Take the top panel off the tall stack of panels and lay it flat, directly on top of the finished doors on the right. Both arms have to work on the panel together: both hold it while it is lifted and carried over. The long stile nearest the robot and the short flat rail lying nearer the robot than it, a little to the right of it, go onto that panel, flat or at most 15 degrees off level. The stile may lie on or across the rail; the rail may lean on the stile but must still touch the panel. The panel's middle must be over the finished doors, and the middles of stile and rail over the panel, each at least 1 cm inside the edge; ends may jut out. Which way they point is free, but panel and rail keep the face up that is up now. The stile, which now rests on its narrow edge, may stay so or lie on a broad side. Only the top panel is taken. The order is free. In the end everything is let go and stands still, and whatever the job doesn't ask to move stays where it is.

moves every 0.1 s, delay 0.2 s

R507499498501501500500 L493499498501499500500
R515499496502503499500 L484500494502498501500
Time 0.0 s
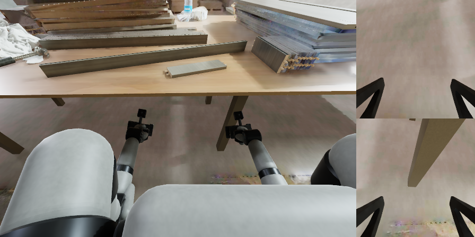C545 R583657383512567573599483500089e572603266 L444654387489565575598521497089e453602269

R529496492505505498500 L468497490504495502500
R540497488506507497500 L454499484505492503500
R552496482507509496500 L441498479507490504500
R557495480508510496500 L437496476508489504500
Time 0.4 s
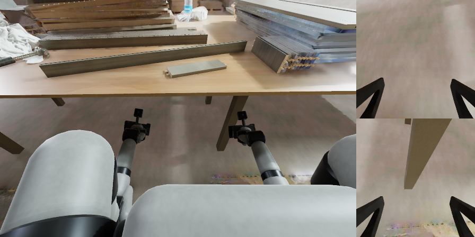C545 R588655383514565575598482497089e572603265 L440652387487562577598521500089e452602268

R559491477509509494500 L435493472508489505500
R557491475508509494500 L438491470507490506500
R554489472507509493500e498505480 L441489467507491507500e500505478
R554487470507508493500e497505481 L441487465507491508500e501505479
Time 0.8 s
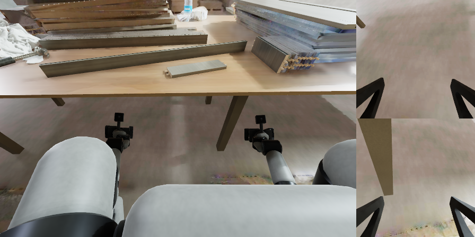C545 R612651375529553580595477481089e575605257 L412648379471550581595526519089e449604259

R549484469507507492500 L445485463506492509500
R547485468507506491500 L451485463506493509500
R546481466506506490500 L451480460506494510500
R547479463506506490500 L449477457505493511500
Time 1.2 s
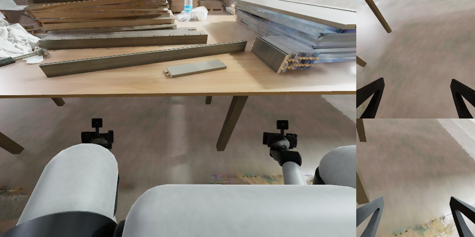C545 R633645364542541581590470468089e576606249 L389641366455537581588533534089e448605252

R542476462506505489500 L455474457505494511500
R540475462505505489500 L458473456505495511500
R537473461505505488500 L460469454504495513500
R535470460505505488500 L464469454503495513500e502499480
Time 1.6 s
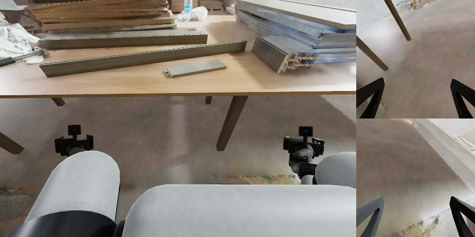C545 R651635350553527580582461459089e577606241 L370631351444523579579541545089e446605243

R531467459504504487500 L469465455503496514500e504499480
R529466458504503486500e497498480 L471463454503497515500
R525463459504502485500e496498481 L477463454501498515500
R522464460502502486500 L479461454500498515500
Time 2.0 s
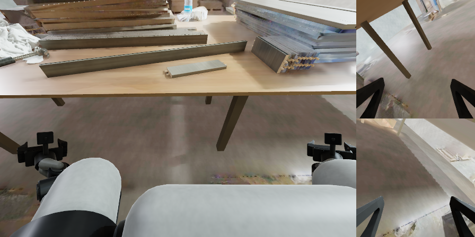C545 R664624337561514578573452452089e578605234 L356617335435508576568550553089e446605236

R516463460501501485500 L484455457500499517500
R514460460501500484500 L488454458500499517500
R510462465501500485500 L492459462499499515500
R508468471500500487500 L494463467499500514500e504497489
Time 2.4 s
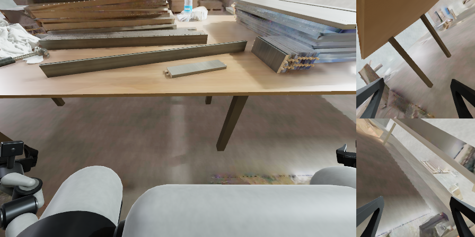C545 R674606319564494576559439446089e578603226 L346598315432489573552563558089e446603226

R504477480500500491500 L497475478499501510500e505500497
R503483485500500493500e495501499 L497484484499500506500
R501492493500499496500e495503502 L498497492
R501499496 L499499497
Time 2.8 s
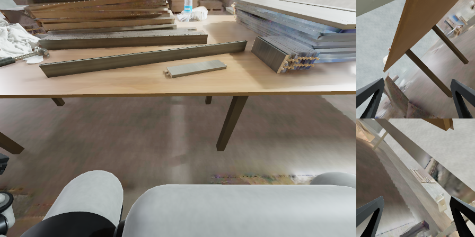C545 R677594308563484576548431446089e578602221 L344583304435477572540571559089e447602222

R501501498 L499501498
L499501498
L499501498
L499501498
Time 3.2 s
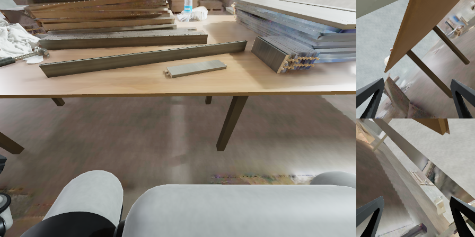C545 R677593307562482577547431446089e577602221 L344582303435476572539571559089e447602222

L499501499
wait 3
R500493500e499493500 L500493499e500493500
R500486500e499486500 L500486499e500486500
R500479500e500480500 L500480500e499480500
R500477501e500478500 L500478500e499478500
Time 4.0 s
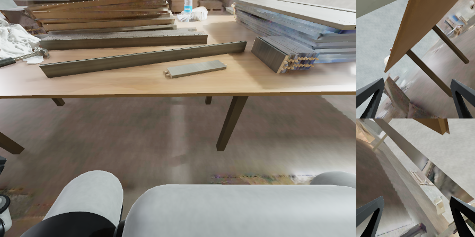C545 R677593307562482577547430446089e577602221 L344583302435477573539572558089e447601222

R500477501e500478500 L500478500e500478500
R500477501e500478499 L500478500e500478501
R499477501e500478499 L500478500e500478501
R499477500e500478499 L500477501e499478501
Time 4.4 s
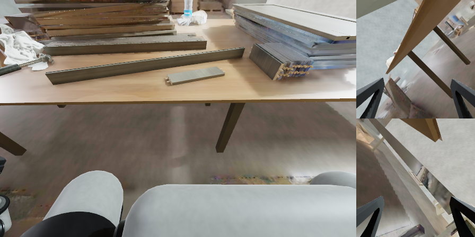C545 R677593307562482577547430446089e577602221 L344583302435477573539572558089e447602222

R500478500e500478499 L500477501e499478501
R500478500e500478500 L500478500e499478501
R500477501e500478500 L500478500e499478501
R500477501e500478499 L500478501e499478501
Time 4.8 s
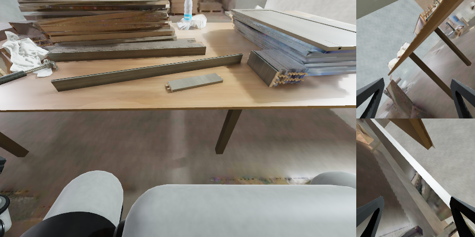C545 R677593307562482577547430446089e577602221 L344583302435477573539572558089e447602222

R500477501e500478499 L500478501e499478501
R500478500e500478499 L500478501e499478501
R500478500e499478499 L500478500e499478501
R500478500e499478499 L500478500e499478501
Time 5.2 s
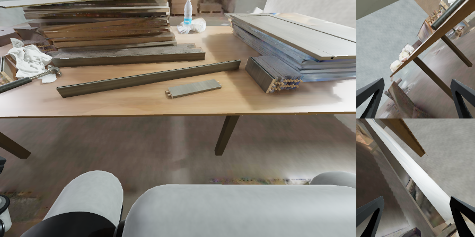C545 R677593307562482577547430446089e577602221 L344583302435477573539572558089e447602222

R500478500e500478499 L500478500e499478501
R500478500e500478499 L500478500e499478501
R500477501e500478499 L500478501e499478501
R500477500e500478499 L500478500e499478501
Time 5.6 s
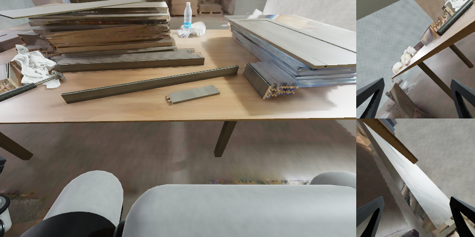C545 R677593307562482577547430446089e577602221 L344583302435477573539572558089e447602222

R500478500e500478499 L500478500e499478501
R500478500e500478499 L500478500e499478501
R500477501e500478499 L500477501e499478501
R500478500e500478499 L500477501e499478501
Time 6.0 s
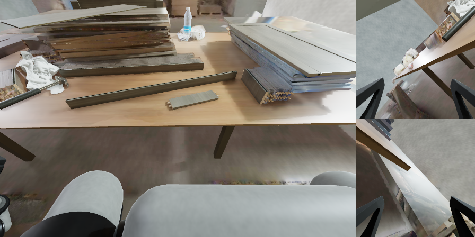C545 R677593307562482577547430446089e577602221 L344583302435477573539572558089e447602222

R500478500e499478499 L500477501e499478501
R500478500e499478499 L500477500e499478501
R500478500e500478499 L500478500e500478500
R500477501e500478499 L500478500e500478500
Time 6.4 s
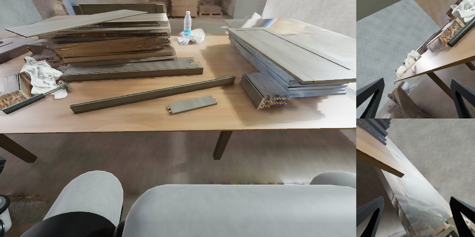C545 R677593307562482577547430446089e577602221 L344583302435477573539572558089e447602222

R500477500e500478499 L500478500e500478501
R500478500e500478499 L500478500e500478501
R500478500e500478499 L500478500e499478500
R500478500e500478499 L500478501e499478500
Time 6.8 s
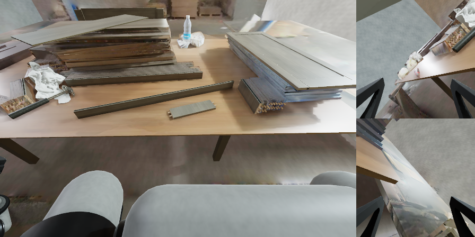C545 R677593307562482577547430446089e577602221 L344583302435477573539572558089e447602222

R500478500e500478499 L500478500e499478501
R500477500e500478499 L500478500e500478501
R500477500e499478500 L500478500e500478501
R500477500e499478500 L500478500e499478500
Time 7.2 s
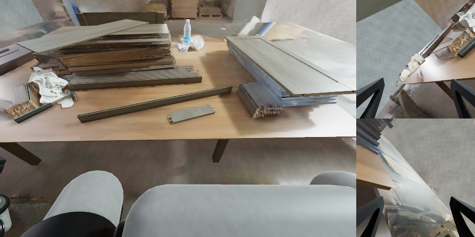C545 R677593307562482577547430446089e577602221 L344583302435477573539572558089e447602222

R500478501e500478499 L500478500e499478500
R499478501e500478499 L500478501e499478501
R499478500e499478499 L500478500e499478501
R500478500e499478500 L500478500e500478501
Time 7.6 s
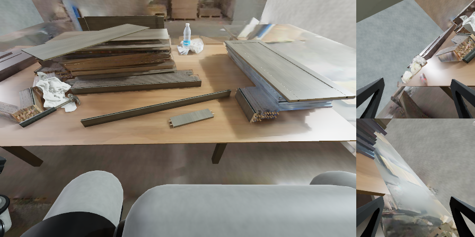C545 R677593307562482577547430446089e577602221 L344583302435477573539572558089e447601222

R500478501e500478500 L500478500e499478500
R499478501e500478499 L500478501e499478500
R499478501e500478499 L500478500e499478501
R500478500e499478500 L500478500e500478501
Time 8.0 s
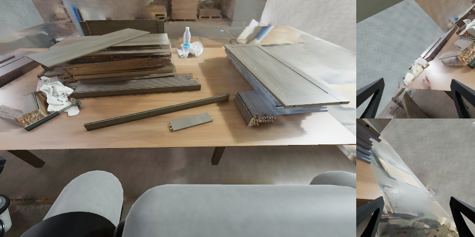C545 R677593307562482577547430446089e577602221 L344583302435477573539572558089e447601222

R500478500e500478500 L500478500e499478501
R500478501e500478500 L500478500e499478500
R499478501e500479499 L500478500e499478500
R499478501e499479499 L500478500e499479501
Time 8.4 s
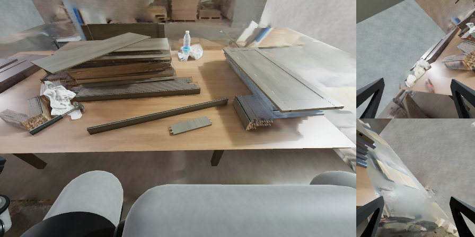C545 R677593307562482577547430446089e577602221 L344583302435477573539572558089e447602222

R500478501e500478500 L500478500e500478501
R500482501e500482500 L500481500e499482501
R500489500e500489499 L500488501e499489500
R499495500e499495500 L500495501e499495501
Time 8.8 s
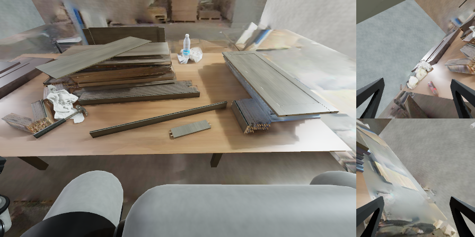C545 R677593307562482577547430446089e577603221 L344583302435477573539572558089e447602222

R500498501e499497500 L500498501e500497501
R500498501e499497500 Le500497501
Re499497500 Le500497501
hold
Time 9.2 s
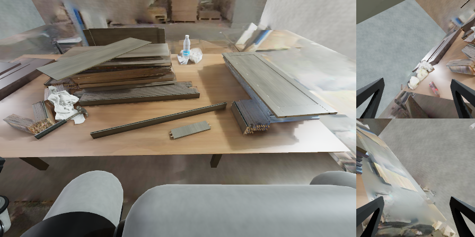C545 R677592307561482577547430446089e577602221 L344583302435477572539572558089e447601222

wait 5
R496497506 L502497505500501501500
R492494512500498500500 L504495509501502501500
R484489524500494500500 L509491519501505502500
R478488534499492500500 L513489529501507502500
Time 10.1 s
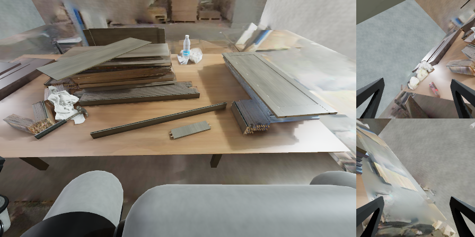C545 R677591308561482577547430446089e577602221 L344582302435476573539572558089e447601222

R471481547500490499500 L517483538501510504500e492500514
R467477552500489498500e506502518 L519481542501511504500e490499517
R466477554500488498495e508501520 L519481544501511504494
R467476553500489498495 L520482544500511504494
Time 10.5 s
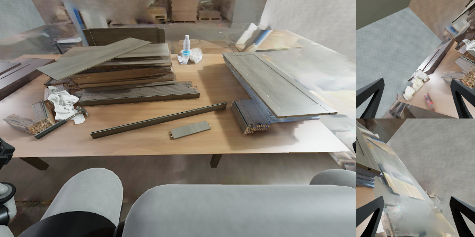C545 R668586322553483583553430452089e579602224 L349578314444474578542572555089e444601225

R467478553499489498495 L520481544500511505494
R466475553500489498500 L519481543501511505500
R463476551500488497500 L520482542501511505500
R461477549500488497500 L520484539500511505500
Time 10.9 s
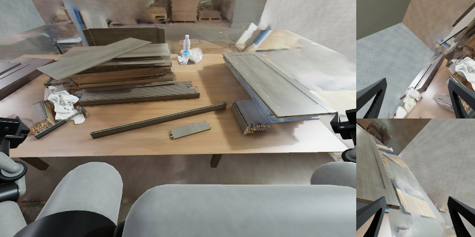C545 R654578343538482591559429461083e583602232 L357571331458470585547574549082e439600231

R457480544500488496500 L524485538499511505500
R453480542501489494500 L525486536499511506500
R450481539500488493493 L527487535500511507493
R450481538501488494493 L527488534500511507493
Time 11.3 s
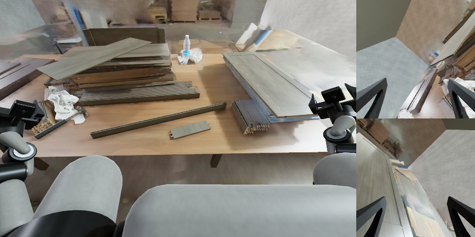C545 R638571362522482596563427472083e589600240 L366565346473467591549576542082e433597238

R450481537501488494494 L528488533500511507494
R448482537501488493500 L527487533499511507500
R449482534501489492500 L527487532499510508500
R449483532501489492500 L529487531499511508500
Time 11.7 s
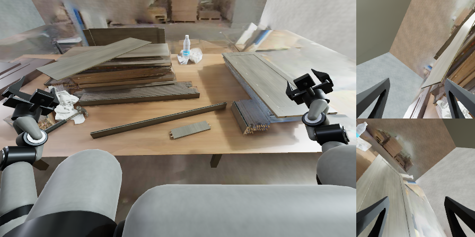C545 R617565378503480598561423483074e593597249 L378561360491466593549580534073e428593244

R446484527501488492495 L530488528499511508495
R444484522502488491495 L530489525499511509495
R439485517502487489494 L531491523498511510494
R438487515502488489500 L532492522498511510500
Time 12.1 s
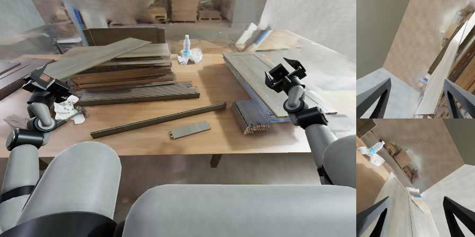C545 R595560390485481597556417492070e596592259 L390557371509467594545586526069e423588252

R438487513502488489500 L532491521498511511500
R437487512503487489500 L532491521498511511500
R438488509503487488495 L530491518498510511495
R437489506503488488495 L530492516498510511495
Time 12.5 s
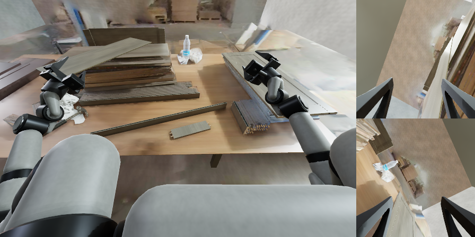C545 R573556395468483593546411499065e596588266 L402554379526471592538591519065e419583258

R437490499504488487494 L529495513497511512494
R436492494504487486500e499484519 L528496512496511513500
R436494490504487485495e500484518 L525496509496510514495
R436494488505488484500 L526496507497510514500
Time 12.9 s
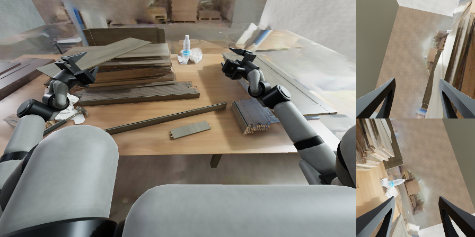C545 R545553397448488584528404503058e595584276 L416552386545480587524597510058e416575265

R445494489505490485500 L522498506497509513500
R449495489504490488500 L520498506497508511500
R465494492503492491500 L513497504498505508500
R475496495502495494500 L509498503499503506500
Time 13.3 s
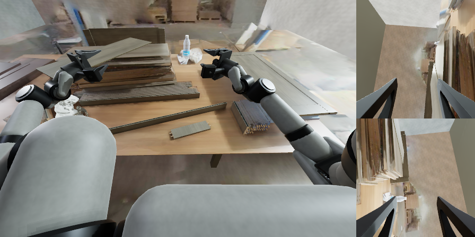C545 R521553393434496575508400502054e593579282 L427551388559493580508600503054e415568271

R488500498501498496500 L503501502499501503500
R494501499 L501503501
L500503500
L500502500
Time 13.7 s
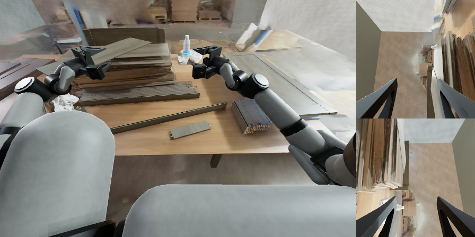C545 R513552391429500571501400500054e592577285 L430550389563497578502600502054e414565273

hold
hold
hold
hold
hold
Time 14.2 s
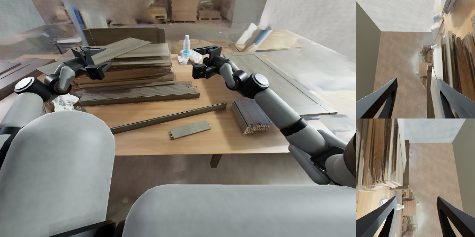C545 R513552391429500571500400500054e592577285 L430550389563497578502600502054e414565273

hold
B503504501
B505509503
B508513505
B510516505
B511517505
B511517506
B510517506
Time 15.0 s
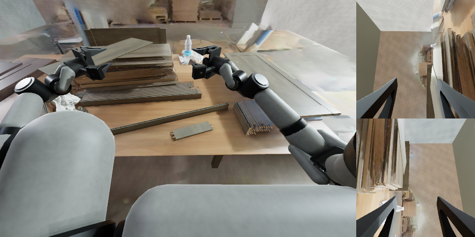C545 R513552391429500571500400500054e592577285 L430551389563498578501600502054e414565273

B510517506
B510517506
B511517505
B511517505
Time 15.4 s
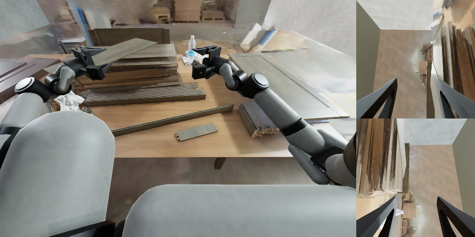C545 R513552391429500571500400500054e592577285 L430551389563498578501600502054e414565273

B511517506
B511517506
B510517506
B510517506
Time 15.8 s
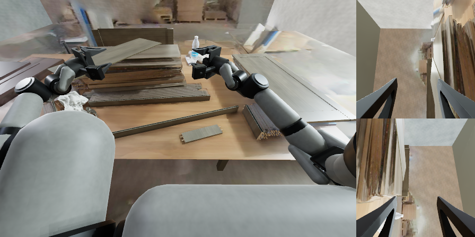C545 R513552391429500571500400500054e592577285 L430551389563498578501600502054e414565273

B510517505
B511517505
B511517506
B511517506
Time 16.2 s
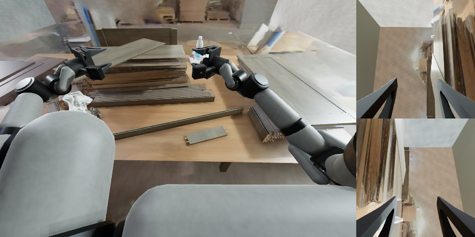C545 R513552391429500571500400500054e592577285 L430551389563498578501600502054e414565273

B511517506
B511517506
B511517506
B510517505
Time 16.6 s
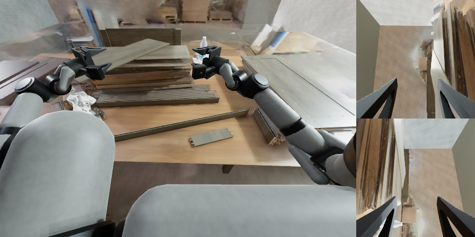C545 R513552391429500571500400500054e592577285 L430551389563498578501600502054e414565273

B510517505
B510516506
B511516506
B511516506
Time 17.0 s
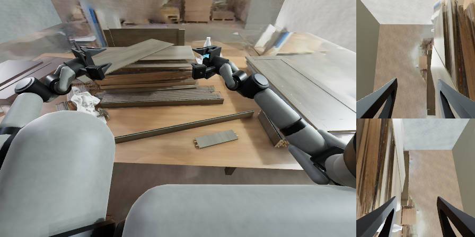C545 R513552391429500571500400500054e592577285 L430551389563498578501600502054e414565273

B511517506
B511517505
B511517505
B511517506
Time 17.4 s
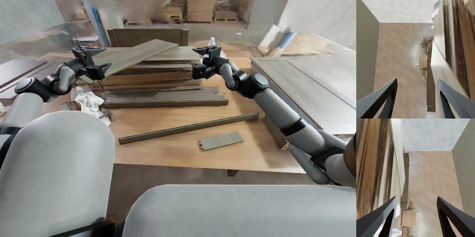C545 R513552391429500571500400500054e592577285 L430551389563498578501600502054e414565273

B510517506
B510517506
B510517506
B511517505
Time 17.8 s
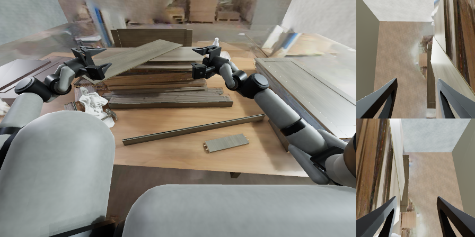C545 R513552391429500571500400500054e592577285 L430551389563498578501600502054e414565273

B511517505
B511517506
B511517506
B511517506
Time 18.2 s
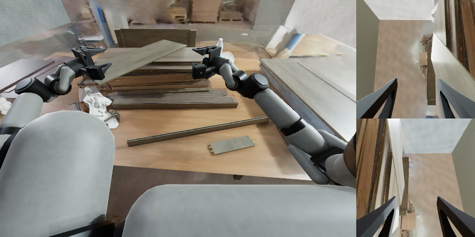C545 R513552391429500571500400500054e592577285 L430551389563498578501600502054e414565273

B511517506
B511516505
B510516505
B510516506
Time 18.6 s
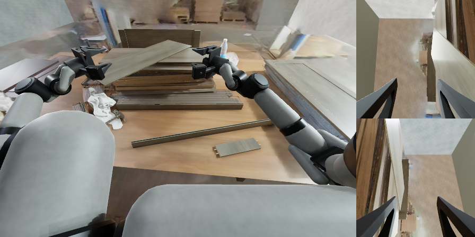C545 R513552391429500571500400500054e592577285 L430551389563498578501600502054e414565273

B510517506
B511517506
B511517506
B511517506
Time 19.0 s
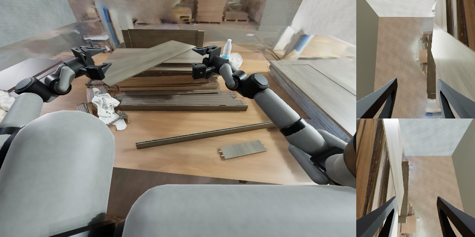C545 R513552391429500571500400500054e592577285 L430551389563498578501600502054e414565273

B511517505
B511517505
B511517506
B511517506
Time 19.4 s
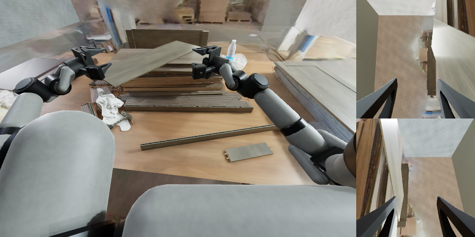C545 R513552391429500571500400500054e592577285 L430551389563498578501600502054e414565273

B511517506
B511517506
B510517506
B510517505
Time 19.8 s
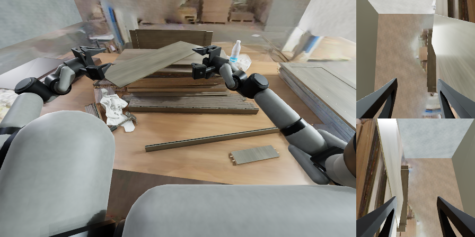C545 R513552391429500571500400500054e592577285 L430551389563498578501600502054e414565273

B510517505
B511516506
B511516506
B511516506
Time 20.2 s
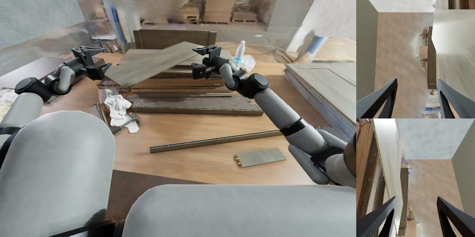C545 R513552391429500571500400500054e592577285 L430551389563498578501600502054e414565273

B511517506
B511517505
B511517505
B511517505
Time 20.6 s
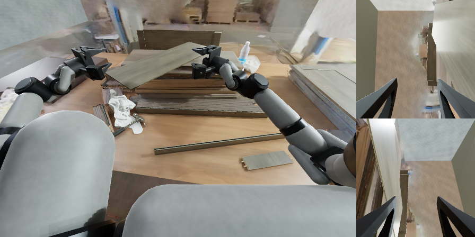C545 R513552391429500571500400500054e592577285 L430551389563498578501600502054e414565273

B511517506
B511517506
B511517506
B511517506
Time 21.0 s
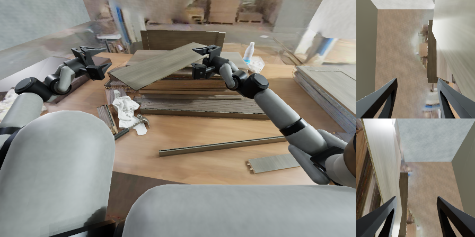C545 R513552391429500571500400500054e592577285 L430551389563498578501600502054e414565273

B510516506
B510516506
B510516505
B511517505
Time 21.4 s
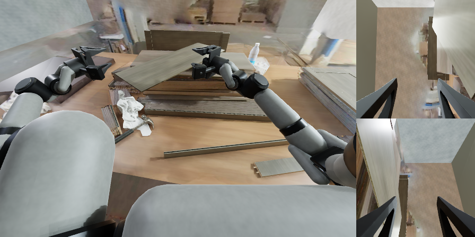C545 R513552391429500571500400500054e592577285 L430551389563498578501600502054e414565273

B509513504
B506508502
B503504501
hold
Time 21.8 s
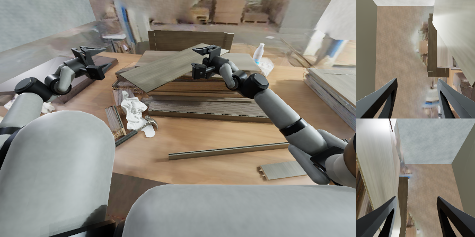C545 R513552391429500571500400500054e592577285 L430551389563498578501600502054e415565273

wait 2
R499505501 L500505501
R498510502 L499510502
R496522504 L499521504
R495528505 L500526505
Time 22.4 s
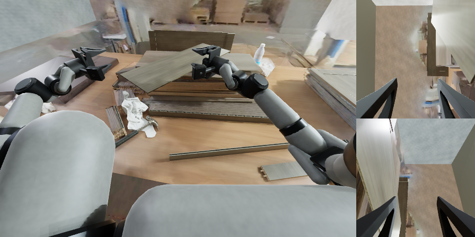C545 R513553391429501571499400500054e591577285 L429553389562499578500600501054e415565273

R494540506 L500535507
R493546507 L500539508500501499500
R490541509 L503534511
R488534510 L506526513
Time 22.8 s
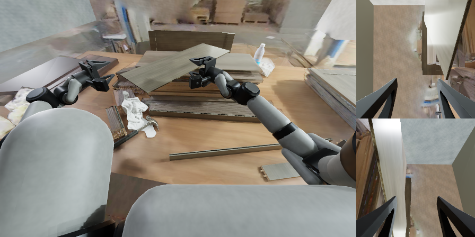C545 R511565394429501571499400500054e588579286 L428567392562501578499600500054e419568277

R485519512 L511512516
R483511514 L514506518
R480498516 L517497520
R479494517 L518493521
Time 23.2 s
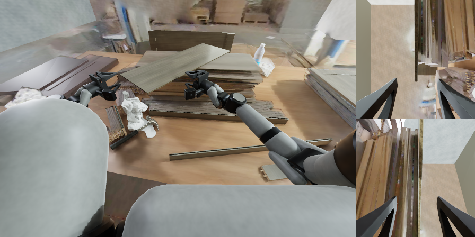C545 R507580399430502571499400502054e581582289 L430579397562502578499600499054e425567286

R480493515 L518491520e520487525
R483494513 L516492518e521484525
R487496509 L513492513
R491496506 L510491509
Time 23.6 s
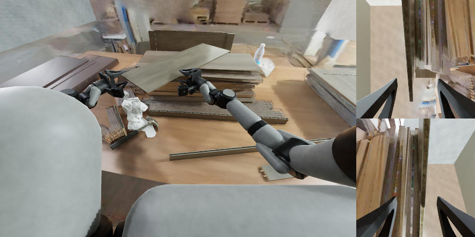C545 R500580406430501571499400501054e574580295 L435580404562502578498600499054e432562295

R496496502501499501460 L504493505502500499460
R498500501500500501460e498497501 L501498502501500500460e505499503
R499502499500500501461e499495500 L500501500500500500460e504498502
R501500500500500501481e498495499 L499499500500500499481e505498502
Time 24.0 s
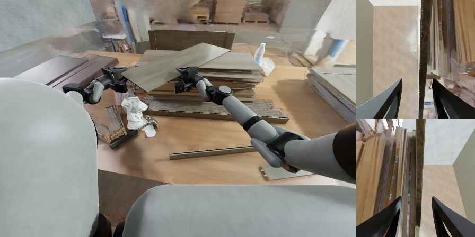C545 R496577407429500570499400500030e570577297 L439576407563500578499600500030e435557300

R504502502e497497498 L497498500e506499502
R504502502e497498498 L497499500e506500502
R503503501 L497499500e506501502
R503503501 L498499500e505501501
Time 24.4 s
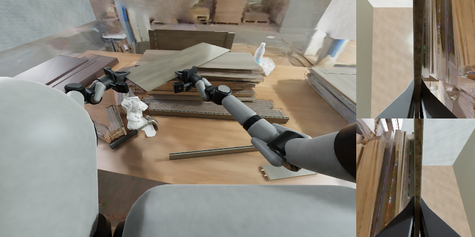C545 R495577407428500570500400500005e571577298 L440577407564500577500600500005e435557300

R503502501e497498498 L498499500e505501501
R502502501e497497498 L498499500e505500501
R502502501e497497498 L498499500e505500501
R502503501 L498500500e505501501
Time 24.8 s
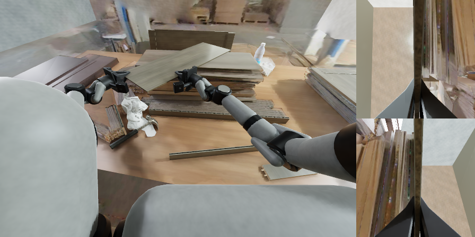C545 R495577407428500570500400500005e571577298 L440577407564500577500600500005e435557300

R502503500 L498500500e505501501
R502502500 Le505500501
R502501500e497498498 L498500500
R502498501 L498497500
R502494500 L498493500
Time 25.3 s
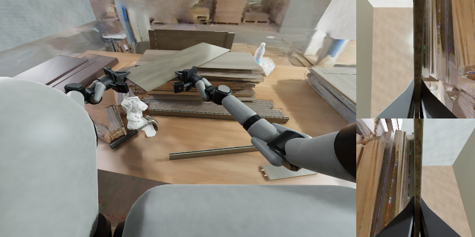C545 R495577407428500570500400500005e571576298 L440577407564500577500600500005e435558300

R503485499 L499484499e493529483
R504479499 L499476499e492536479
R509475493 L504475490
R515473488 L510474486
R521474483 L515476481
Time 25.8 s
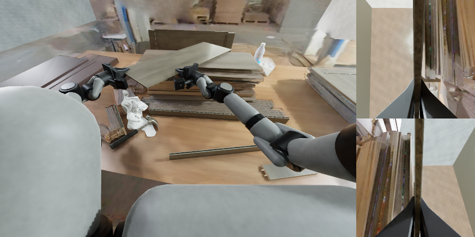C545 R496572406428500569501400501005e573576297 L441571406564502577499600498005e434566295

R523482481 L517482479
R519489485 L514490483
R515493489 L510494488
R509494496 L503494494
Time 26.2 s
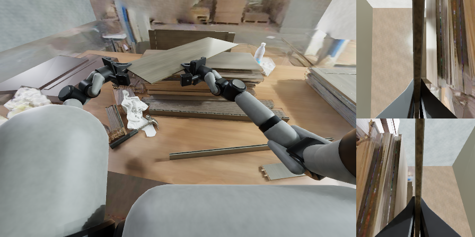C545 R502564400428500569501400501005e581577293 L447564400564501577499600499005e433579285

R505492500 L499493498e497502496
R502493502 L496493500
R503493502 L497493500
R502493502 L497493500
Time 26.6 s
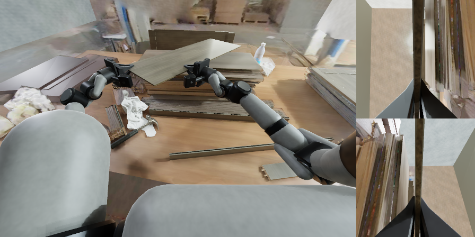C545 R505564397428501569500400502005e585578290 L450564396564502577499600498005e434583281

R502493502 L497492500502499499496
R503493502 L497493500
R502494502 L497494501
R502496502 L497496501
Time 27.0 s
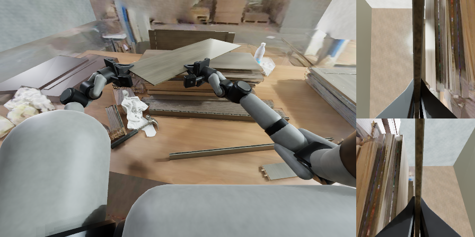C545 R505564396428501569501400502005e585578290 L450563396564502577499600498005e433583281

R502497502 L497496501
R502497502 L497495500
R502497502 L497495500 B500496495
R502497502 L497496501 B499492489
R502497502 L497497501 B498487484
R502497502 L497496500 B498484483
R502498502 L498496500 B497482481
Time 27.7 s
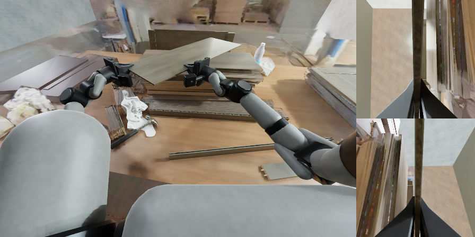C545 R505563396428501569500400501005e585578290 L450563396564501577499600499005e433583281

R502498502 L497497501 B497482480
R502498502 L497497501 B497482481
R502498502 L497497501 B497482481
R502498502 L498496501 B497482481
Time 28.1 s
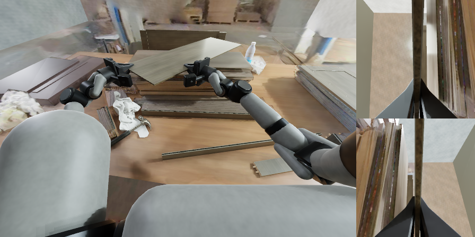C545 R505563396428501569500400501005e585578290 L450563396564501577499600499005e433583281

R502498502 L498496500 B497482481
R502498502 L498496500 B497482481
R502498502 L497497501 B496482481
R502498502 L497497501 B496482481
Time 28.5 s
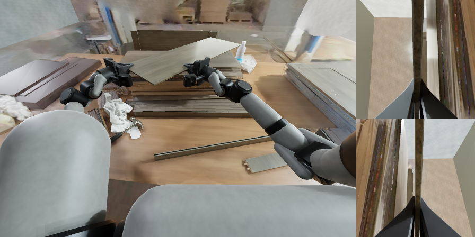C545 R505563396428501569500400501005e585578290 L450563396564501577499600499005e433583281

R502498502 L497497501 B496482481
R502498502 L498496500 B495482481
R502498502 L498496500 B495482481
R502498502 L497497501 B495482481
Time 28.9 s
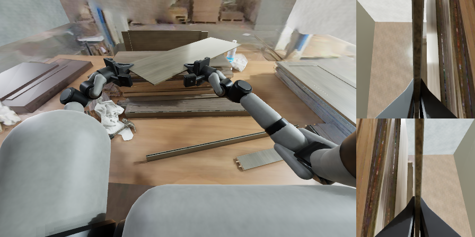C545 R505563396428501569500400501005e585578290 L450563396564501577499600499005e433583281

R502498502 L497497501 B495482481
R502498502 L497497501 B495482481
R502498502 L498497500 B495482481
R502499502 L498497500 B495482481
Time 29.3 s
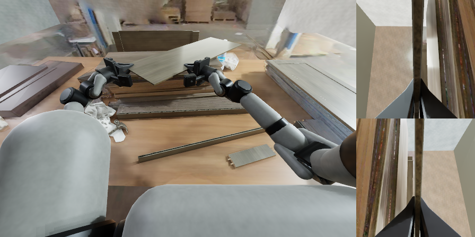C545 R505563396428501569500400501005e585578290 L450563396564501577499600499005e433583281

R502498502 L497497501 B495482481
R502498502 L497497501 B495482481
R502498502 L498497500 B495482481
R502498502 L498496500 B495482481
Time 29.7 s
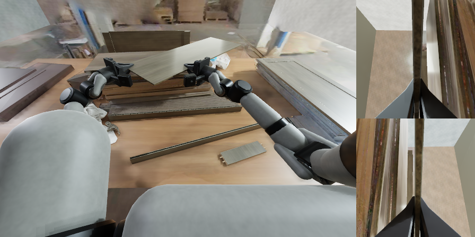C545 R505563396428501569500400501005e585578290 L450563396564501577499600499005e433583281

R502498502 L497497501 B496482481
R502498502 L497498501 B496482481
R502498502 L497497501 B496482481
R502498502 L498496500 B495482481
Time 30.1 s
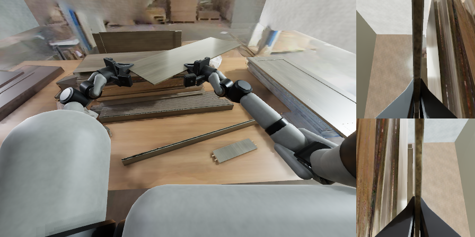C545 R505563396428501569500400501005e585578290 L450563396564501577499600499005e433583281

R502498502 L498496500 B495482481
R502498502 L497497501 B495482481
R502498502 L497498501 B495482481
R502498502 L497497501 B495482481
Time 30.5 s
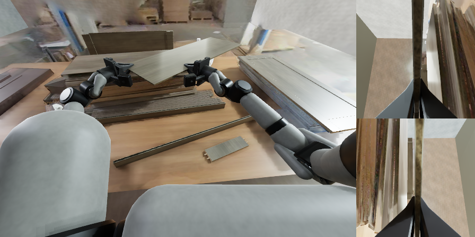C545 R505563396428501569500400501005e585578290 L450563396564501577499600499005e433583281

R502498502 L498497500 B495482481
R502498502 L498497500 B495481481
R502498502 L497497501 B496481481
R502498502 L497497501 B496481481
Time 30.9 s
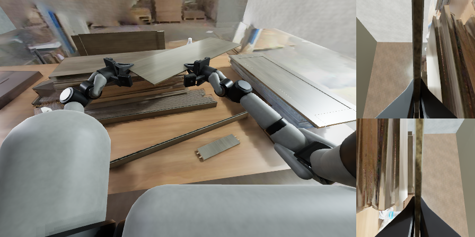C545 R505563396428501569500400501005e585578290 L450563396564501577499600499005e433583281

R502498502 L498497500 B496482481
R502499502 L498497500 B495482481
R502498502 L497497501 B495482481
R502498502 L497498501 B495482481
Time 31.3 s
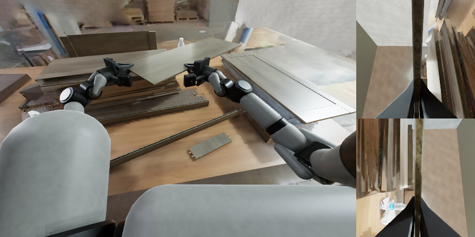C545 R505563396428501569500400501005e585578290 L450563396564501577499600499005e433583281

R502498502 L497497501 B495482481
R502498502 L498496500 B496482481
R502498502 L498497500 B496482481
R502498502 L497497501 B496482481
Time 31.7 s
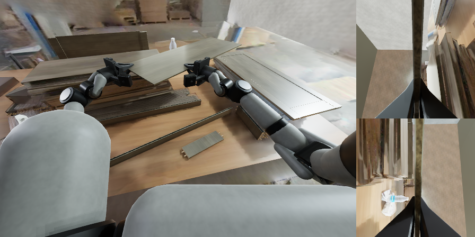C545 R505563396428501569500400501005e585578290 L450563396564501577499600499005e433583281

R502498502 L497498501 B495482481
R502498502 L498497500 B495482481
R502498502 L498497500 B495482481
R502498502 L497497501 B496481481
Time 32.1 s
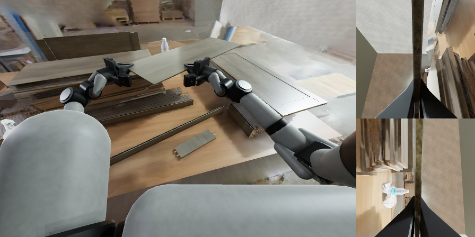C545 R505563396428501569500400501005e585578290 L450563396564501577499600499005e433583281

R502498502 L497498501 B496481481
R502498502 L498497500 B496481481
R502498502 L498497500 B496482481
R502498502 L497497501 B495482481
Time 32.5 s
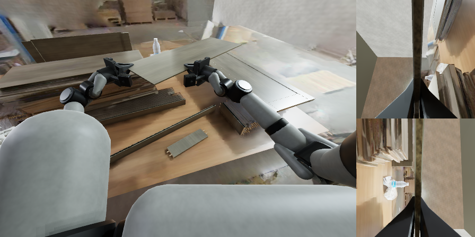C545 R505563396428501569500400501005e585578290 L450563396564501577499600499005e433583281

R502498502 L497497501 B495482481
R502498502 L497497501 B495482481
R502498502 L498497500 B496481481
R502498502 L498497500 B496482481
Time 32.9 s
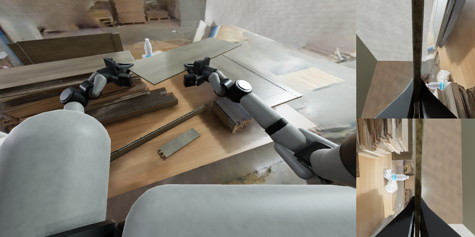C545 R505563396428501569500400501005e585578290 L450563396564501577499600499005e433583281

R502498502 L497497501 B496482481
R502498502 L497497501 B496482481
R502498502 L498497500 B496482481
R502498502 L498496500 B496481481
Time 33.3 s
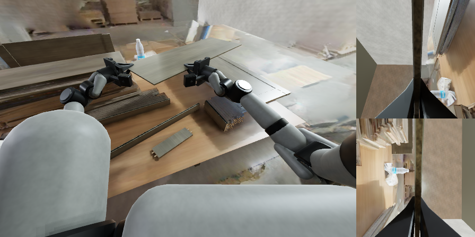C545 R505563396428501569500400501005e585578290 L450563396564501577499600499005e433583281

R502498502 L497497501 B496481481
R502499502 L497497501 B495481481
R502499502 L497497501 B495482481
R502498502 L498497500 B495482481
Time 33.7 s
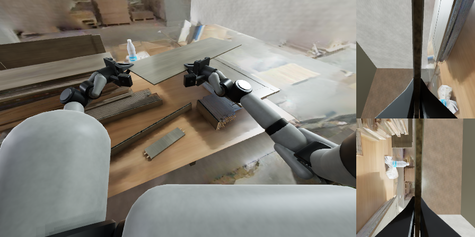C545 R505563396428501569500400501005e585578290 L450563396564501577499600499005e433583281

R502498502 L498497500 B496482481
R502499502 L497497501 B496482481
R502499502 L497498501 B496481481
R502498502 L498497500 B496481481
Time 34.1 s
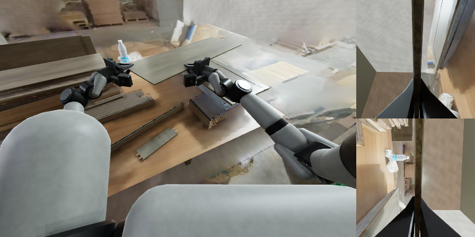C545 R505563396428501569500400501005e585578290 L450563396564501577499600499005e433583281

R502498502 L498496500 B496481481
R502499502 L497497501 B496481481
R502498502 L497498501 B496482481
R502498502 L497497501 B496482481
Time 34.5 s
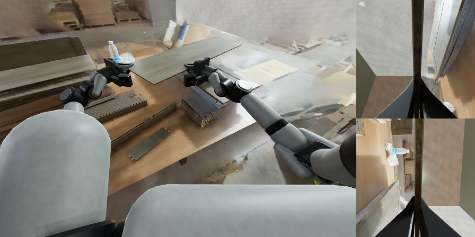C545 R505563396428501569500400501005e585578290 L450563396564501577499600499005e433583281

R502498502 L498497500 B496482481
R502499502 L498497500 B497486487
R502498502 L497497501 B498491493
R502498502 L497498501 B499495497
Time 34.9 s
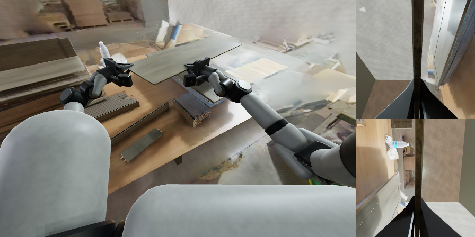C545 R505563396428501569500400501005e585578290 L450563396564501577499600499005e433583281

R502498502 L498497500
R502498502 L498497500
R502499502 L497497501
R502498502 L497498501
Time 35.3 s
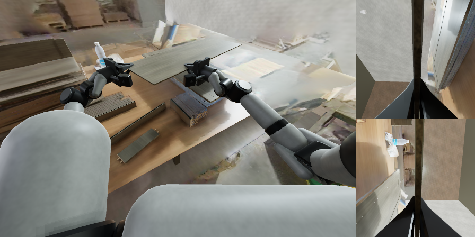C545 R505563396428501569500400501005e585578290 L450563396564501577499600499005e433583281

R507501502 L503499501
R513503501500502500496 L508501502
R525509500500503500496 L520508503501501499496
R534516500500504500496 L528515505500502499496
R543522499500505500496 L538521506500503500496
R548524498500505500496 L543521506500504500496
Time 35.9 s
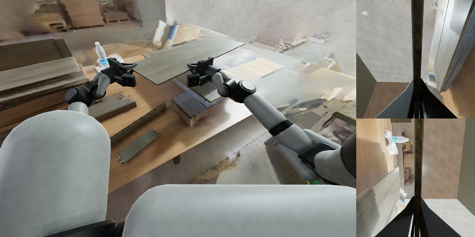C545 R511564396429500570500400500005e588578288 L455563397565500576500600500005e435585282

R551524498500505500496 L546521506500504500496
R550522498500505500496 L546520505500504499496
R550522498500505500496 L545520505500503499496
R550524499500505501496 L546521506500503500496
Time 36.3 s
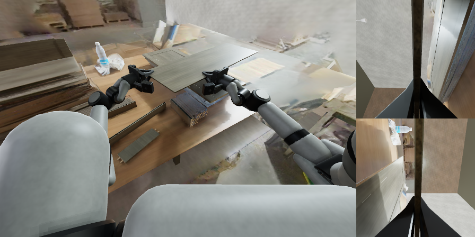C545 R528572395433501575500400501005e595579281 L473572399569500572500600500005e443588283

R549525499500505501496 L546521506500504499496e515502507
R548526498499505500496 L544521506500504499496e514500509
R540526498500504500496 L536522505501503500496
R533527499500503501496 L530522504501503500496
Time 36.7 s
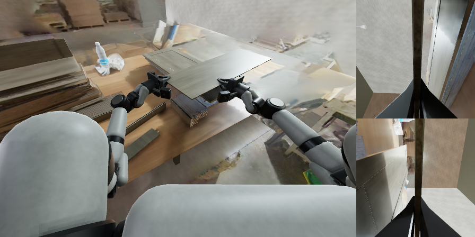C545 R546581394438501578500400501005e600578275 L491581401573500569500600499005e450590286

R521531500 L518526503
R513533500e487517499 L509528502
R505530500e484520500 L502525501
R502527500 L500522501
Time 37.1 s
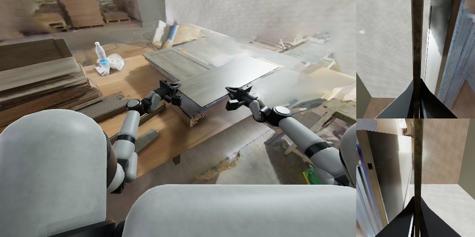C545 R556590393440501580500400501005e601579273 L502590402575500566500600500005e454590288

R502520501 L499515501
R503513501 L500509502
R503507501e489512499 L499504502
R503506501e488514497 L500502502
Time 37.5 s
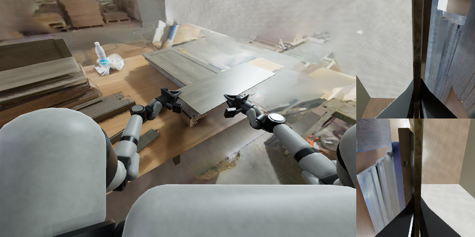C545 R557602393440501580501400501005e595585274 L502601401575500566500600499005e455589290

R502505500
R501504500
R502504500
R502503500
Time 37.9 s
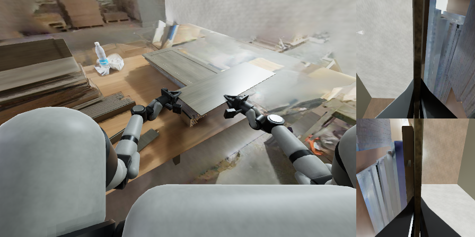C545 R557602394440500580501400500005e592587274 L502602401575500566500600500005e456588291

R502504500
R502503500
R502503500
R502503500
R502503500500502500529 L499500501500500500528
R502503500500501500529 L499500501500500500528
R499504499499500500522 L501501500500500501522
R493505497499498500505 L507504497
R494505497 L506504497
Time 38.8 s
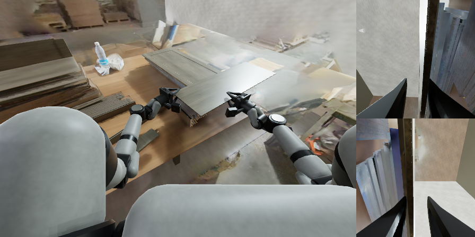C545 R560601395443499582500400499028e592587274 L500601403574499567501600501028e455588291

R496503499 L505504498
R497502499 L503503498
R501502496 L499503496
R504500493 L495502494
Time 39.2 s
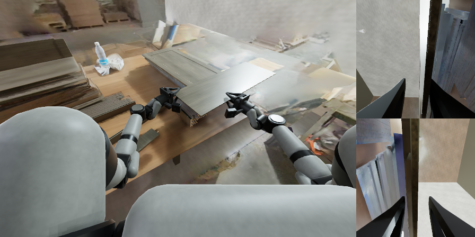C545 R559602394442500581500400500032e592587274 L501601403574499567501600501031e455588291

R510501486 L488503489
R516501481e504511479 L482503484
R520500477e505512474 L476503480
R518500474 L473503478
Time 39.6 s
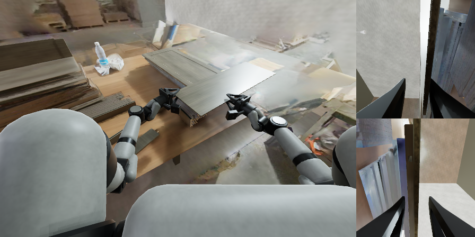C545 R561602391441500581500400499032e594588270 L499600399575498566501600502031e454590287

R512488477 L477497480
R513476482 L480491484
R507463491499501501500 L486485488498500500500
R503458497498502501500 L488483491496499500500e496507487
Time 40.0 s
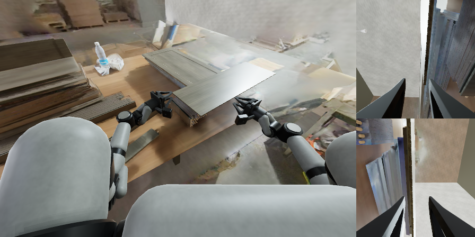C545 R567599381441500581500400500032e597590261 L490599392575499567501600501031e448595279

R498467500495502503506 L490487491490498499500e496508484
R497478501494503504506 L489491490487497498500
R496492503491504506509 L488498490482495497500
R494499503490504507507 L485503489479494497500
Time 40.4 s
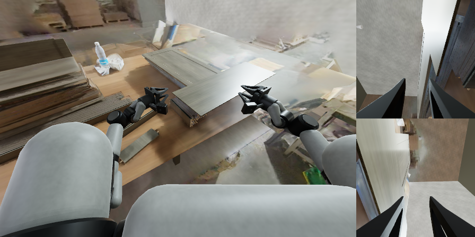C545 R567583380442501582503400503035e601588257 L486592388574503567503600492031e446597273

R494501503490505508510 L486505487478495497500
R492501503490505508507 L486505487478494497500
R491502503490504508510 L486504488478494497500
R491502503490504508507 L488503487478495496500
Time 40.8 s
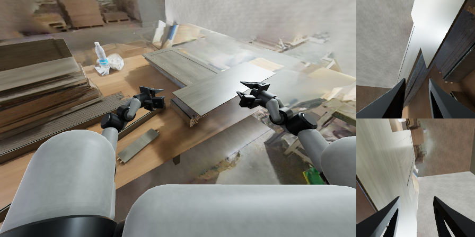C545 R565581382447507585512402516046e600590255 L481591384569520569509593464031e443599265

R492501503490505508510 L486504488478495496505
R491501503489505508507 L487502487478495496505
R491501503489504509510 L487502487478495497505
R491500503490504509507 L488501488478495497500
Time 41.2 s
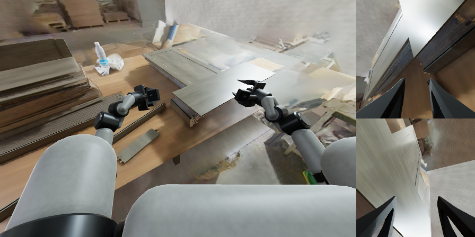C545 R562582383452514586523407528057e597592255 L476592379566538565518576438034e441600261

R491500503490504508510 L488501488478494496500
R490498504490504508508 L488499488479494496500e487491505
R491497504491504508511 L487496489480495497500e482487508
R491497504491504508507 L486497489479496497500
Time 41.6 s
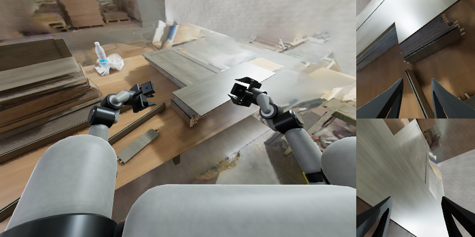C545 R559583384455522587534415539068e595594256 L471594374563554555528551418037e439599261

R490498503490504508510 L487496489479495497500
R490498503490504508507 L488496489479495497500
R490497503492503508508 L489496490482496497500e471472510
R492498503493503507505 L490496492484496497500e469469508
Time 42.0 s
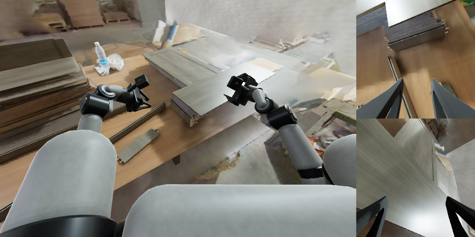C545 R556584386459530586545425548080e592595259 L466595369563566541536522409037e433593264

R494498502495502505505 L489500495488497500505
R495497501496501503500 L493500498492498500505
R497498500498500502500 L499500498496500499500
R497499500 Le493493500
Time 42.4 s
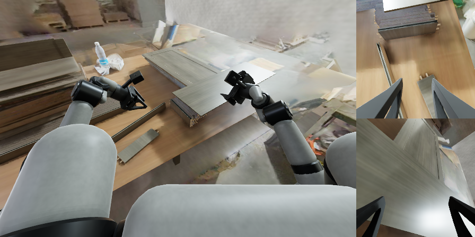C545 R554583387460533585552432551086e590595262 L462594367563571531541504409039e425585267

R498499500 Le493494499
L497500501
L498500501
hold
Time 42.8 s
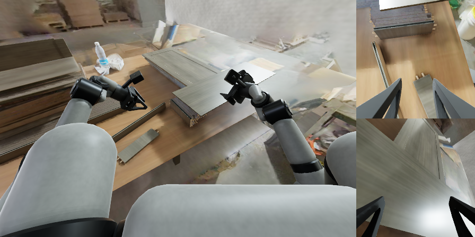C545 R553583387460534585553433552087e590595263 L463594365564572527540499408041e423583267

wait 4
B500499505
B501499511
B501499516
B502500518
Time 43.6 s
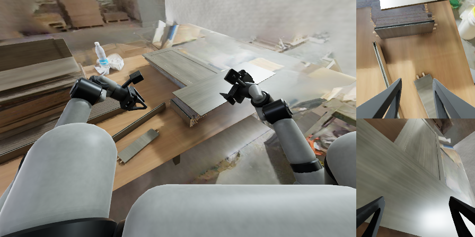C545 R553583387459534585553434552087e590595263 L462594366564572528540499408041e423582267

B502500520
B503500520
B503500519
B504500519
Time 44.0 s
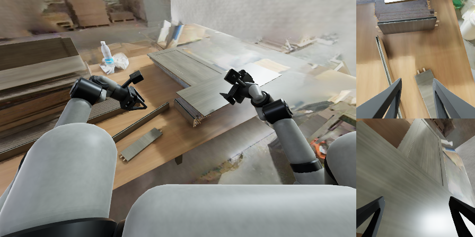C545 R553583387459534585553434552087e590595263 L462594366564572528540499408041e423582268

B504500519
B504500519
B503500519
B503500519
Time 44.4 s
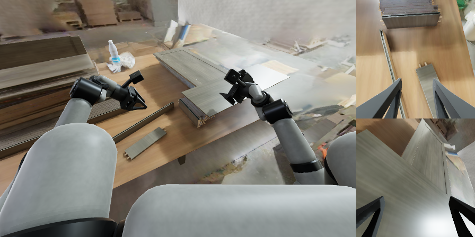C545 R553583387459534585553434552087e590595263 L462594366564572528540499408041e423582267

B503500519
B504500519
B504500519
B504500519
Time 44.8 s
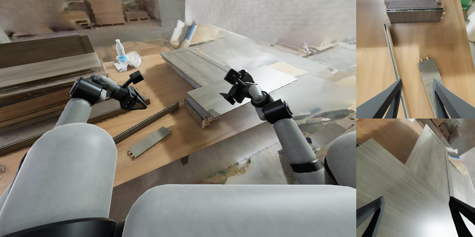C545 R553583387459534585553434552087e590595263 L462594366564572528540499408041e423582268

B504500519
B503500519
B503500519
B503500519
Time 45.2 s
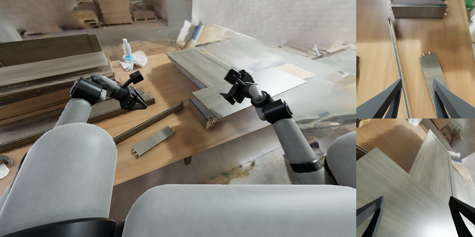C545 R553583387459534585553434552087e590595263 L462594366564572528540499408041e423582267

B504500519
B504500519
B504500519
B504500519
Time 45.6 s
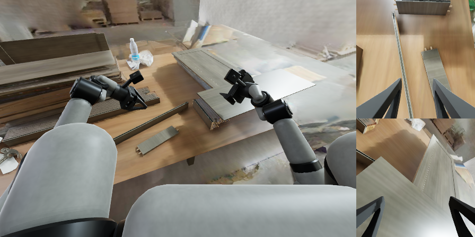C545 R553583387459534585553434552087e590595263 L462594366564572528540499408041e423582267

B504500519
B503500519
B503500519
B503500519
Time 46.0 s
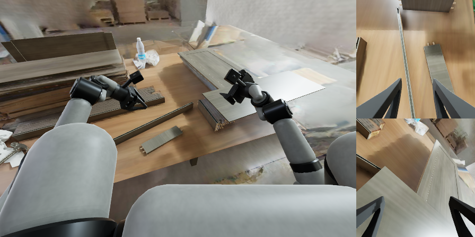C545 R553583387459534585553434552087e590595263 L462594366564572528540499408041e423582267

B504500519
B504500519
B504500519
B503500519
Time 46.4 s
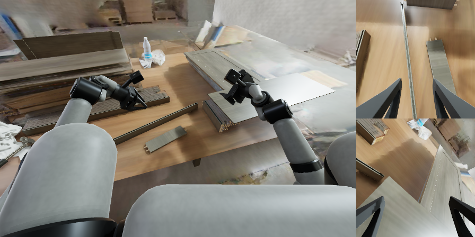C545 R553583387459534585553434552087e590595263 L462594366564572528540499408041e423582267

B503500519
B503500519
B504500519
B504500519
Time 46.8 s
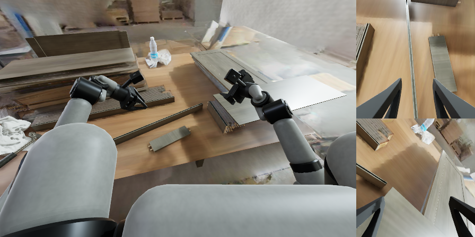C545 R553583387459534585553434552087e590595263 L462594366564572528540499408041e423582268

B504500519
B503500519
B503500519
B503500519
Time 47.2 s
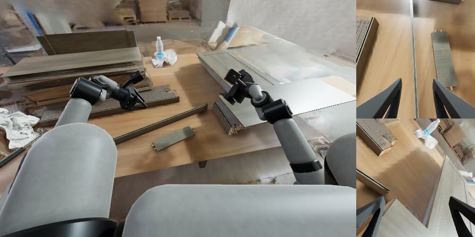C545 R553583387459534585553434552087e590595263 L462594366564572528540499408041e423582267

B503500519
B503500519
B503500514
B502500508
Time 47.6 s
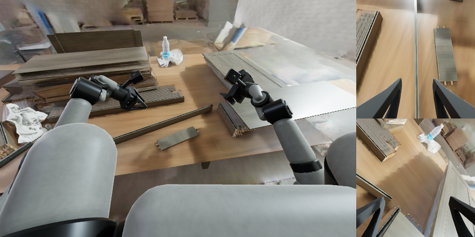C545 R553583387459534585553434552087e590595263 L462594366564572528540499408041e423582268

hold
hold
hold
hold
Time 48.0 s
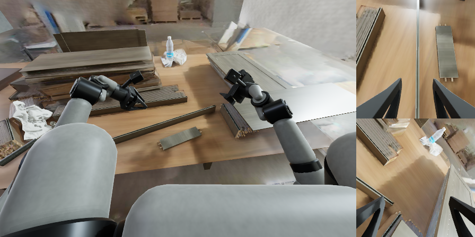C545 R553583387459534585553434552087e590595263 L462594366564572528540499408041e423582267

R496504497498498500500 L500501500
R492507495496496499500 L500503500
R484513490493492498500 L500506500
R478517486491488498500 L500508501e492492497
R472520482489484497500 L500511500e490491496
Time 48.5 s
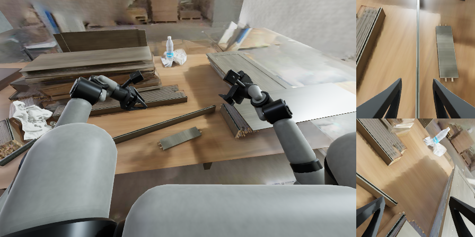C545 R551584386457536583552435555087e590595263 L462594366564572528540499408041e423582267

R469523480488482496500 L499513499
R467525480487481496500 L498512499
R469526480487482496500 L500514498
R469524480487482496500e508484516 L500514499
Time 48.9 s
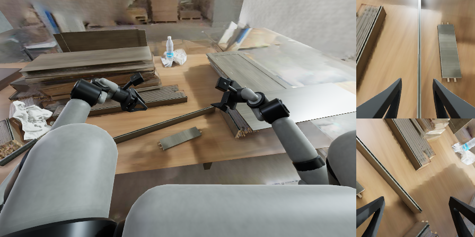C545 R538593378441552562534446577087e594591265 L462597366564572528541500409041e420580266

R469524480487481496500e505484519 L501514500
R470523481487481495500 L500514500e498499497
R470523482488482496500 L500514500e498499497
R468521482488482497500 L500514498
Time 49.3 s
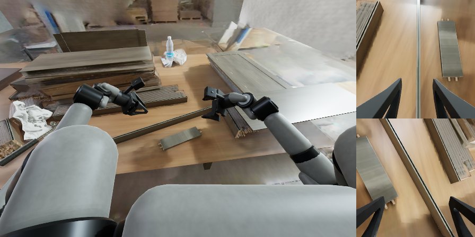C545 R525605369431565533509462592087e595586271 L462601366564572528540500409041e421581265

R468521482488482497500 L500514499
R467521482488481496500 L500514499
R467521482488481497500 L500513499
R471518485490484497500 L500512500
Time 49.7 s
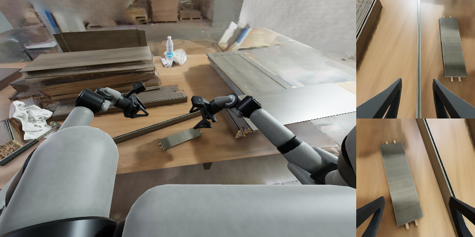C545 R512615360430571501483482597087e591583279 L462605366564572528540500408041e421581265

R475516488491486497500 L501512500
R482511492494490498500e487487520 L500509500
R487507496497493499500e493485516 L500507499
R496500501 L500505499
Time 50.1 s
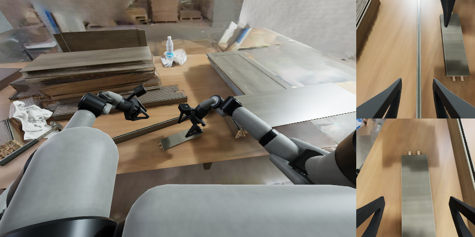C545 R501623353435572474461499592087e583582287 L462609366564572528540499408041e421582264

R501500504 L500503500
L500502500
L500502500
L500502500
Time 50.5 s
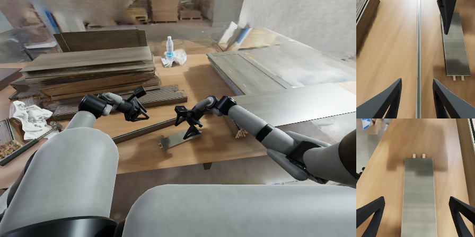C545 R499624352438572469457501590087e581578291 L462610366564572528540499409041e421583264

L501502500
hold
hold
hold
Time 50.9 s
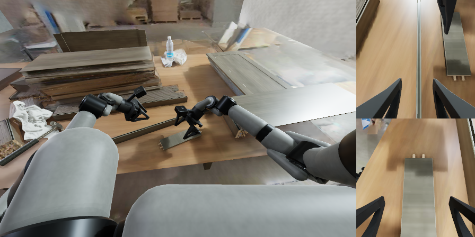C545 R499624352437572469457501590087e581578291 L462610366564572528540500408041e421583264

hold
R500502501 L501504501
R500504501 L502507501
R500510501 L506513502500499500500
R500513501e499495504 L508517503
R499516500e499495505 L511523503
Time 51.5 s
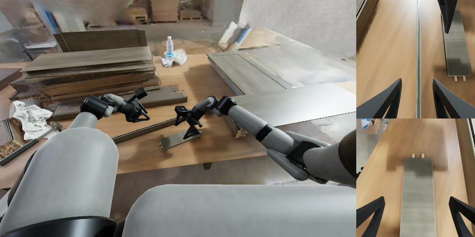C545 R499625352437572470457500590087e581578291 L463612366563572528541500409041e422583264

R501517501 L511525504
R501517502500500499500 L509523504
R500516501 L506520504
R499514501 L502517503
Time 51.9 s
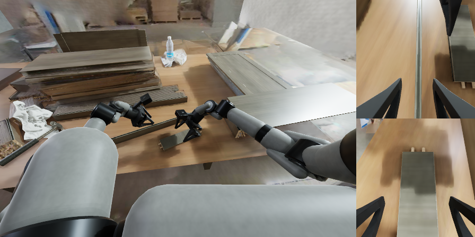C545 R499631353437571470457501590087e580577292 L467621367563572528541499409041e425586264

R500516500 L502516501
R501515500 L501513501
R500512500e498499502 L501513500
R500509500e499497503 L500510500
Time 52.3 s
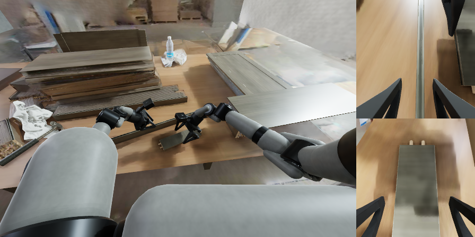C545 R499635353437572470457500590087e578578292 L468628369563572529541500409041e427588265

R500506500 L501507500
R500502500500500499460 L501503500501500501460
R500502499500500499460 L501501500501500500460
R500502499500500500472 L501500499500500500472
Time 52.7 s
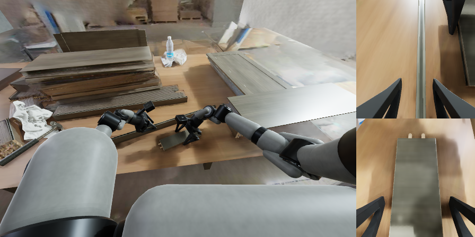C545 R500638353437572470457500590081e578578293 L468631369563572529542500409035e428589265

R500503499500500500485 L500500500500500500490
R500502500500501499485 L500499500500500500489
R500501500500501499485 L500499500500500500489
hold
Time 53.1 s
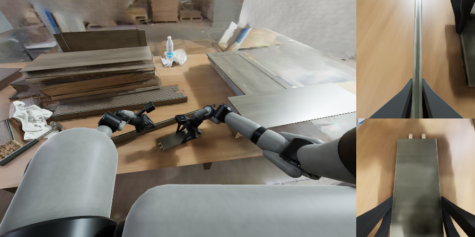C545 R499638353437572470457500590062e578578293 L468632368563572529542500409012e428589264

hold
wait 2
R501499500 L501495500
R501496500 L501490501
R500491500 L501480500
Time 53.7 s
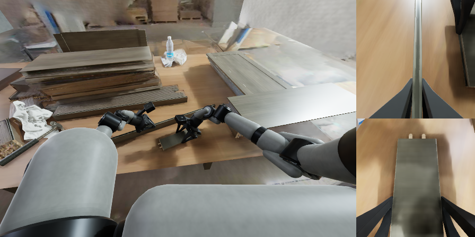C545 R499638353437572471458500591062e578578293 L468632368563572529542500409012e428589264

R499486500 L500470501
R499480500 L499458503
R500476501 L499454503
R501471501 L501453504501500500490
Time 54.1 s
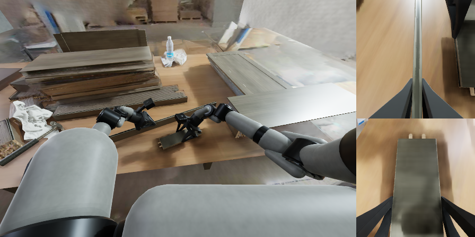C545 R499635353437573471459500591062e580577293 L468625368563572529542499409012e426587264

R502466503 L502454506501499500490
R504456509500501500490 L505455509501497500490
R505449512500502500490e511472510 L505455512501495500490
R508441517500503500490e511467512 L508456515502494500490
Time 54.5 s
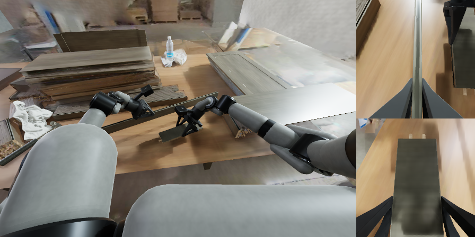C545 R499623354437572471459501591062e583572294 L469608369562573530544499410012e424583268

R509438520501504500490 L511458516502493500490
R510447525501505500490 L516464522502490499490
R512457529500506500490 L516467528502487500490
R514473532499507500490 L516476531502486500490e519491532
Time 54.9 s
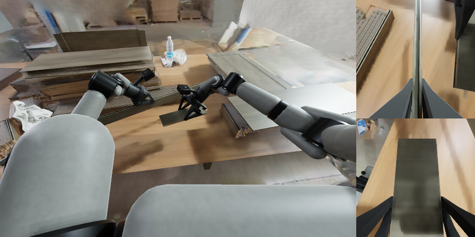C545 R502601361436572475464500593062e586562298 L472593374558573536553499415012e425578276

R512482531499506501490e491480511 L515483532502485500490
R507491523499504501490e492483509 L512490525501489500490
R504493518501503500490 L511492517501493499490
R498495508 L504494510502496500490
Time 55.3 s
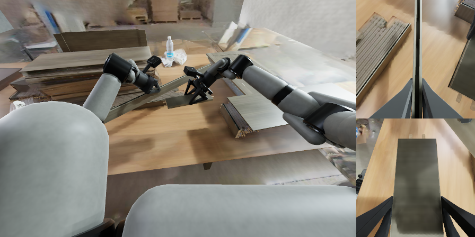C545 R509592374434573481474501597062e584555301 L478587384550573547569499427012e431576286

R496497503 L500496506
R498498501 L499498503
R498498501 L499498503
R498497501 L499498502
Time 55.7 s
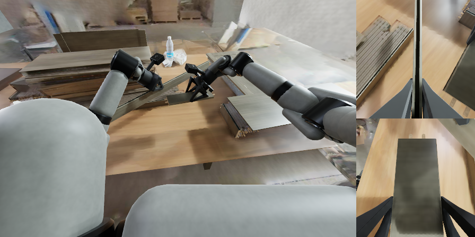C545 R509591376434573482476501597062e583553303 L480586387548572549572500431012e435576289

R499498501 L499498502
R499498501 L499499502
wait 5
B502495494
B503490489
B504486484
B504483483
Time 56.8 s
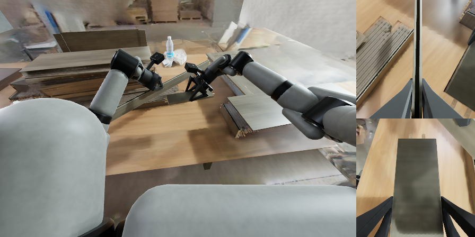C545 R509591376433572482475501597062e583553303 L479585388548572550572500431012e435576290

B504481480
B504481480
B504481480
B504481481
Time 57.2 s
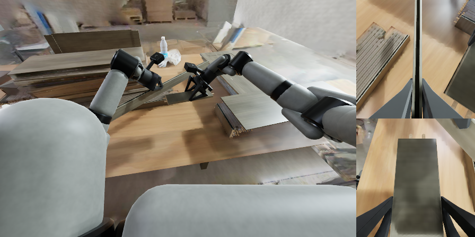C545 R509590376433572482475500597062e583553303 L479585388547572550572500431012e435576290

B504482481
B504482481
B504482481
B505482481
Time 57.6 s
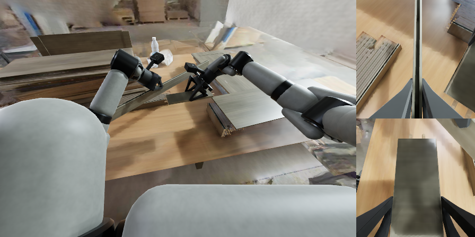C545 R509591376433572482475500597062e583553303 L479585388547572550572500431012e435576290

B504481481
B504481481
B504481481
B504481481
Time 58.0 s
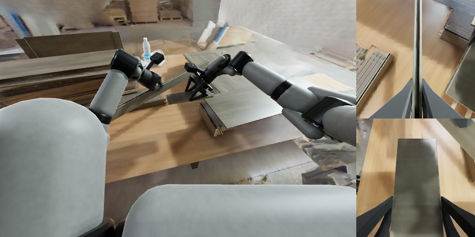C545 R509591376433572482475500597062e583553303 L479585388547572550572500431012e435576290

B504482481
B503482481
B503482481
B503481481
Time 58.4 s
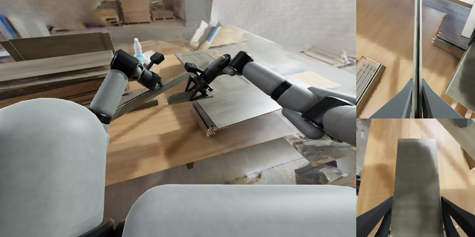C545 R509591376433572482475500597062e583553303 L479585388547572550572500431012e435576290

B503481481
B502481481
B502481481
B502481481
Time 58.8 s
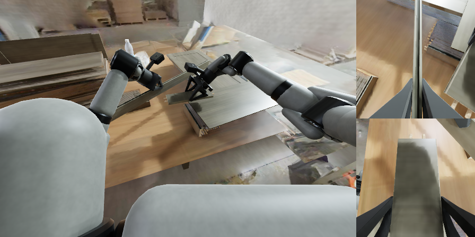C545 R509591376433572482475500597062e583553303 L479585388547572550572500431012e435576290

B502481481
B502481481
B502481481
B502481481
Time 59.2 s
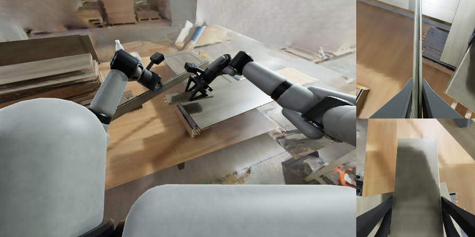C545 R509591376433572482475500597062e583553303 L479585388547572550572500431012e435576290

B502481481
B503481481
B503481481
B503481481
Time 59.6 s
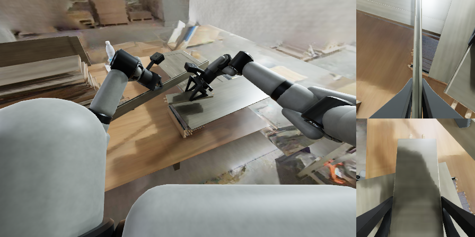C545 R509591376433572482475500597062e583553303 L479585388547572550572500431012e435576290

B502481481
B502481481
B502481481
B502481481
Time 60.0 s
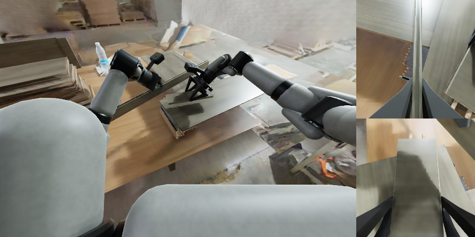C545 R509591376433572482475500597062e583553303 L479585388547572550572500431012e435576290

B502481481
B502481481
B503481480
B503481481
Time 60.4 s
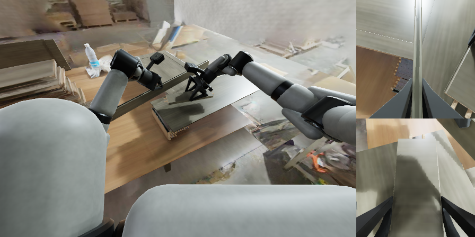C545 R509591376433572482475500597062e583553303 L479585388547572550572500431012e435576290

B503481481
B502481481
B502485486
B501490492
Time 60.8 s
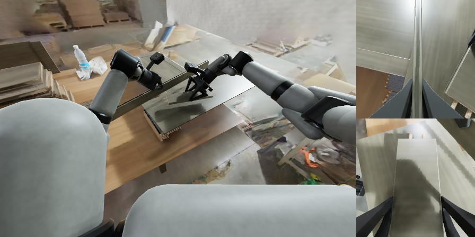C545 R509591376433572482475500597062e583553303 L479585388547572550572500431012e435576290

B500495496
hold
hold
hold
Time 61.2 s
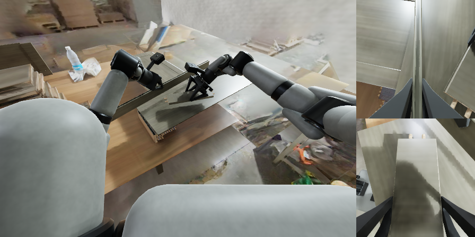C545 R509591376433573483475501597062e583552303 L480585388548572550572500431012e435576290

hold
R499503499 L500503499
R499506498 L499505498
R499512497 L499512497
R498516496 L498516496
R498519495 L497519496
R499520496e501502498 L496519496
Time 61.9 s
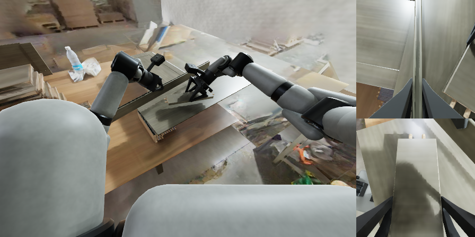C545 R509592376433572483476501597062e583553302 L480587387548572550572500430012e435577289

R500516499e500499500 L497516498
R501511500 L498512499
R500503502 L498508500
R499503501 L498506500
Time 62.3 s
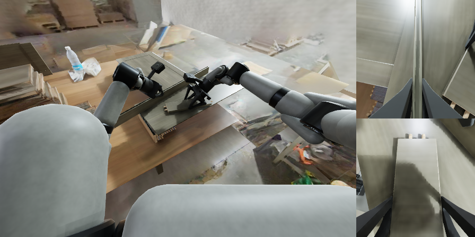C545 R508600374434573482475502597062e583555302 L480594386548572549572499430012e436581286

R500503501 L498504500
R500503501 L498504500
L498503500
L498503500
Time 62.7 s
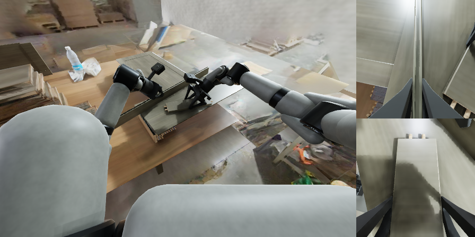C545 R509601374434573482475501597062e583555302 L479595386548572550572500430012e436581285

L498503500
L498503500
L499502500
L499502500
L500502500
hold
L500502499
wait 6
R500500500500500500522 L501501500499500499525
R500500500499500500522 L501501500499500499525
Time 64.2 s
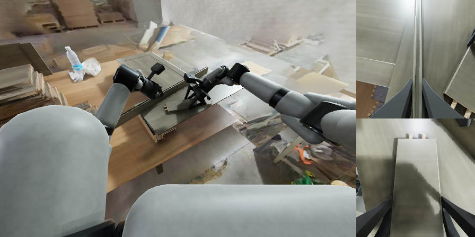C545 R508601375433573483475500597062e583555302 L479595386547572550572501431012e436581285

R500500500500500500518 L501500500499501500521
L500500500500500500504
hold
hold
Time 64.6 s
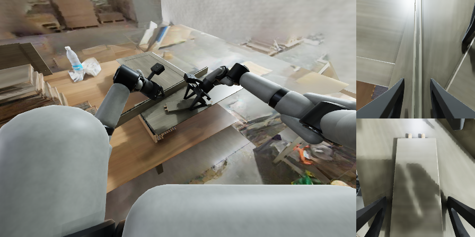C545 R508601375433572483475500597081e583555302 L479595386548572550572501431034e436582285

hold
R500496500 L500496500
R501493500 L500492500
R504486500 L499482499
R507479500 L499471498
R516473501 L494459494
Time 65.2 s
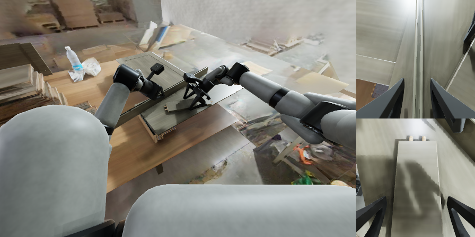C545 R508600375433572483475500597082e583555302 L478595386547573550573500432035e436581285

R524472501 L489453490
R532479501 L487452487
R533485500e516482493 L487456486
R525491499e512484494 L490469488
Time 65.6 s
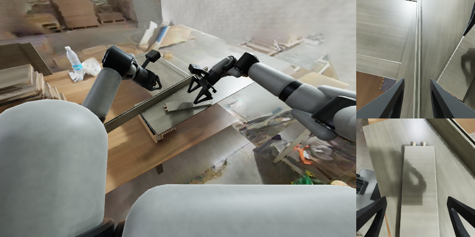C545 R514590375433572483475500597082e587550301 L476579383547572550573500432035e432574288

R518492501 L493479492
R509496500 L498491495
R503499499 L500497498e495494499
L501499498e496496499
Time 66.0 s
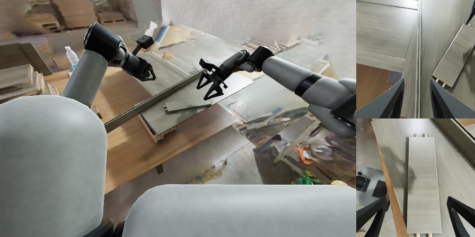C545 R523586375433573484476500597082e592545298 L472568379547572551573500432035e427567288

L498498501
L497498502
L498499502
hold
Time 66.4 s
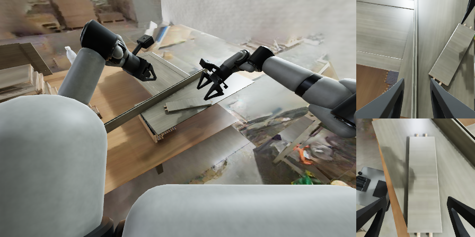C545 R523586375433573484476500597082e592545298 L473568378549572549572499430035e426566288

hold
hold
hold
hold
hold
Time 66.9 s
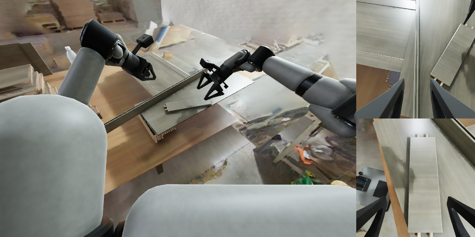C545 R523586375433572483475500597082e592545298 L472567378548572550572500431035e426566288

hold
hold
hold
hold
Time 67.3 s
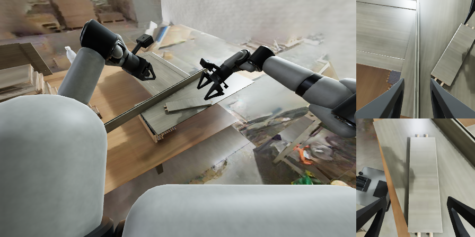C545 R523586375433572483475500597082e592545298 L472567378548572550572500431035e426566288

hold
hold
hold
hold
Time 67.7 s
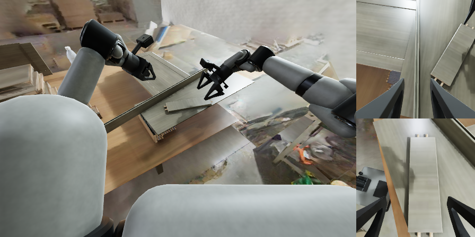C545 R523586375433572483475500597082e592545298 L472567378548572550572500431035e426566288

hold
hold
hold
hold
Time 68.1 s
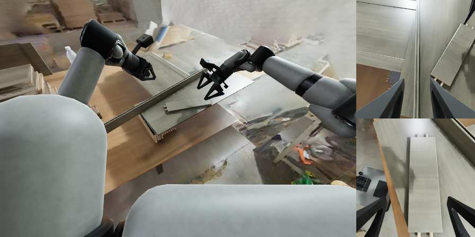C545 R523586375433572483475500597082e592545298 L472567378548572550572500431035e426566288

done
